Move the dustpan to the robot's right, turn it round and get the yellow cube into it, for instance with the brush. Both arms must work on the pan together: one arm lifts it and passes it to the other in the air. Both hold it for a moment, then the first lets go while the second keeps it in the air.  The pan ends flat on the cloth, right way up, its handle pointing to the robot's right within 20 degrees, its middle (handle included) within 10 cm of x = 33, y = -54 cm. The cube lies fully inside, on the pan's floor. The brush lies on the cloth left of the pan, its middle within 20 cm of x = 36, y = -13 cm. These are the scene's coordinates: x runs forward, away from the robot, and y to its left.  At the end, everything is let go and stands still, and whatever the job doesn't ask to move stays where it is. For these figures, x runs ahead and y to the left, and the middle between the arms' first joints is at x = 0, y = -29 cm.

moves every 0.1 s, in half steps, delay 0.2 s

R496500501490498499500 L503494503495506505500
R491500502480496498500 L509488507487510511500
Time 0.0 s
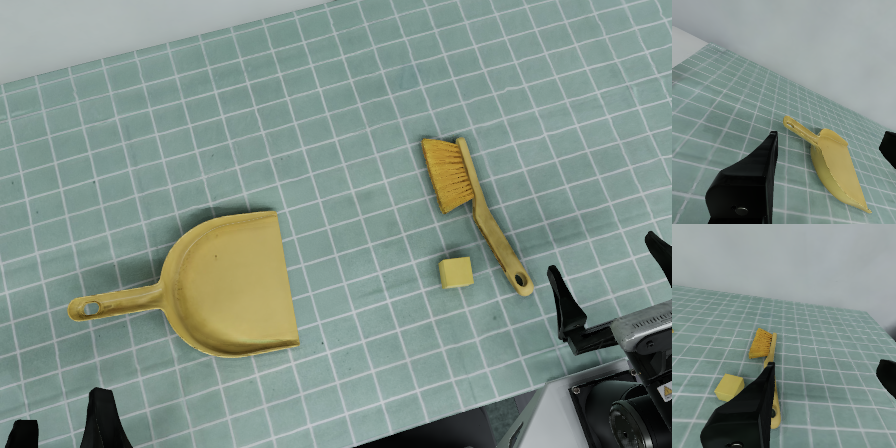C578 R570648277476538589594486531101 L433645238482531593585458530101

R479500507456494494486 L516468517470524525490
R470500512436492490486 L524450525459536536490
R459512526421492484482 L532446540451550542487
R450524536414492480488 L533452551447556547492
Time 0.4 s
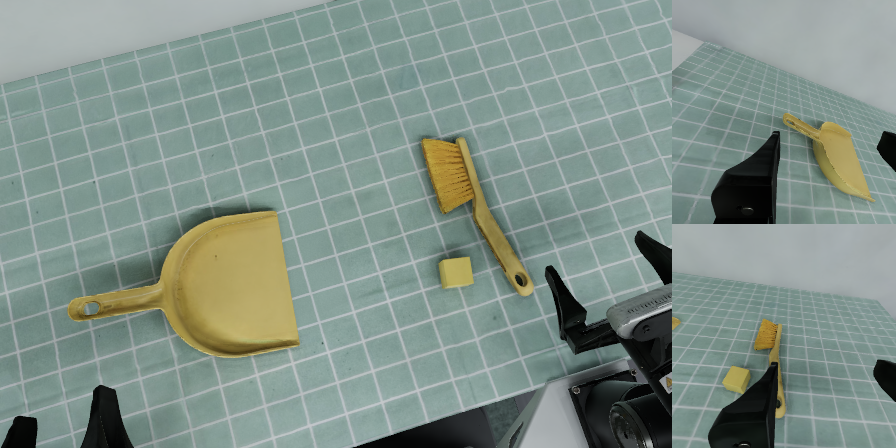C578 R567649278474561575592492538086 L435641241490545589593474524089

R446546545414494474483 L532462563447562547489
R445564549416494468488 L532468571450566544492
R445578541426496469486 L539484584454574537488
R451584532436498469491 L545498592455576533492
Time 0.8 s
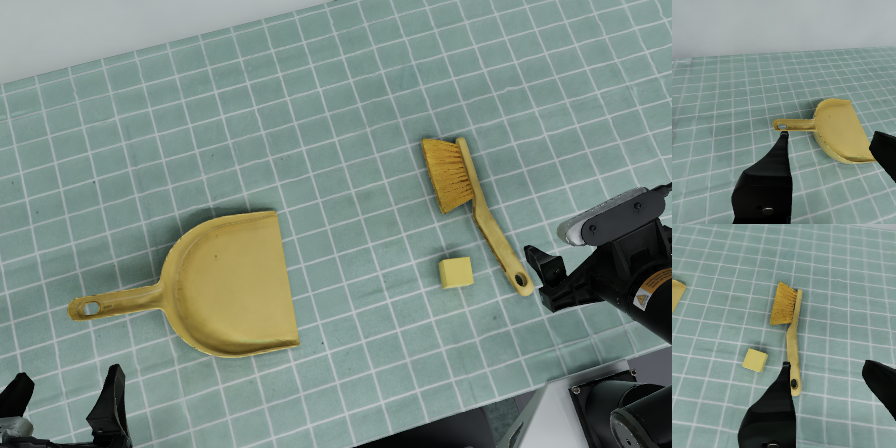C578 R559654284481589541590499544067 L439635249500566575600501499077

R467570520453498476493 L547516597458578530489
R479548515469498483500 L551528598459580528492
R492526508484498489500 L553544598462582523488
R497512503491500493500 L558556597464584519492
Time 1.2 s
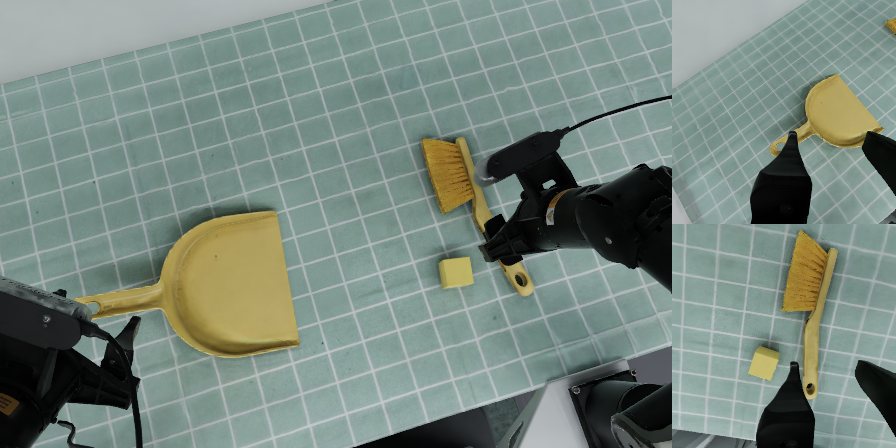C578 R552666289494599512589500546057 L445636265514584552589513456062

R500506500 L564578589465586513489
L568592582466588509492
R502504501 L564594566472580504491
R504502501 L558588554475570501494
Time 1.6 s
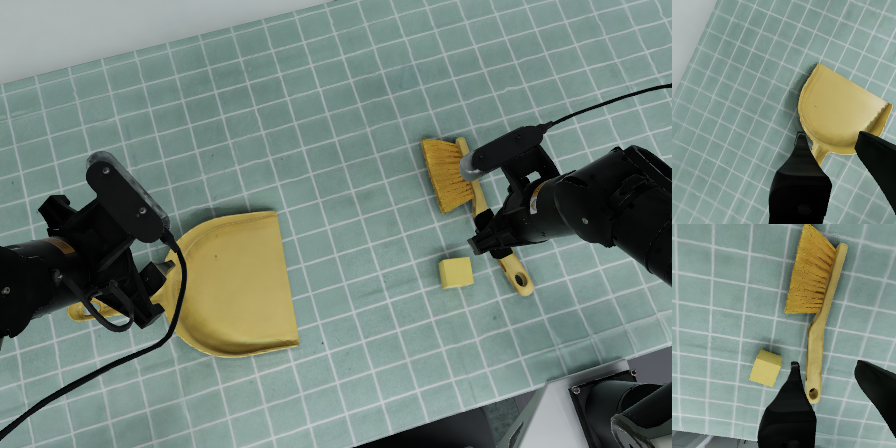C578 R551667289495599509589500546056 L454649281523594524557506418048

L544562535482550499495
L533542522486536498500
L522518510492520498500
L514506502497510497500
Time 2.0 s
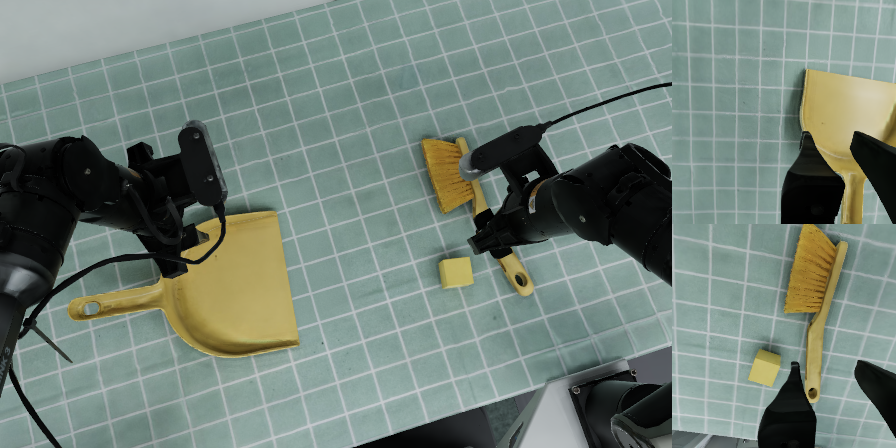C578 R551667289496600509589499546056 L460661289527596505529497404040

L511500499497506497500
L511500499
L511500499
L509500496
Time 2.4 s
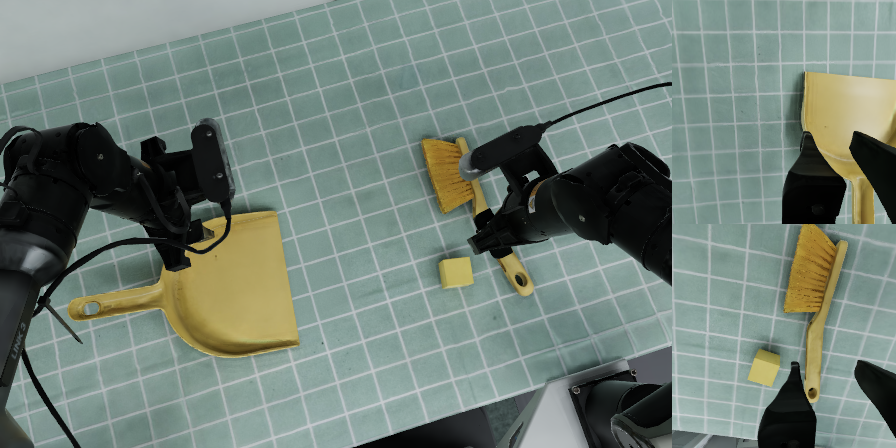C578 R551667289496600509589499546056 L461662290527596503525496403040

L509500498
L505500497
hold
hold
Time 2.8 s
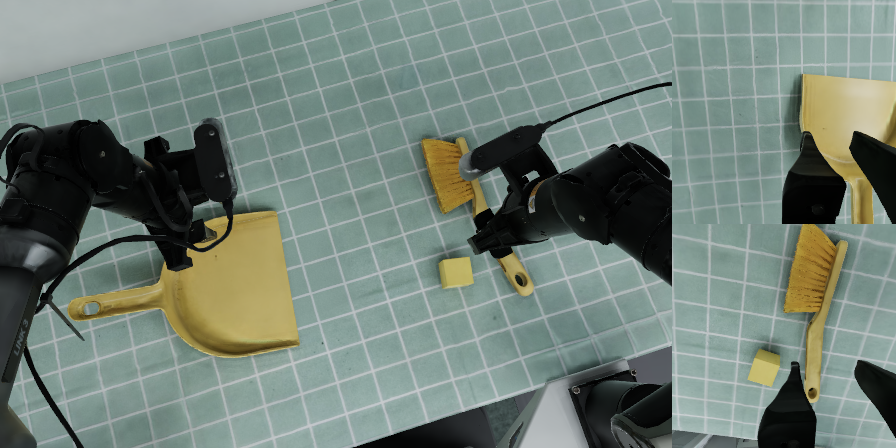C578 R551667289496600509589499546056 L462662289528596501524494403040

hold
R495516509 L505512505
R493532519 L509526511498500501500
R491556524 L517552521494502500500
R488570528 L521574529493502502500
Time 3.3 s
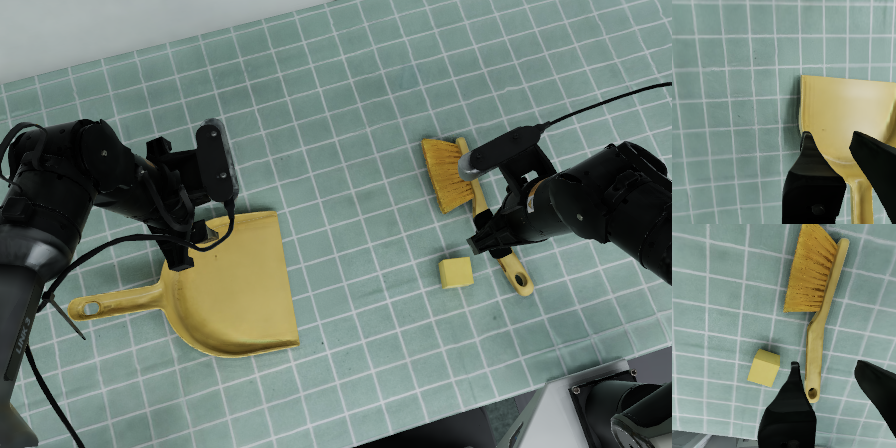C578 R551670289498600506589499546056 L463663289528596500524493403040

R492564521505500504500 L516574523
R497556512 L512566516
R499540504 L507548512
R501528502 L505540505
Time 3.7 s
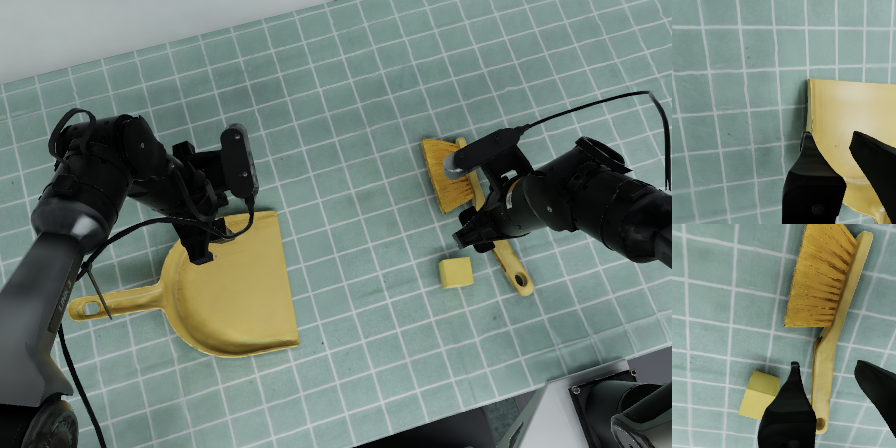C578 R550681293497600507589499546056 L466676292527596495522489403040

R501514502 L504530501
R502508501 L502522501
R502504501501500502460 L500514500500498500460
R502504501501500502460 L498508499500498500460
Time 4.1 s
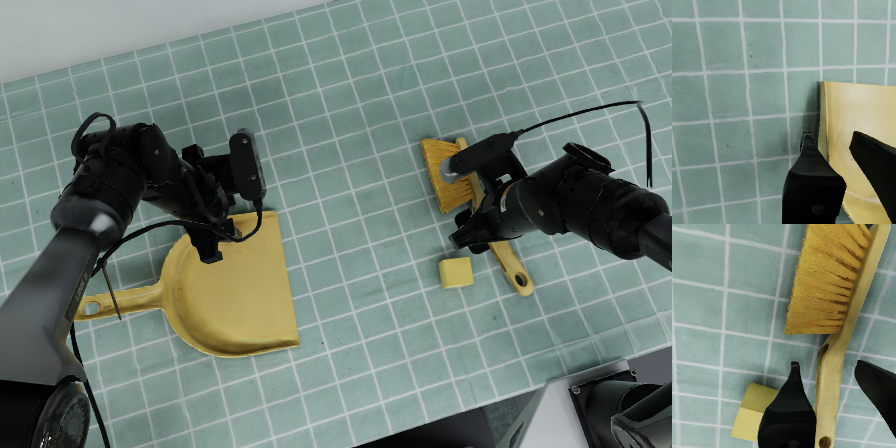C578 R550683293497600508589499546050 L467680293527596496522490403033

R502504499501500502460 L498506499500498500475
R502504499502500501477 L496506499500498500495
R502504499502500501480 L496506499
R501504498500500500480 L496504499
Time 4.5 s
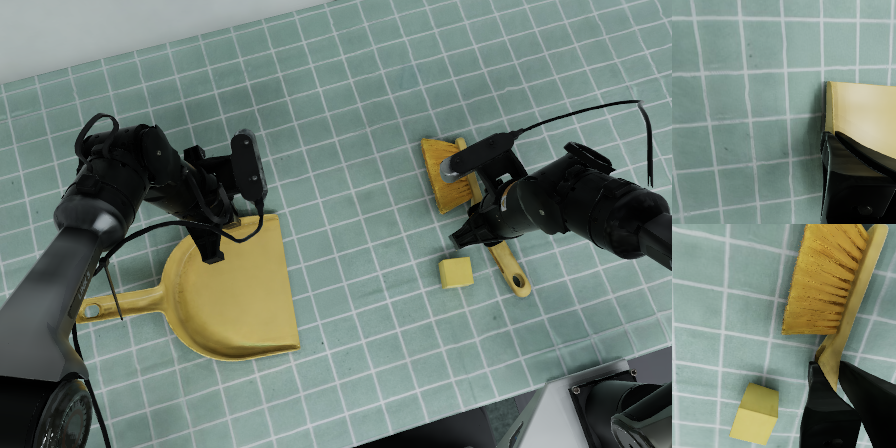C578 R550683293497600508589499546021 L467680293528596496522490403003

R501504498500500500480 L497504497
R501504498 L499504498
L499504498
R501504498 L499504498
R501504498 L499504498
L499504498
R501504498 L499504498
R501504498 L499504498
hold
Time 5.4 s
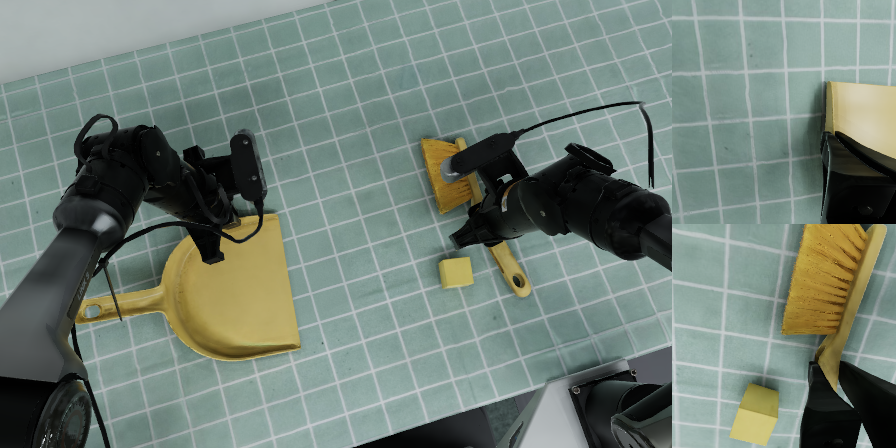C578 R550683293496600508589499546021 L467680293528596497523490403003

hold
R501504498
hold
R501504498
R501504498
R501484498 L501488498
R501466498 L501474498
R478428496500498500490 L499442498
R455392496500494500490 L498408499
R404408494500488500490 L485400496504488501498
R365438491500482500490 L474404495508476502498
R344468487500480500490 L448432477510452503498
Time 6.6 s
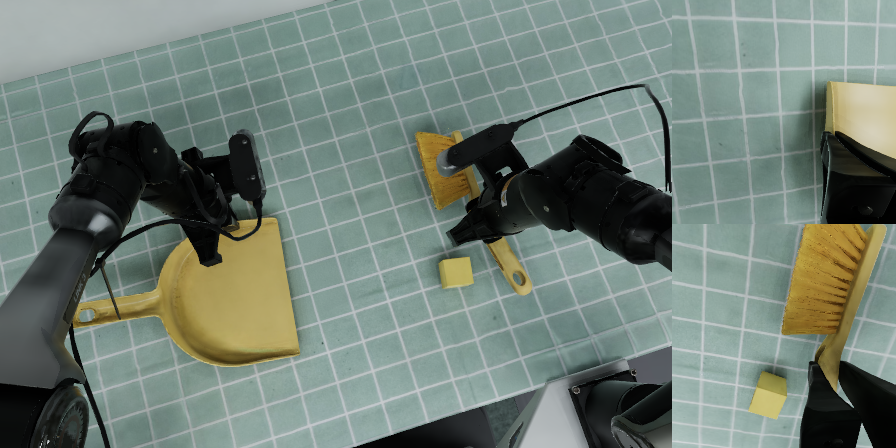C578 R543671293496600508587500549021 L467674291528596494524487404003

R335482487501480498490 L426458460508434502498
R336484485501480498490 L403470448510420501498
R336484485501480498490 L389472446514412502498
R356502486501482496490 L381470442514408502498
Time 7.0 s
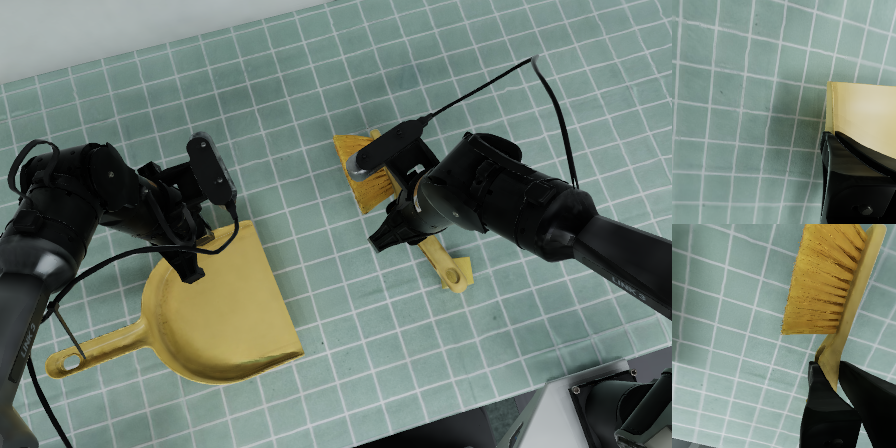C578 R516669291494599508580500560021 L456669283526597502553488416003

R373520487501484496490 L381470442516406501498
R421542492501490496490 L389472446516406501498
R460554495 L394472449516406501498
R485546500 L414474465517406499498
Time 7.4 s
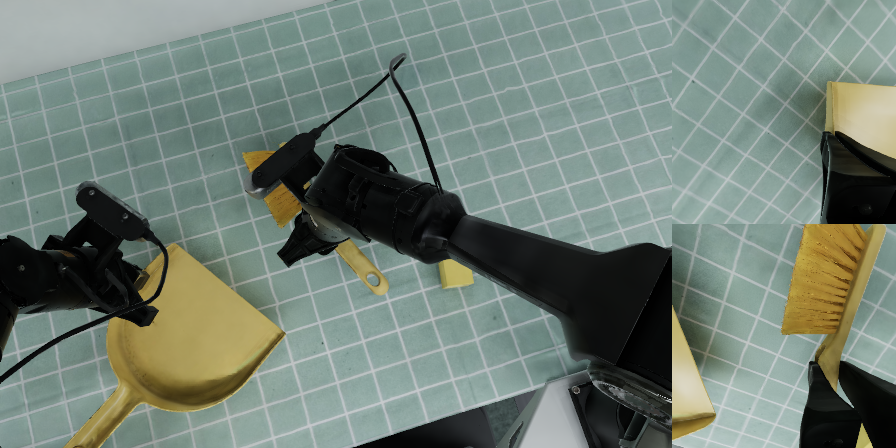C578 R494673288494600507574500568021 L437668269518597517588492453003

R490536506 L430474476516408501498
R493522504 L452474493515408500498
R495514503 L467474505515406500498
R496502501501500502520 L480474513517406499498
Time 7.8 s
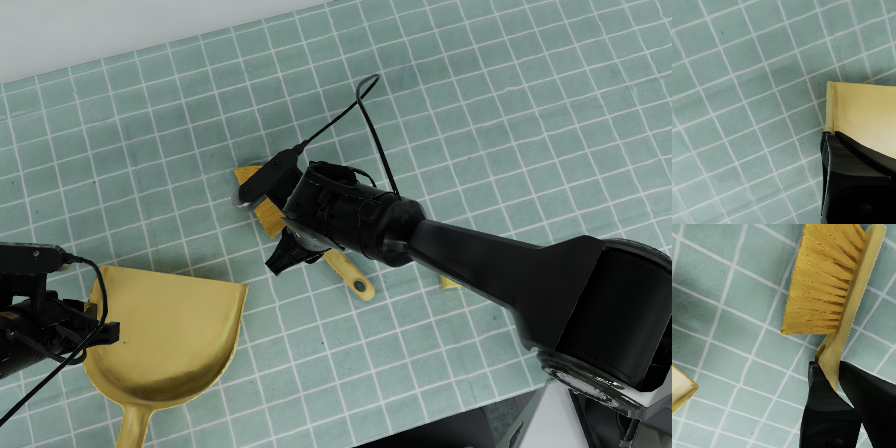C578 R493682288496600506573499568021 L426668262506596527600492503003

R496496501502500501520 L487474517517406499498
R498494499502500501524 L489472518517406499498
R498492499502500501510 L490472520517406499498
R498466499502500501505 L490472520519406499498
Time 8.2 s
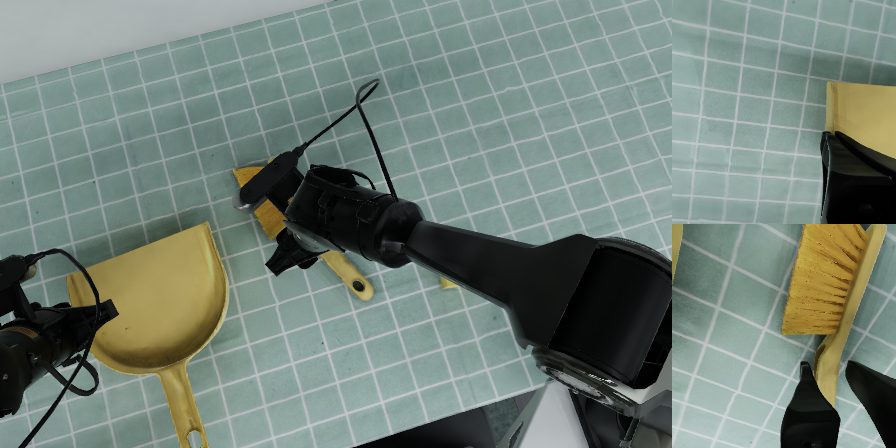C578 R493683288495600506573499568045 L424668261489595528581492559003

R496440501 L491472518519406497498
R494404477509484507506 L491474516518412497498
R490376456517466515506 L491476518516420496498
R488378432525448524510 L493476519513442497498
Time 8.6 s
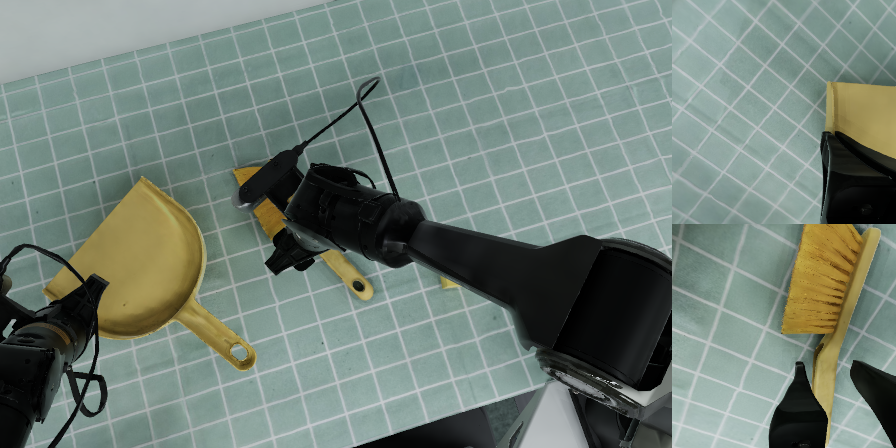C578 R493678288494600507573499568050 L424667261477594525547488588003

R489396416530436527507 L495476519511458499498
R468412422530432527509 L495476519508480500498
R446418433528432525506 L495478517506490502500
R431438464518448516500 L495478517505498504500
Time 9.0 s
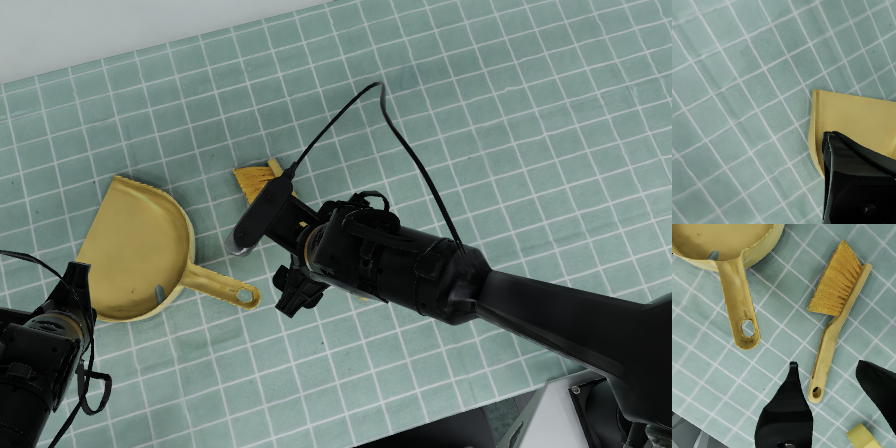C578 R491662276478596515549498587061 L424667262472594521520484597000

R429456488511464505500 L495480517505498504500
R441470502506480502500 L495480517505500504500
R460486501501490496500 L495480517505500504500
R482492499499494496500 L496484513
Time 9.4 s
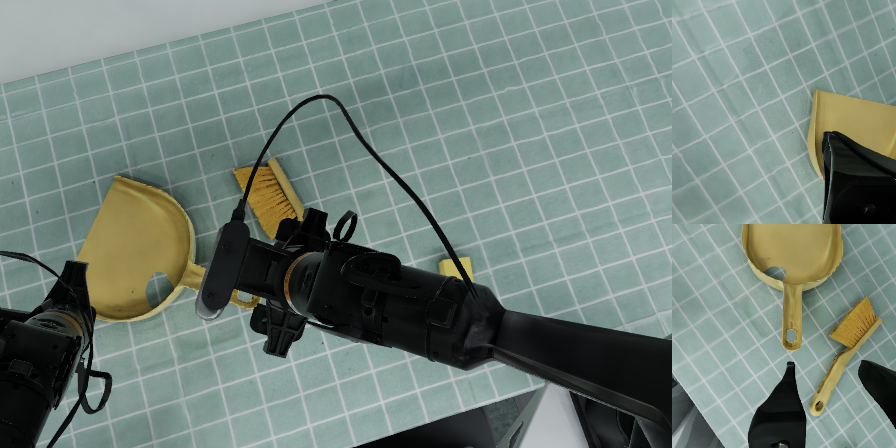C578 R480655273468593516526492596064 L423666262472593522519483597000

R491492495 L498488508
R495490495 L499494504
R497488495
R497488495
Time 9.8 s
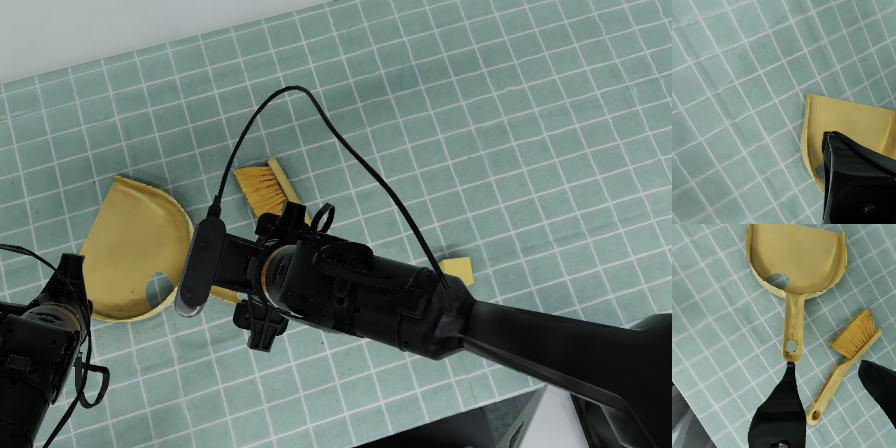C578 R479655273469594516524492597064 L423665264471593523520483597000

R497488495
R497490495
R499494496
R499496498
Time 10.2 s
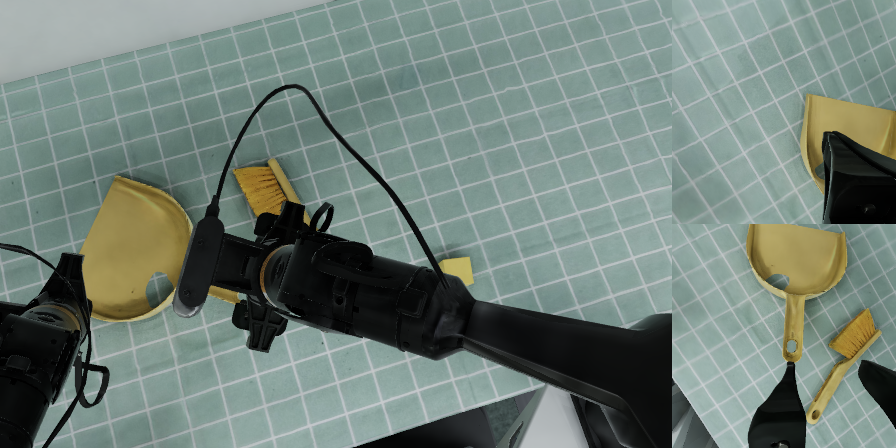C578 R478654273469594515524492597064 L423665264470593523520483597000

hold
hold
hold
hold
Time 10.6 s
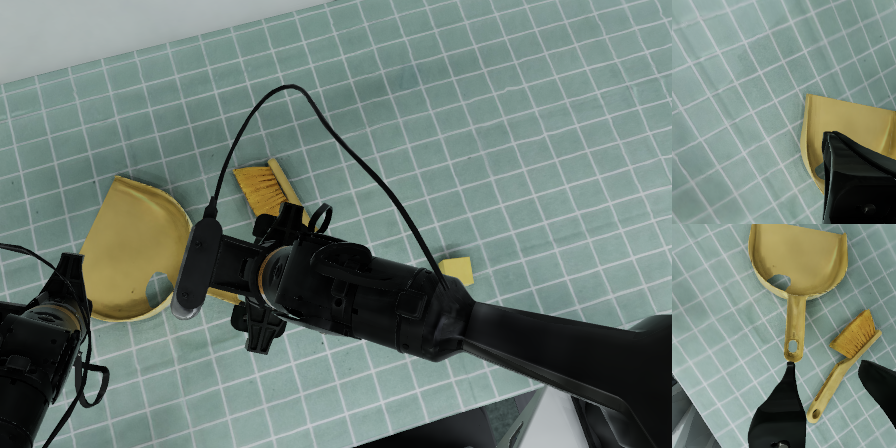C578 R478654272469594515524492597064 L423665264470593523520483596000

L500498500500500500520
L500498500500500500520
L500498500500500500513
hold
hold
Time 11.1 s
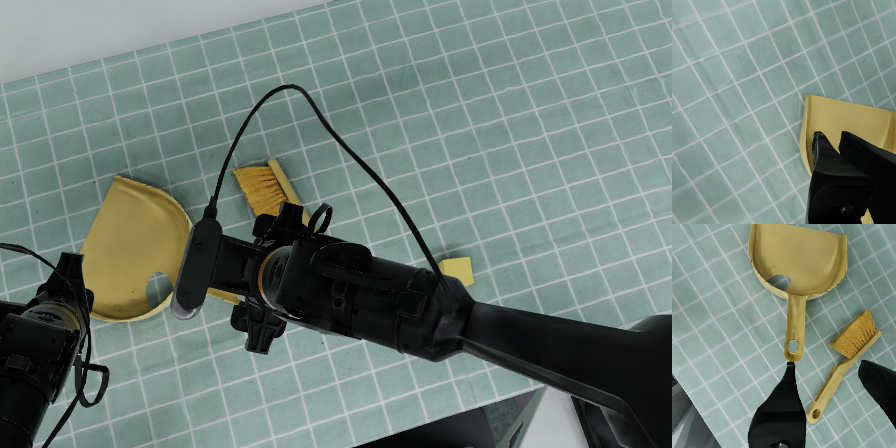C578 R478654272469594515524492597064 L423665264470593523520482596019

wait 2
L507506498494506492521
L512510495489512487521
L524534490477522473511
L530556483467526462500
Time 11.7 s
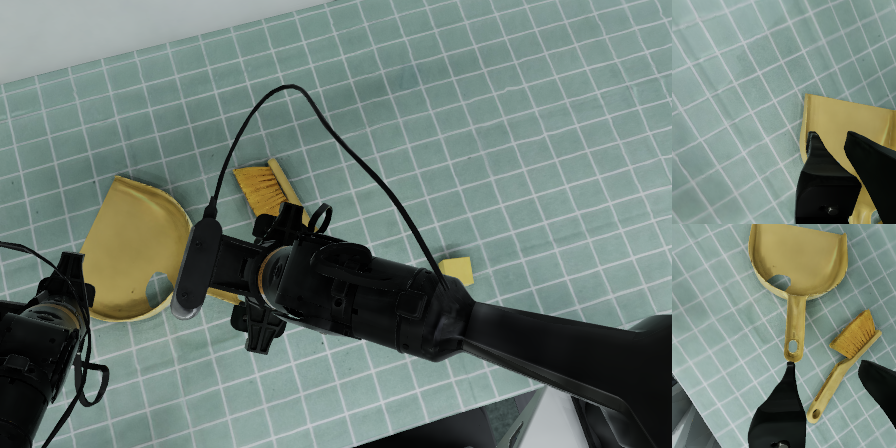C578 R478654272469594515524492597064 L424664264473594522522483596039

L522572488473520470500
L512578493485512481500
L502570499494502492500
L498562499
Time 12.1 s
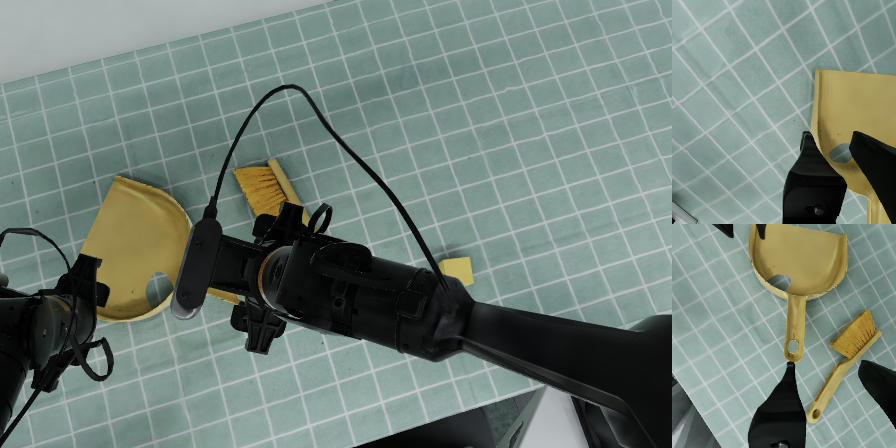C578 R478654272469594515524492597064 L427673262491599511531493595040

L497548497
L497536497
L497526495
L498520493
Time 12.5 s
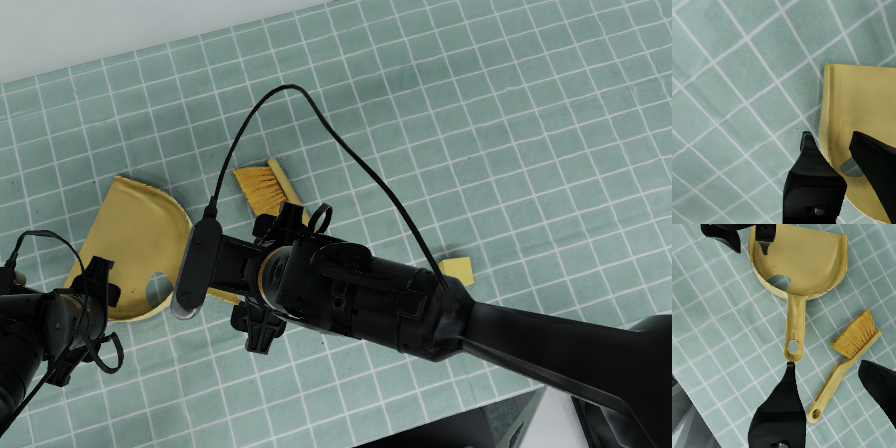C578 R478654272469594515524492597064 L427680263492599511532492595040

L498516491498498499460
L498514491496498499460
L498514491496498499475
L500512494498498499495
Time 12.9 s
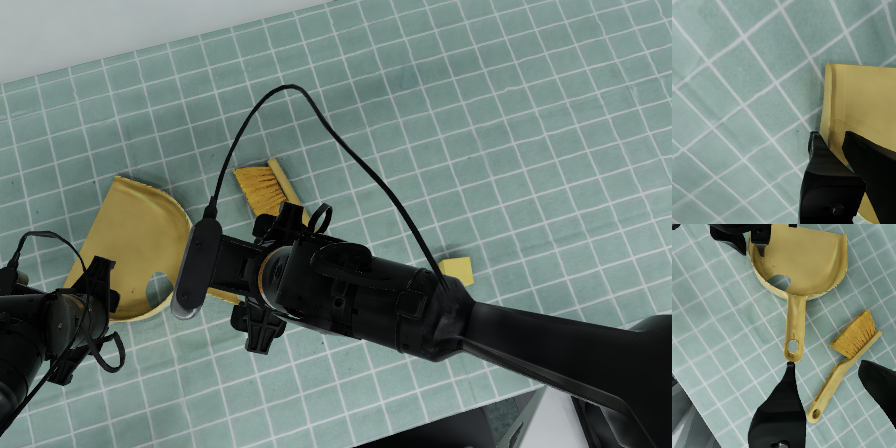C578 R478654272469594515524492597064 L427680263492599511532492595006

L499510496
L499510496
L499508496
L499508496
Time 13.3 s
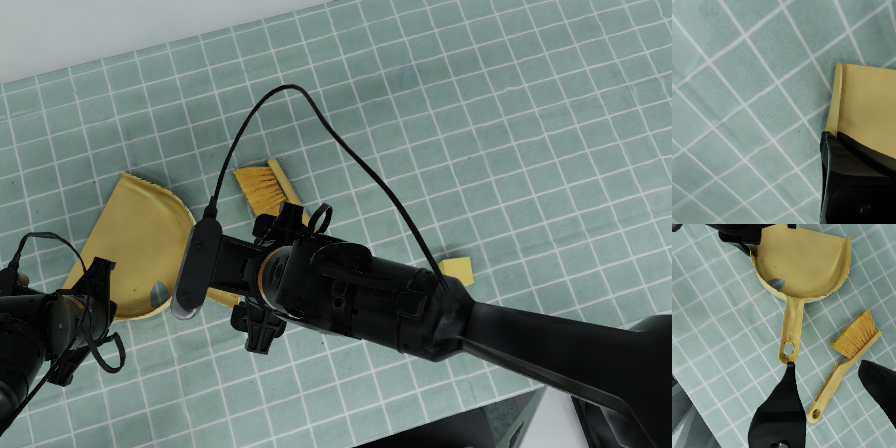C578 R478654272469594515524492597064 L427680263492599511531492595003

L499508496
L499508496
L499508496
L499508496
L499508496
L499508496
L499508496
L499508496
L499508496
L499508496
L499508496
L499508496
L499500496
L499492496
L489474501502488499497
L478456504509478498497
L470436510513470497497
L471420521519468499498
L482420520515478500498
L492426514511488499497
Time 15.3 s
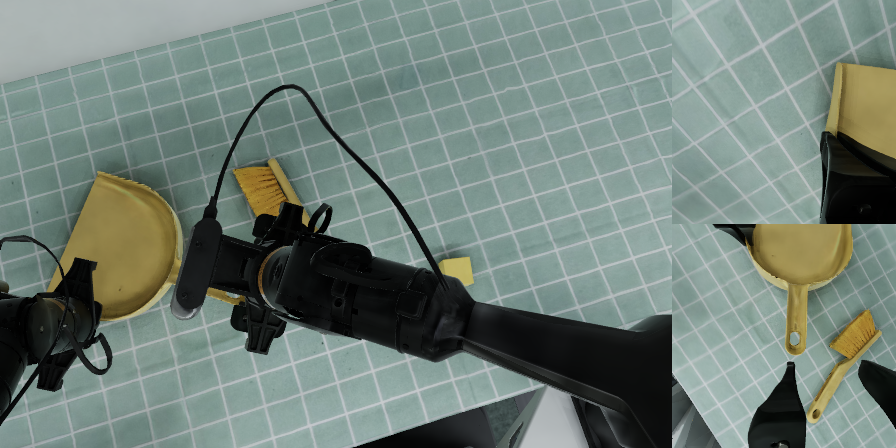C578 R478654272469594515524492597064 L423675263491599513519489597003

L497440510506496500497
L500452508
L502466507
L502474509
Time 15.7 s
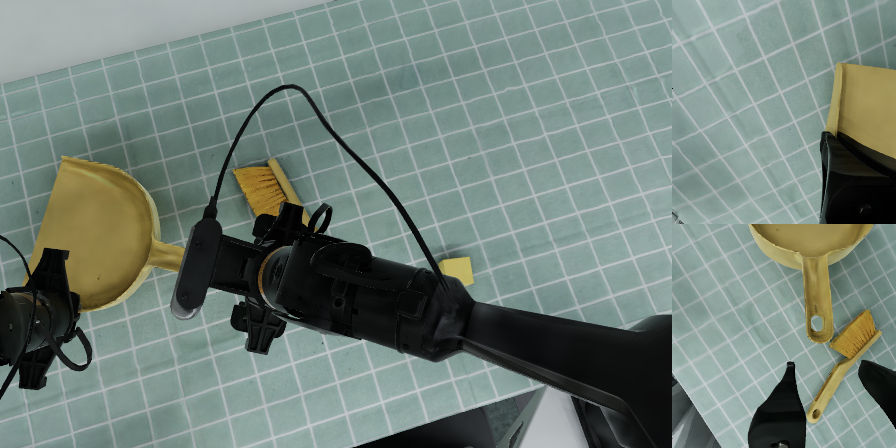C578 R478654272469594515524492597064 L422668263490598514514487598003

L502476509
L502476509
L501478511
L501478511
L502482509
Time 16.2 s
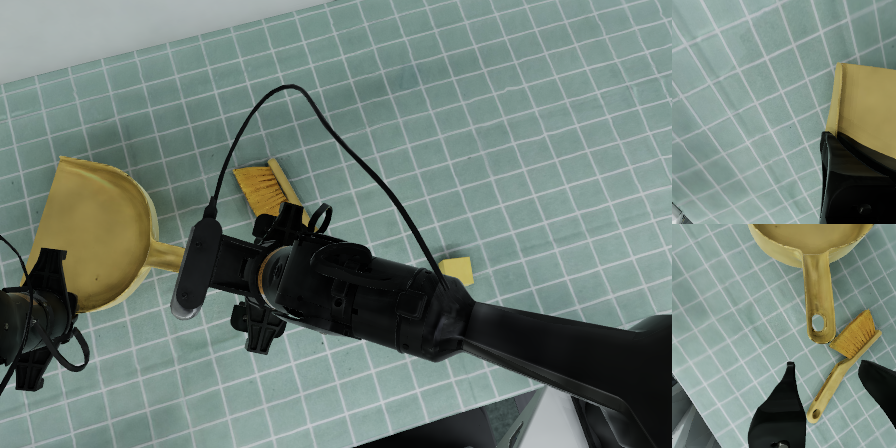C578 R478654272469594515524492597064 L422666264490598515514487598003

L501488504
L501494502
L500498500
hold
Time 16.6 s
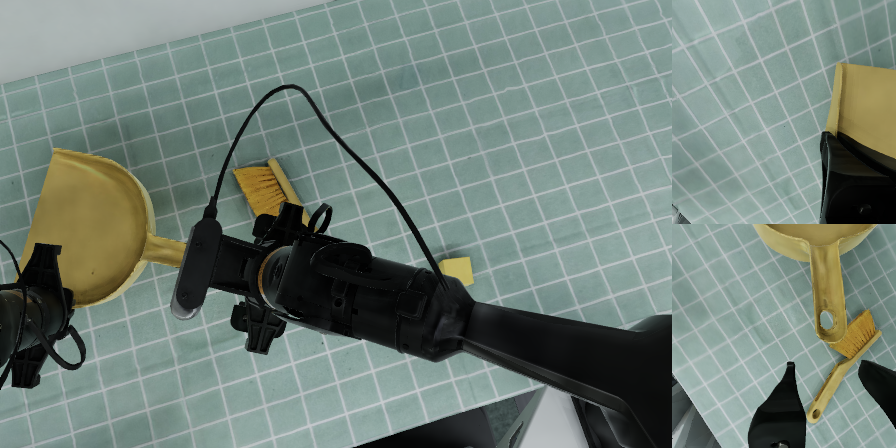C578 R478654272469594515524492597064 L422664264490598517514485598003

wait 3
R489502501
R478502504
R451508511499500496500
R434520514499500489500
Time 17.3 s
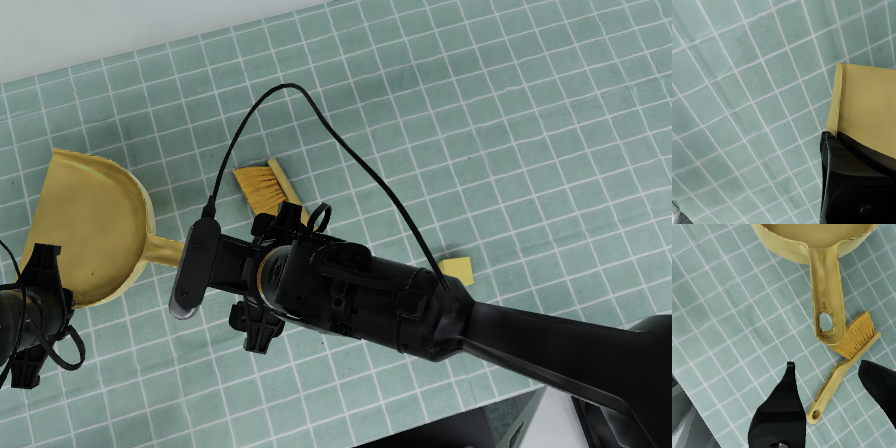C578 R476652273468593516524492597064 L422664264490598517514485598003

R431526516497500487500
R438528514498500485500
R457524513499500487500
R474520509499500489500
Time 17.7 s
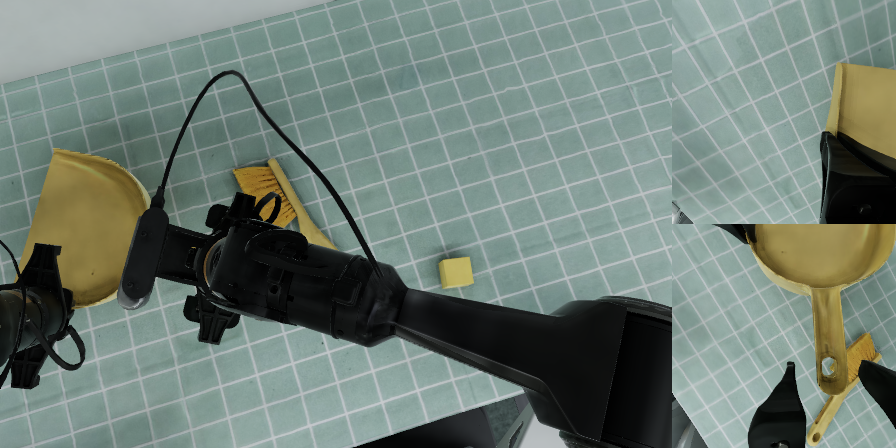C578 R463654275471595515523492597064 L422664264490598517514485598003

R490516506500500492460
R499514504500500494460
R503512503499502496460
R505512504501502496469
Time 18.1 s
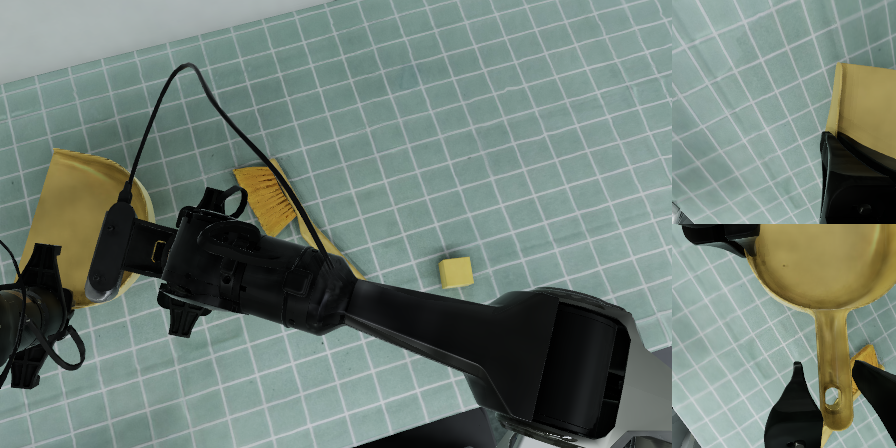C578 R460655276473595514523492597032 L422664264490598516514485598003

R504512501501500496473
R504514501501500496473
R502512501501500496473
R502512501
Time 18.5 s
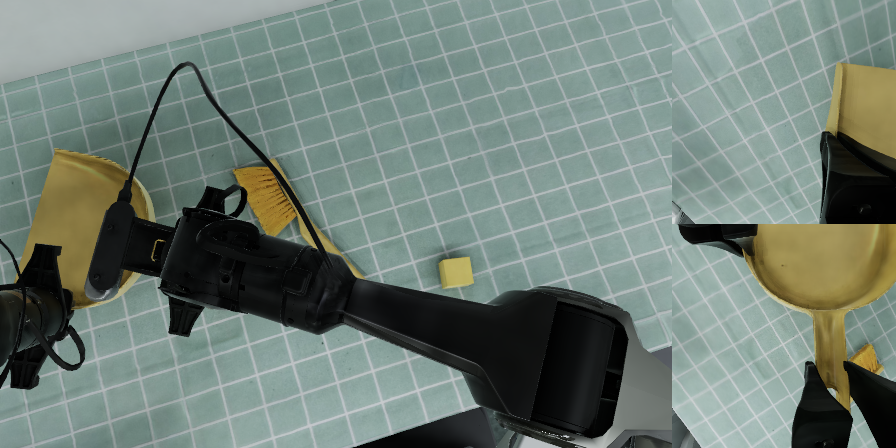C578 R460655276474595514523492597028 L422664264490598517514485598003

R502510501
R502510499
R502510499
R502510499
R502508499
R502508501
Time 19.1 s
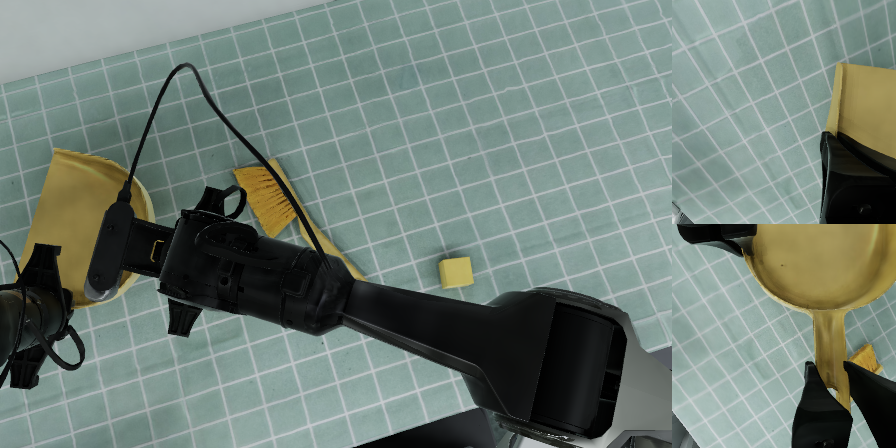C578 R460655276474595515523491597028 L422664264490598516514485598003

R502506501
R504506501
R504506501
R504506501
R504504501
R502504501
R502504501
R502504501
R502504501
R502504501
R502504501
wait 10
L502500501500500500528
L501500502500500500528
R498494499 L500502500500500500519
R487460503501502511490 L499504496
R480446505504502516490 L499504496
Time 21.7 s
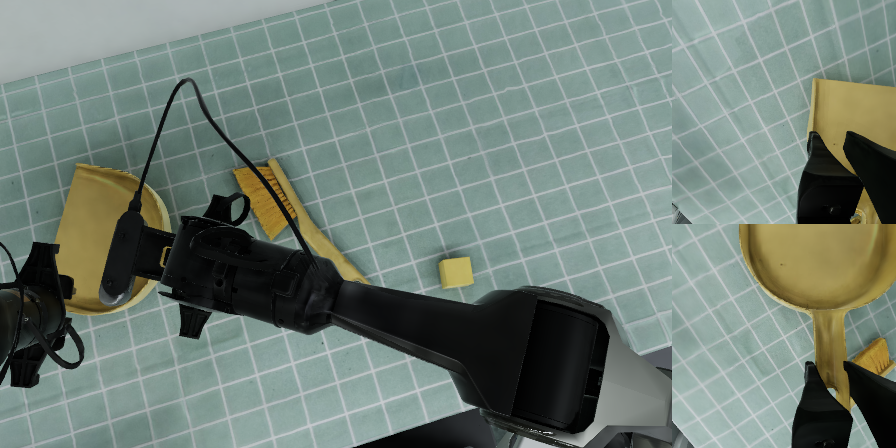C578 R463664275482598513521491597028 L422664265490598517513484598030

R482452503502502515490 L499504496
R489466503501502511490 L499504496
R491482502500502506490 L502482492498502499505
R494494498 L506460487498500499505
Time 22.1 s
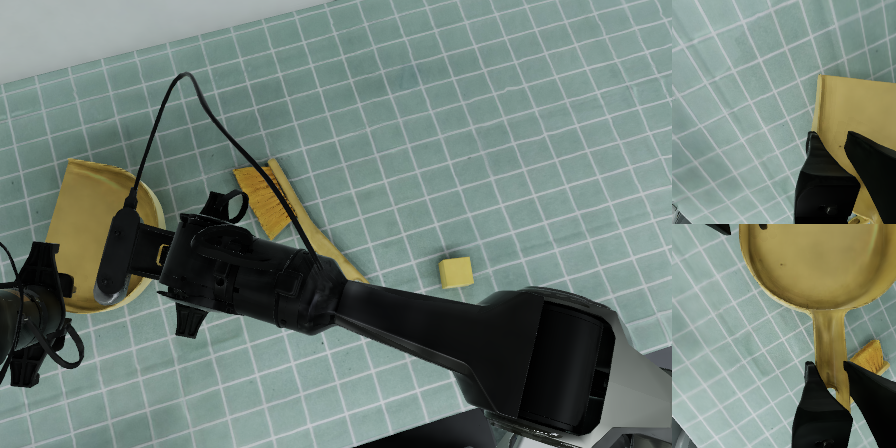C578 R461657276477596514522491597028 L422663265490598517513484598031

R496500499 L519436485499508504515
L534424483498516506513
R512502503499498502490 L545446488500526508518
R526504510 L548472493501530511512
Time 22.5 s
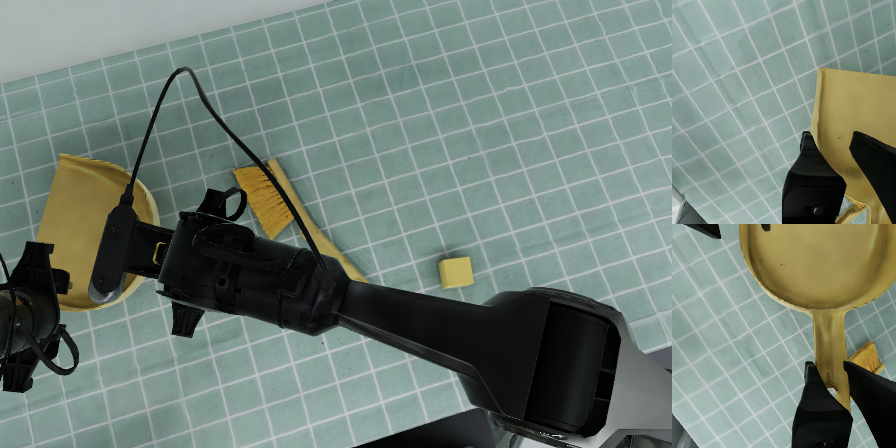C578 R461657276476596515522491597028 L426654264490598519519483597049

R566508525498492499490 L554492499503534513515
R598510542496490499490 L560502500502536515510
R631512558496484499490 L584508503504536516505
R650512563496482499490 L607512505504536516500
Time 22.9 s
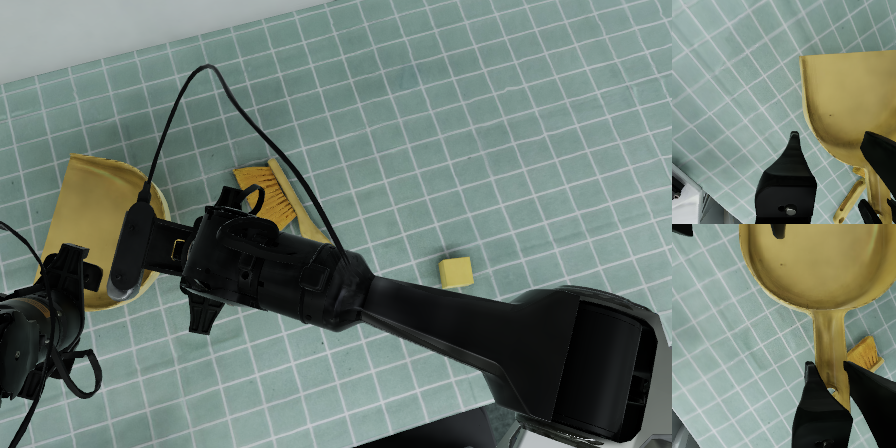C578 R469657278475596512520492598028 L434652263488597522536483592067

R659512564498480499490 L623514508506536516500
R661514564498480499490 L626518509506536516500
R661514562496480499490 L626522511504536516500
R662516560496478499490 L627520513504536516500
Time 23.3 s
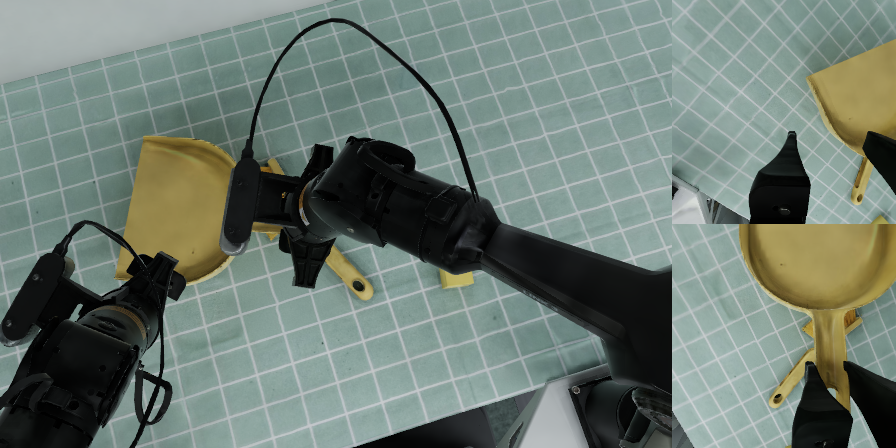C578 R498658291474596507510495599028 L456654264486595529559485579067

R662516558496478499490 L631516516506536516500
R663516555494476498490 L631516516506536516500
R664518551492476498490 L629516514506536516500
R666518545490476497490 L627518513506536516500
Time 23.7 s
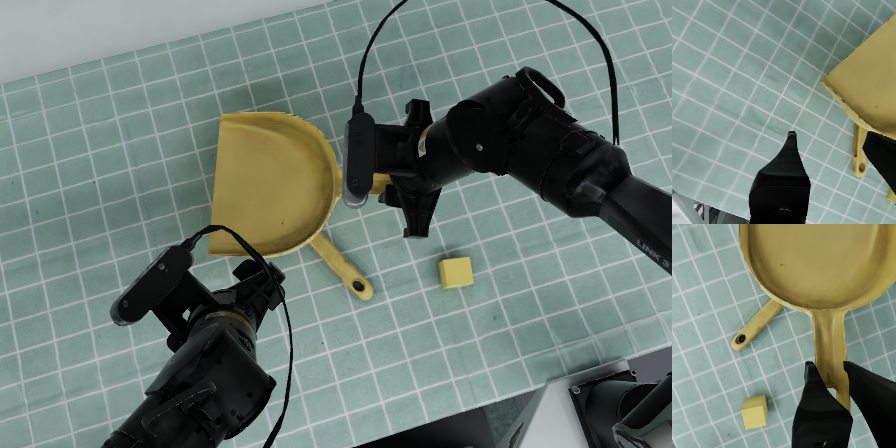C578 R521659302472596506502495600028 L476656266487593535574486565067

R665520541488476499490 L626518511505536518500
R661522539488476499490 L626518511505536520500
R634540532488480499490 L626518511505536520500
R607556524487484501490 L624520510505538520500
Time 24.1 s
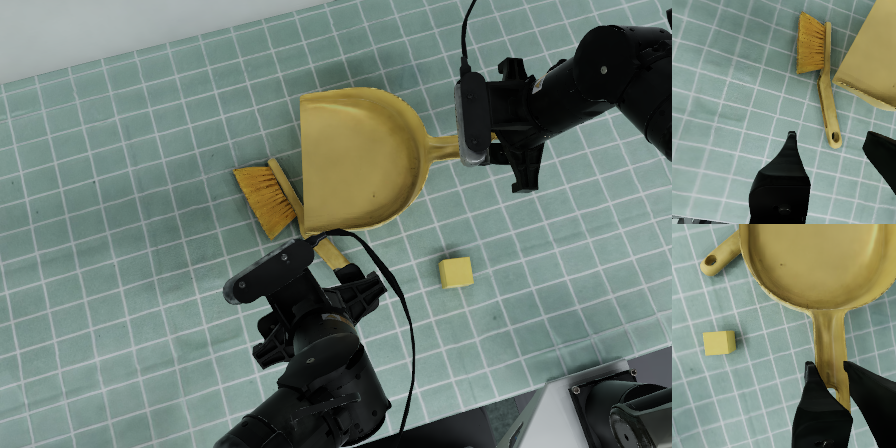C578 R549660313473596502492496600028 L499659268489591541587489548067

R572562510487490501490 L623520512507538521500
R548560501489492501490 L623520512507538521500
R528548497491494502490 L607518510505534520500
R519542497493496502490 L593516508505530518500
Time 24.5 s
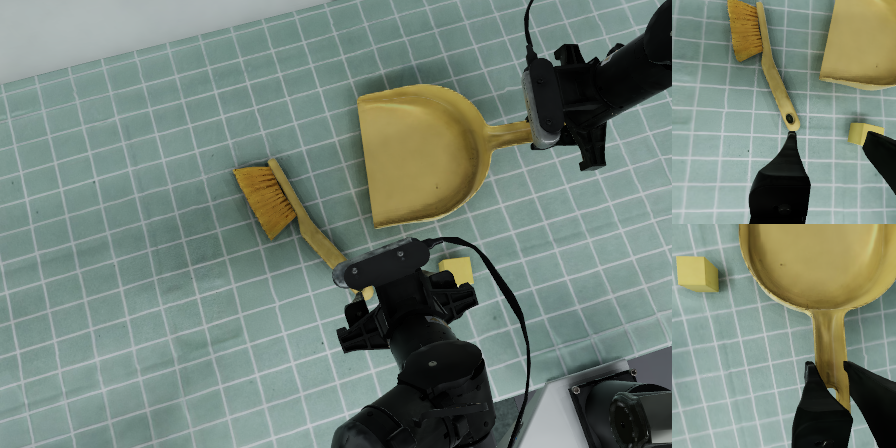C578 R565668318474596498486498599028 L524662270492588546597495525067

R512534493493498502490 L561512505504522516500
R507528490493498504490 L540510505503516513500
R502524486491500504490 L515508504501508511500
R501520484491500504490 L503506505502504509500
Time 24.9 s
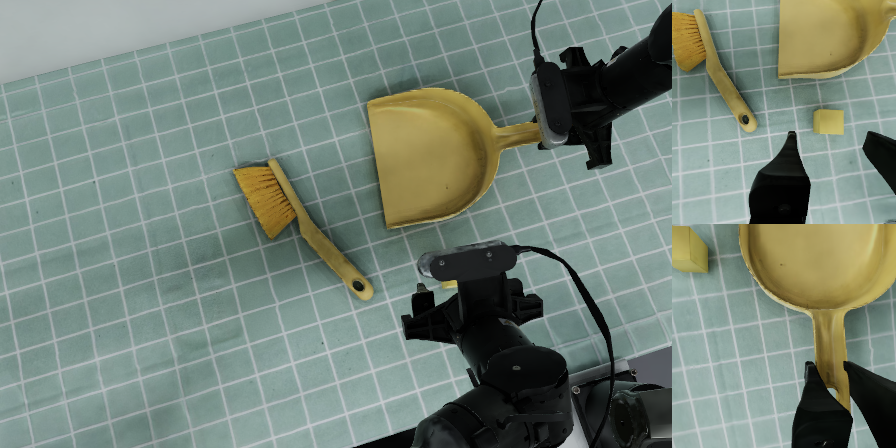C578 R567671320474596499486497599028 L536664270494587548599499513067

R499518481491500502490 L496506501500500506500
R499518481491498502490 L494504500500500506500
R501516482491498502490 L496504501500500506500
R501516484491498502490 L496504501
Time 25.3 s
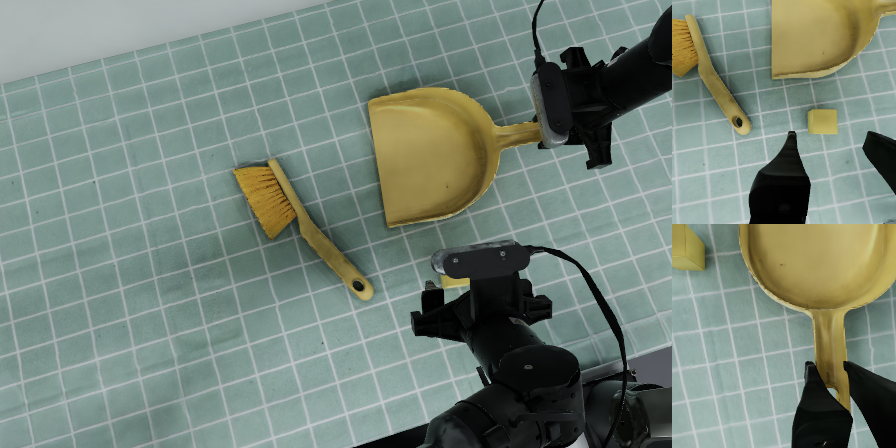C578 R567671320473596499486497599028 L536664271493587548599501512067

R500514485491500502490 L496504501
R499510487493500502490 L498502501
R498504491
R498502491
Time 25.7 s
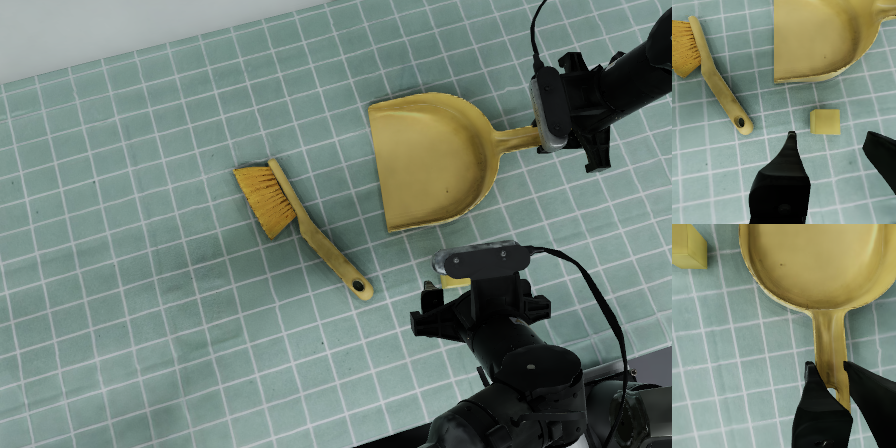C578 R567673319473596497486499599028 L536664271492587548599503512067

R498502493
R499502496
hold
hold
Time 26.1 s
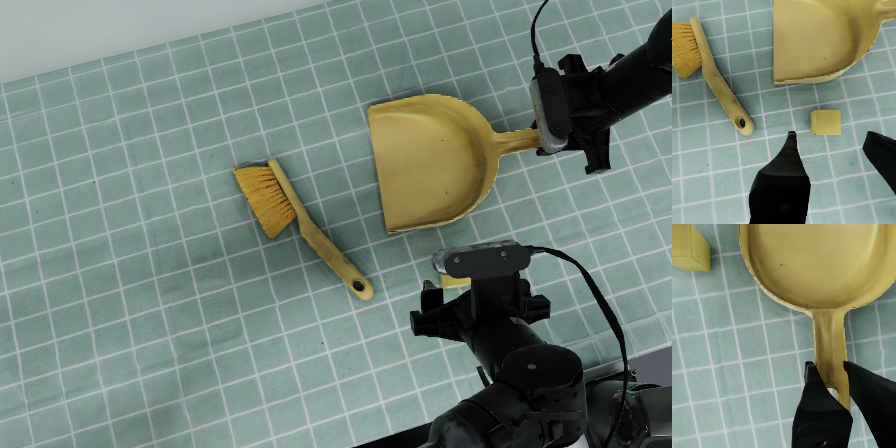C578 R567673318472596496486500599028 L536664271491587548599503512067

hold
R501502498498498499520 L506518508
R501504498498500499520 L514534518
R501502498500500500525 L517560528500502500500
R501496504502500499510 L515576533
R507468506506500500511 L510570532
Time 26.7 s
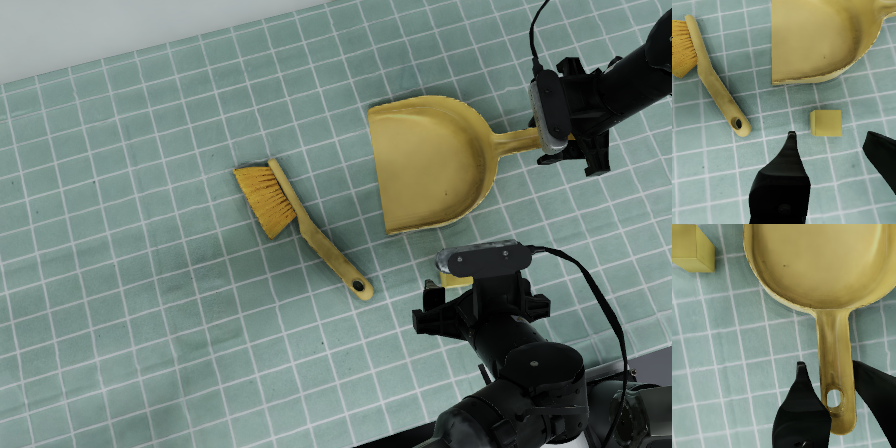C578 R567674317472596494486502599051 L537669272490587548599505511067

R512440508510500501508 L504556528
R537416479523522498519 L503534519502498494500
R557404454535544495515 L502522515502498494500
R571418426539566494521 L502514509502498494495
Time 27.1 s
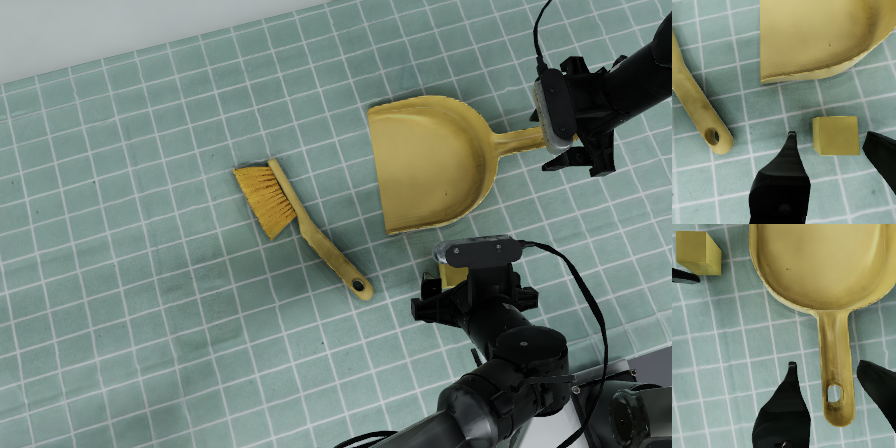C578 R570665314471596500490497599072 L538680276490587548599505510067

R573436417541578493514 L498510506501498496495
R567450425539574494516 L496508505501498498491
R559456438535568493510 L495506503499498498491
R544466461528550496508 L495506503499498498491
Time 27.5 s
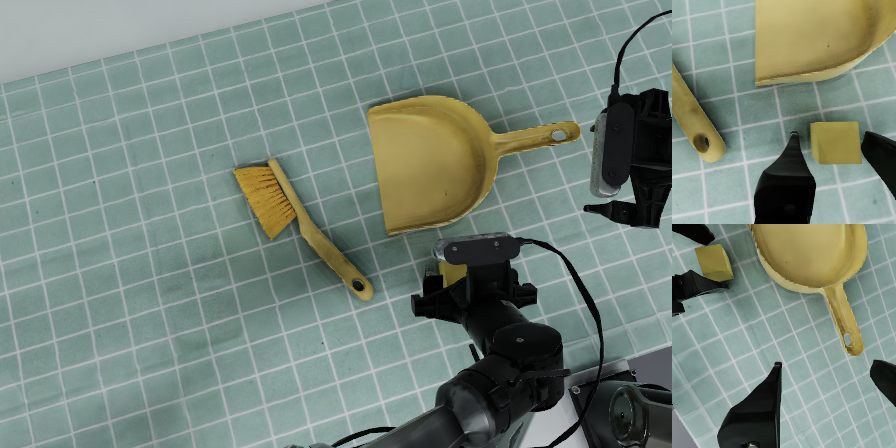C578 R579656300478595523522481596092 L539680276491587549599504510060

R535474479522536496500 L495506503499498498491
R524482496516520496500 L497504503499498498491
R515486504511512497500 L499502502501498498491
R512488510507508496500 L500500500500498500491
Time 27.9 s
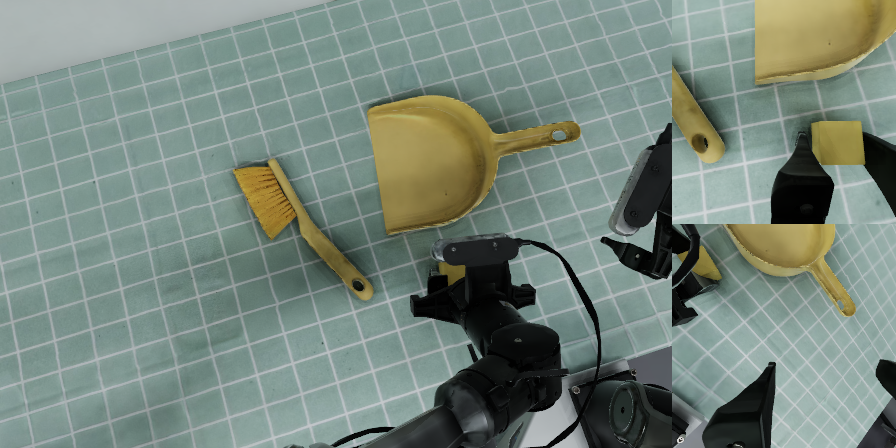C578 R583653293486592536541472587100 L538681276492587549599504510044

R510490509507506496500 L500500500500498500491
R509490511507504496500 L498500499500500500491
R509490511507504496500 L500500500500500500491
R507492510507504498500 L500500500500500500491
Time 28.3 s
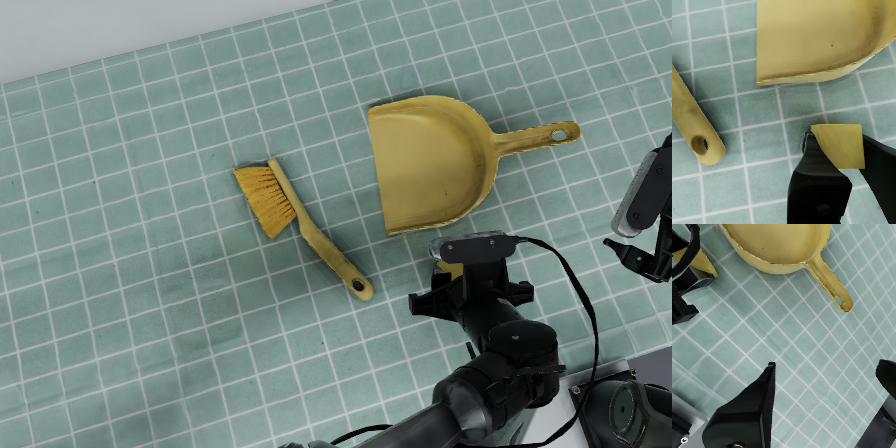C578 R584653293487592537543471586100 L538681277492587549599503511031

R504494507 L500498500500500500491
R503496505 L500498500500500500491
L500498500500500500495
L500498500500500500495
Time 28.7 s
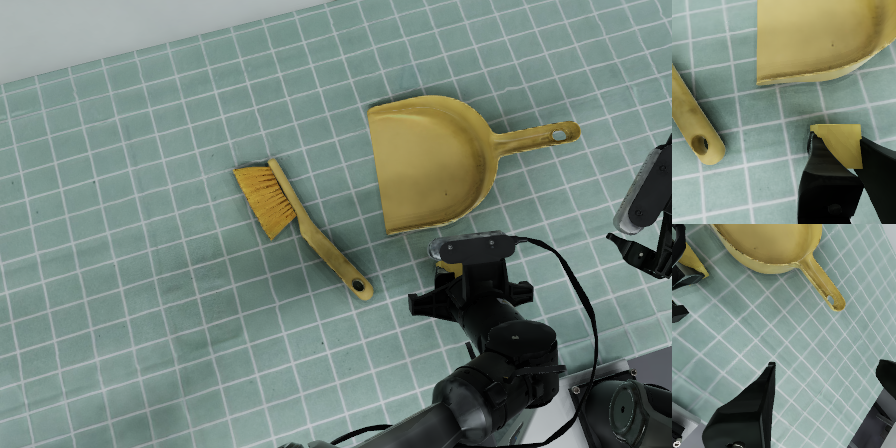C578 R585652294488591540544469584100 L538681277492587549599504511027

L500500500500500500495
L502478501500500500505
L502460501
L496430536502522501500
L490406572502542499500
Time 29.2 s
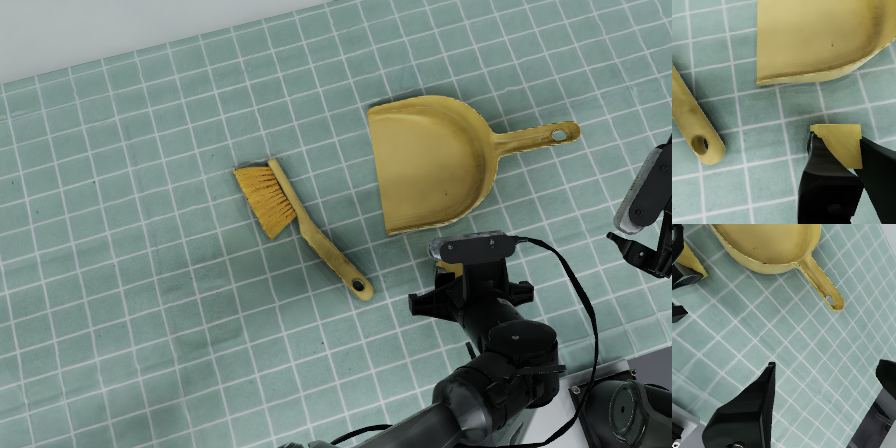C578 R585652294488591540544469584100 L538680277491587549599503511027

L486422617505568497500
L485448648507582496500
L486476658507592496500
L489490657507596496500
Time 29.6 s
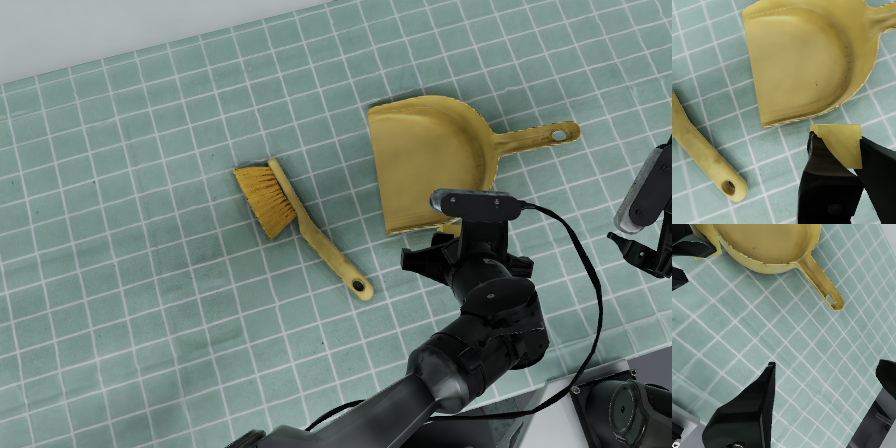C578 R585652294488591540544469584100 L535670292506587548598503482027

L498522612503574497500
L504550566500552500500
L512556524498526501500
L518546503498514501500
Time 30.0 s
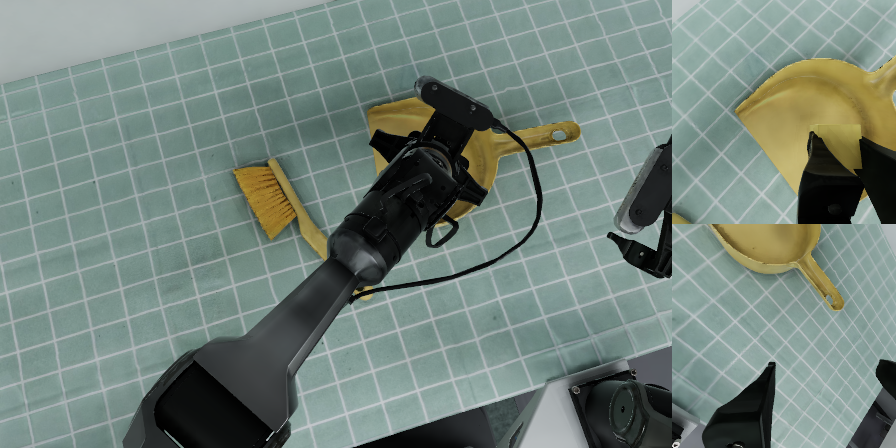C578 R585652294488591540544469584100 L531673314527587541583501444027

L516526501498506499500
L514510502
L512500501501504498522
L510498501501502498522
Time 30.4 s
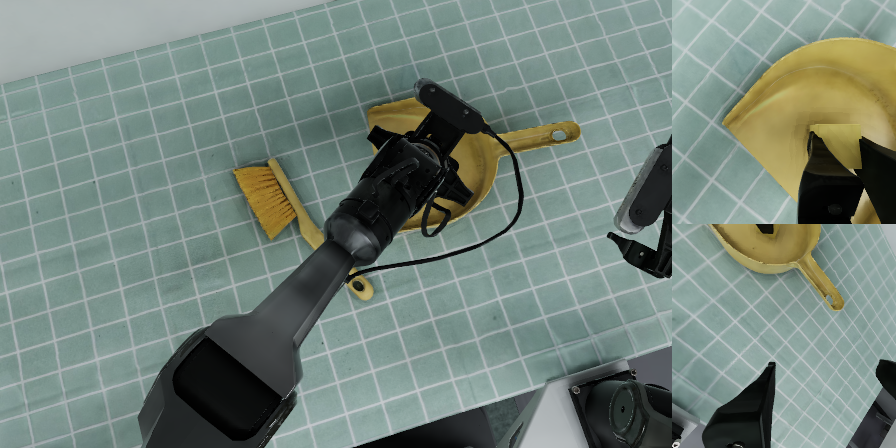C578 R585652294488591540544469584100 L532680314527589537580501440027

L510498501501502498512
L509498498
L507498498
L507498498
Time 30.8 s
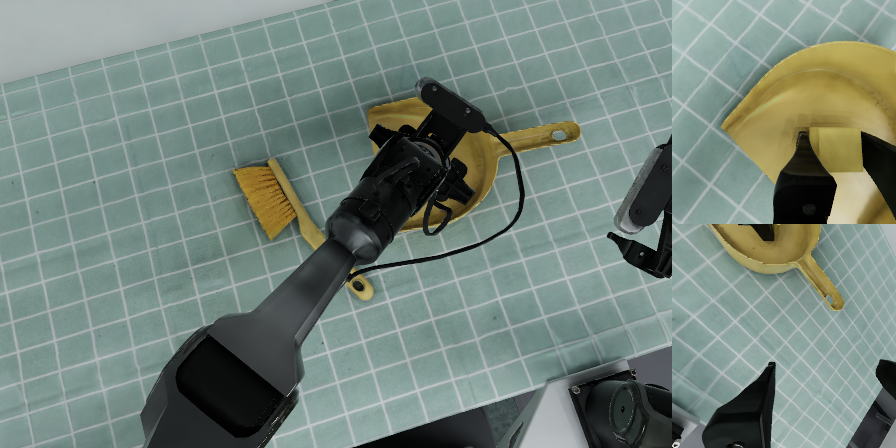C578 R585652294488591540544469584100 L532680315527588538580501440047

L507498498501502498508
L505496497500502500508
L498468491500502500505
L494440486
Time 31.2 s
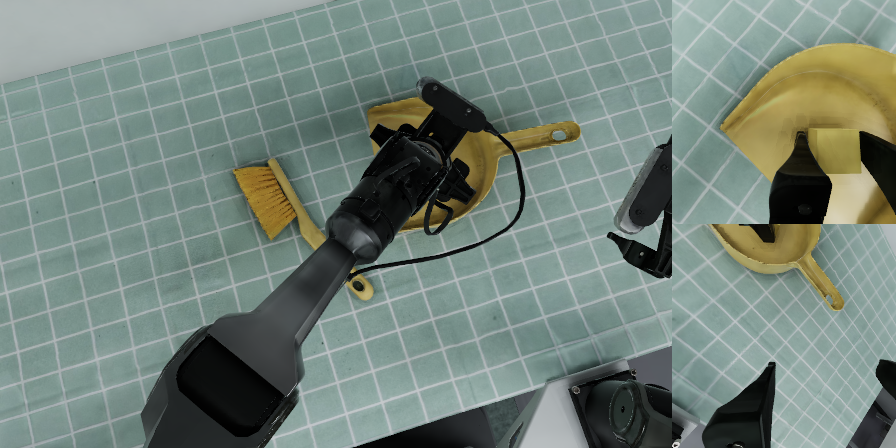C578 R585652294488591540544469584100 L533680315528588538580501439055

L469406454500500500507
L447380425502500499506
L434386409502500499509
L436400411505500497507
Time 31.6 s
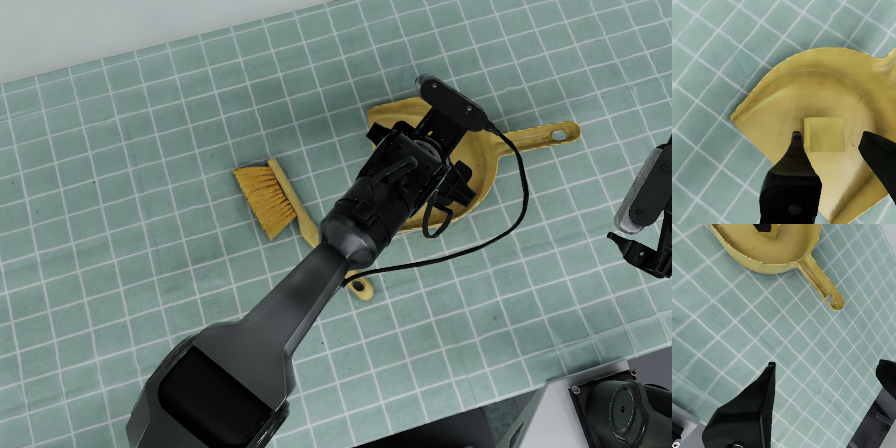C578 R585652294488591540544469584100 L528669308527589536579501439061

L452432434505500497506
L466454453
L482474476
L493486490
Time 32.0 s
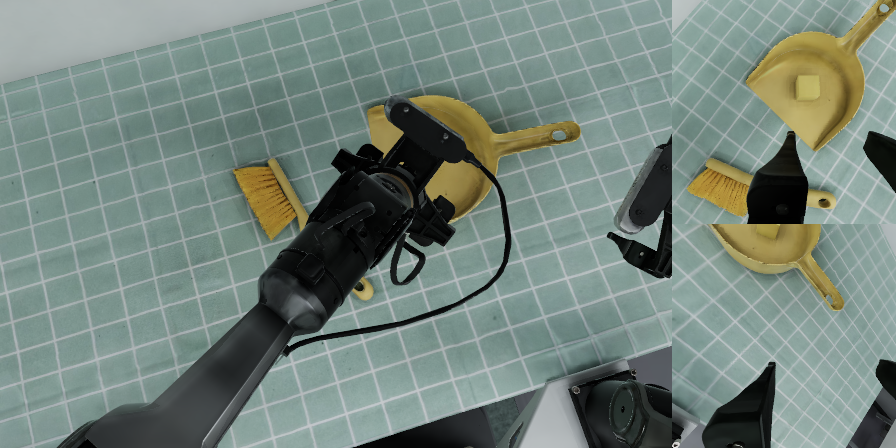C578 R585652294488591540544469584100 L519656296528589536579500439070

L499492498
L500492500
L500492500
L500492500
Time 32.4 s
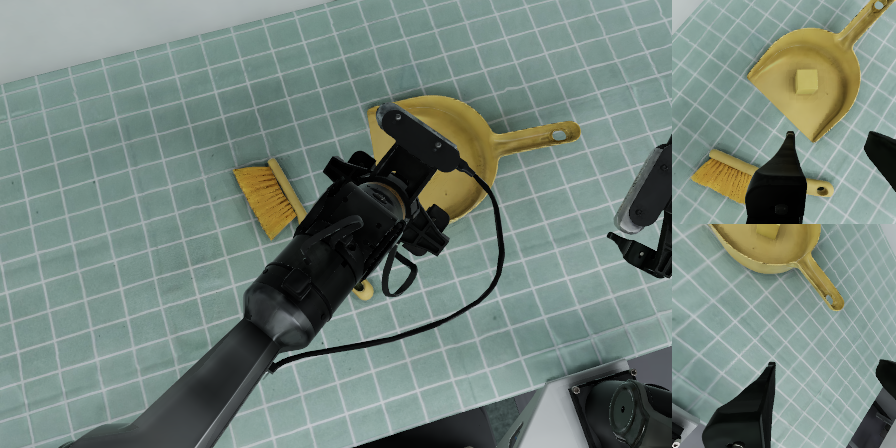C578 R585652294488591540544469584100 L518655295528589536579500439070

L500492500
L500494500
hold
hold
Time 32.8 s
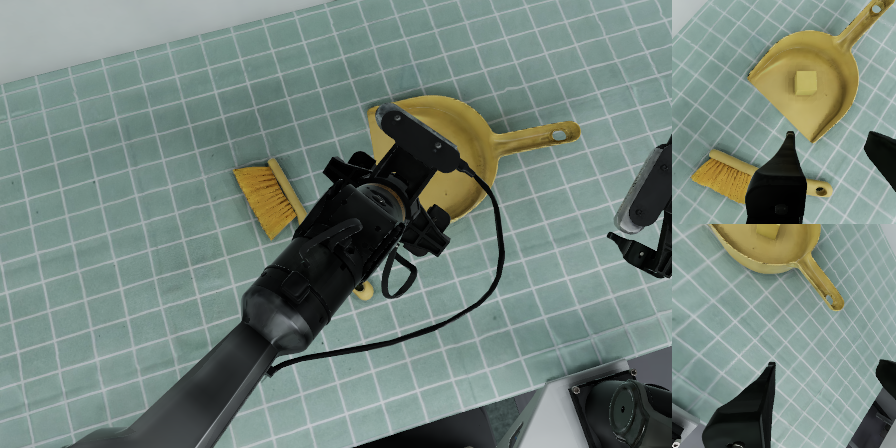C578 R585652294488591540544469584100 L518654295529588538579500439070

hold
hold
hold
hold
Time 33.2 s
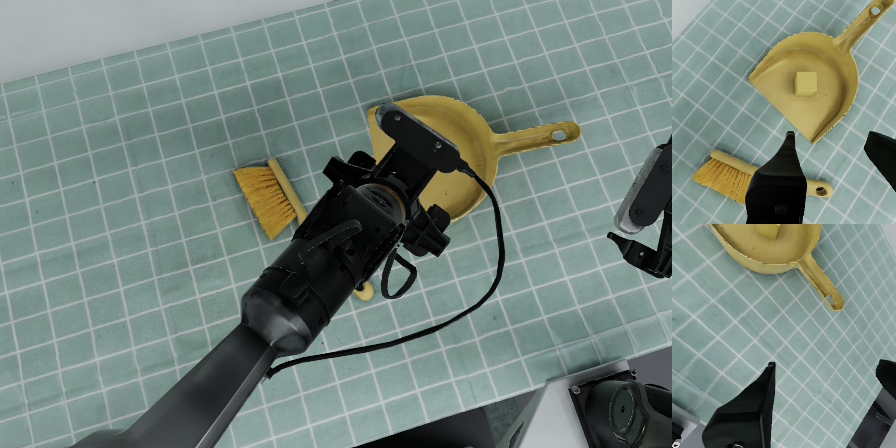C578 R585652294488591540544469584100 L518654295528588538579501439070

hold
hold
hold
hold
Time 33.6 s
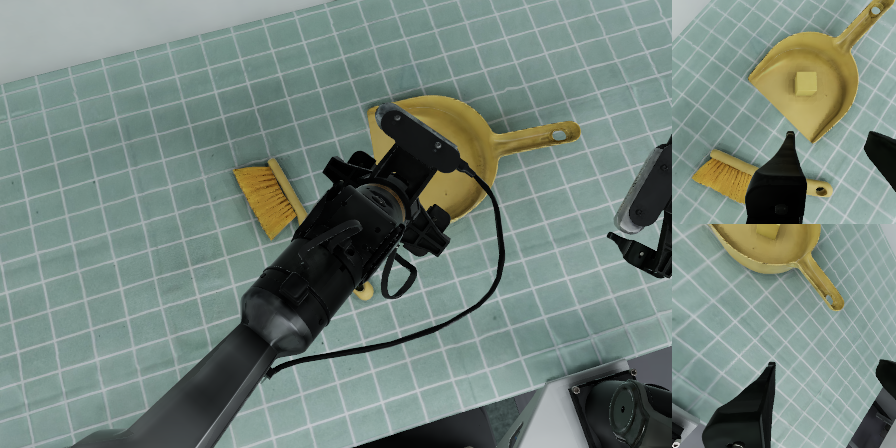C578 R585652294488591540544469584100 L518654295528588538579501439070

hold
hold
hold
hold
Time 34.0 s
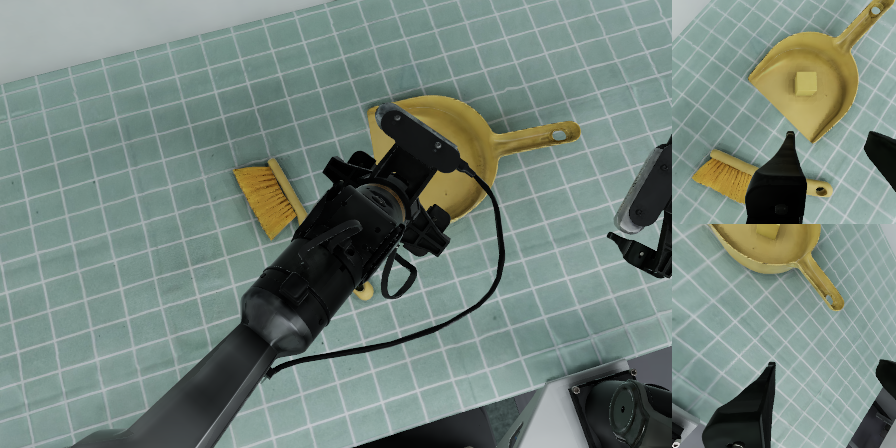C578 R585652294488591540544469584100 L518654295528588538579501439070

done
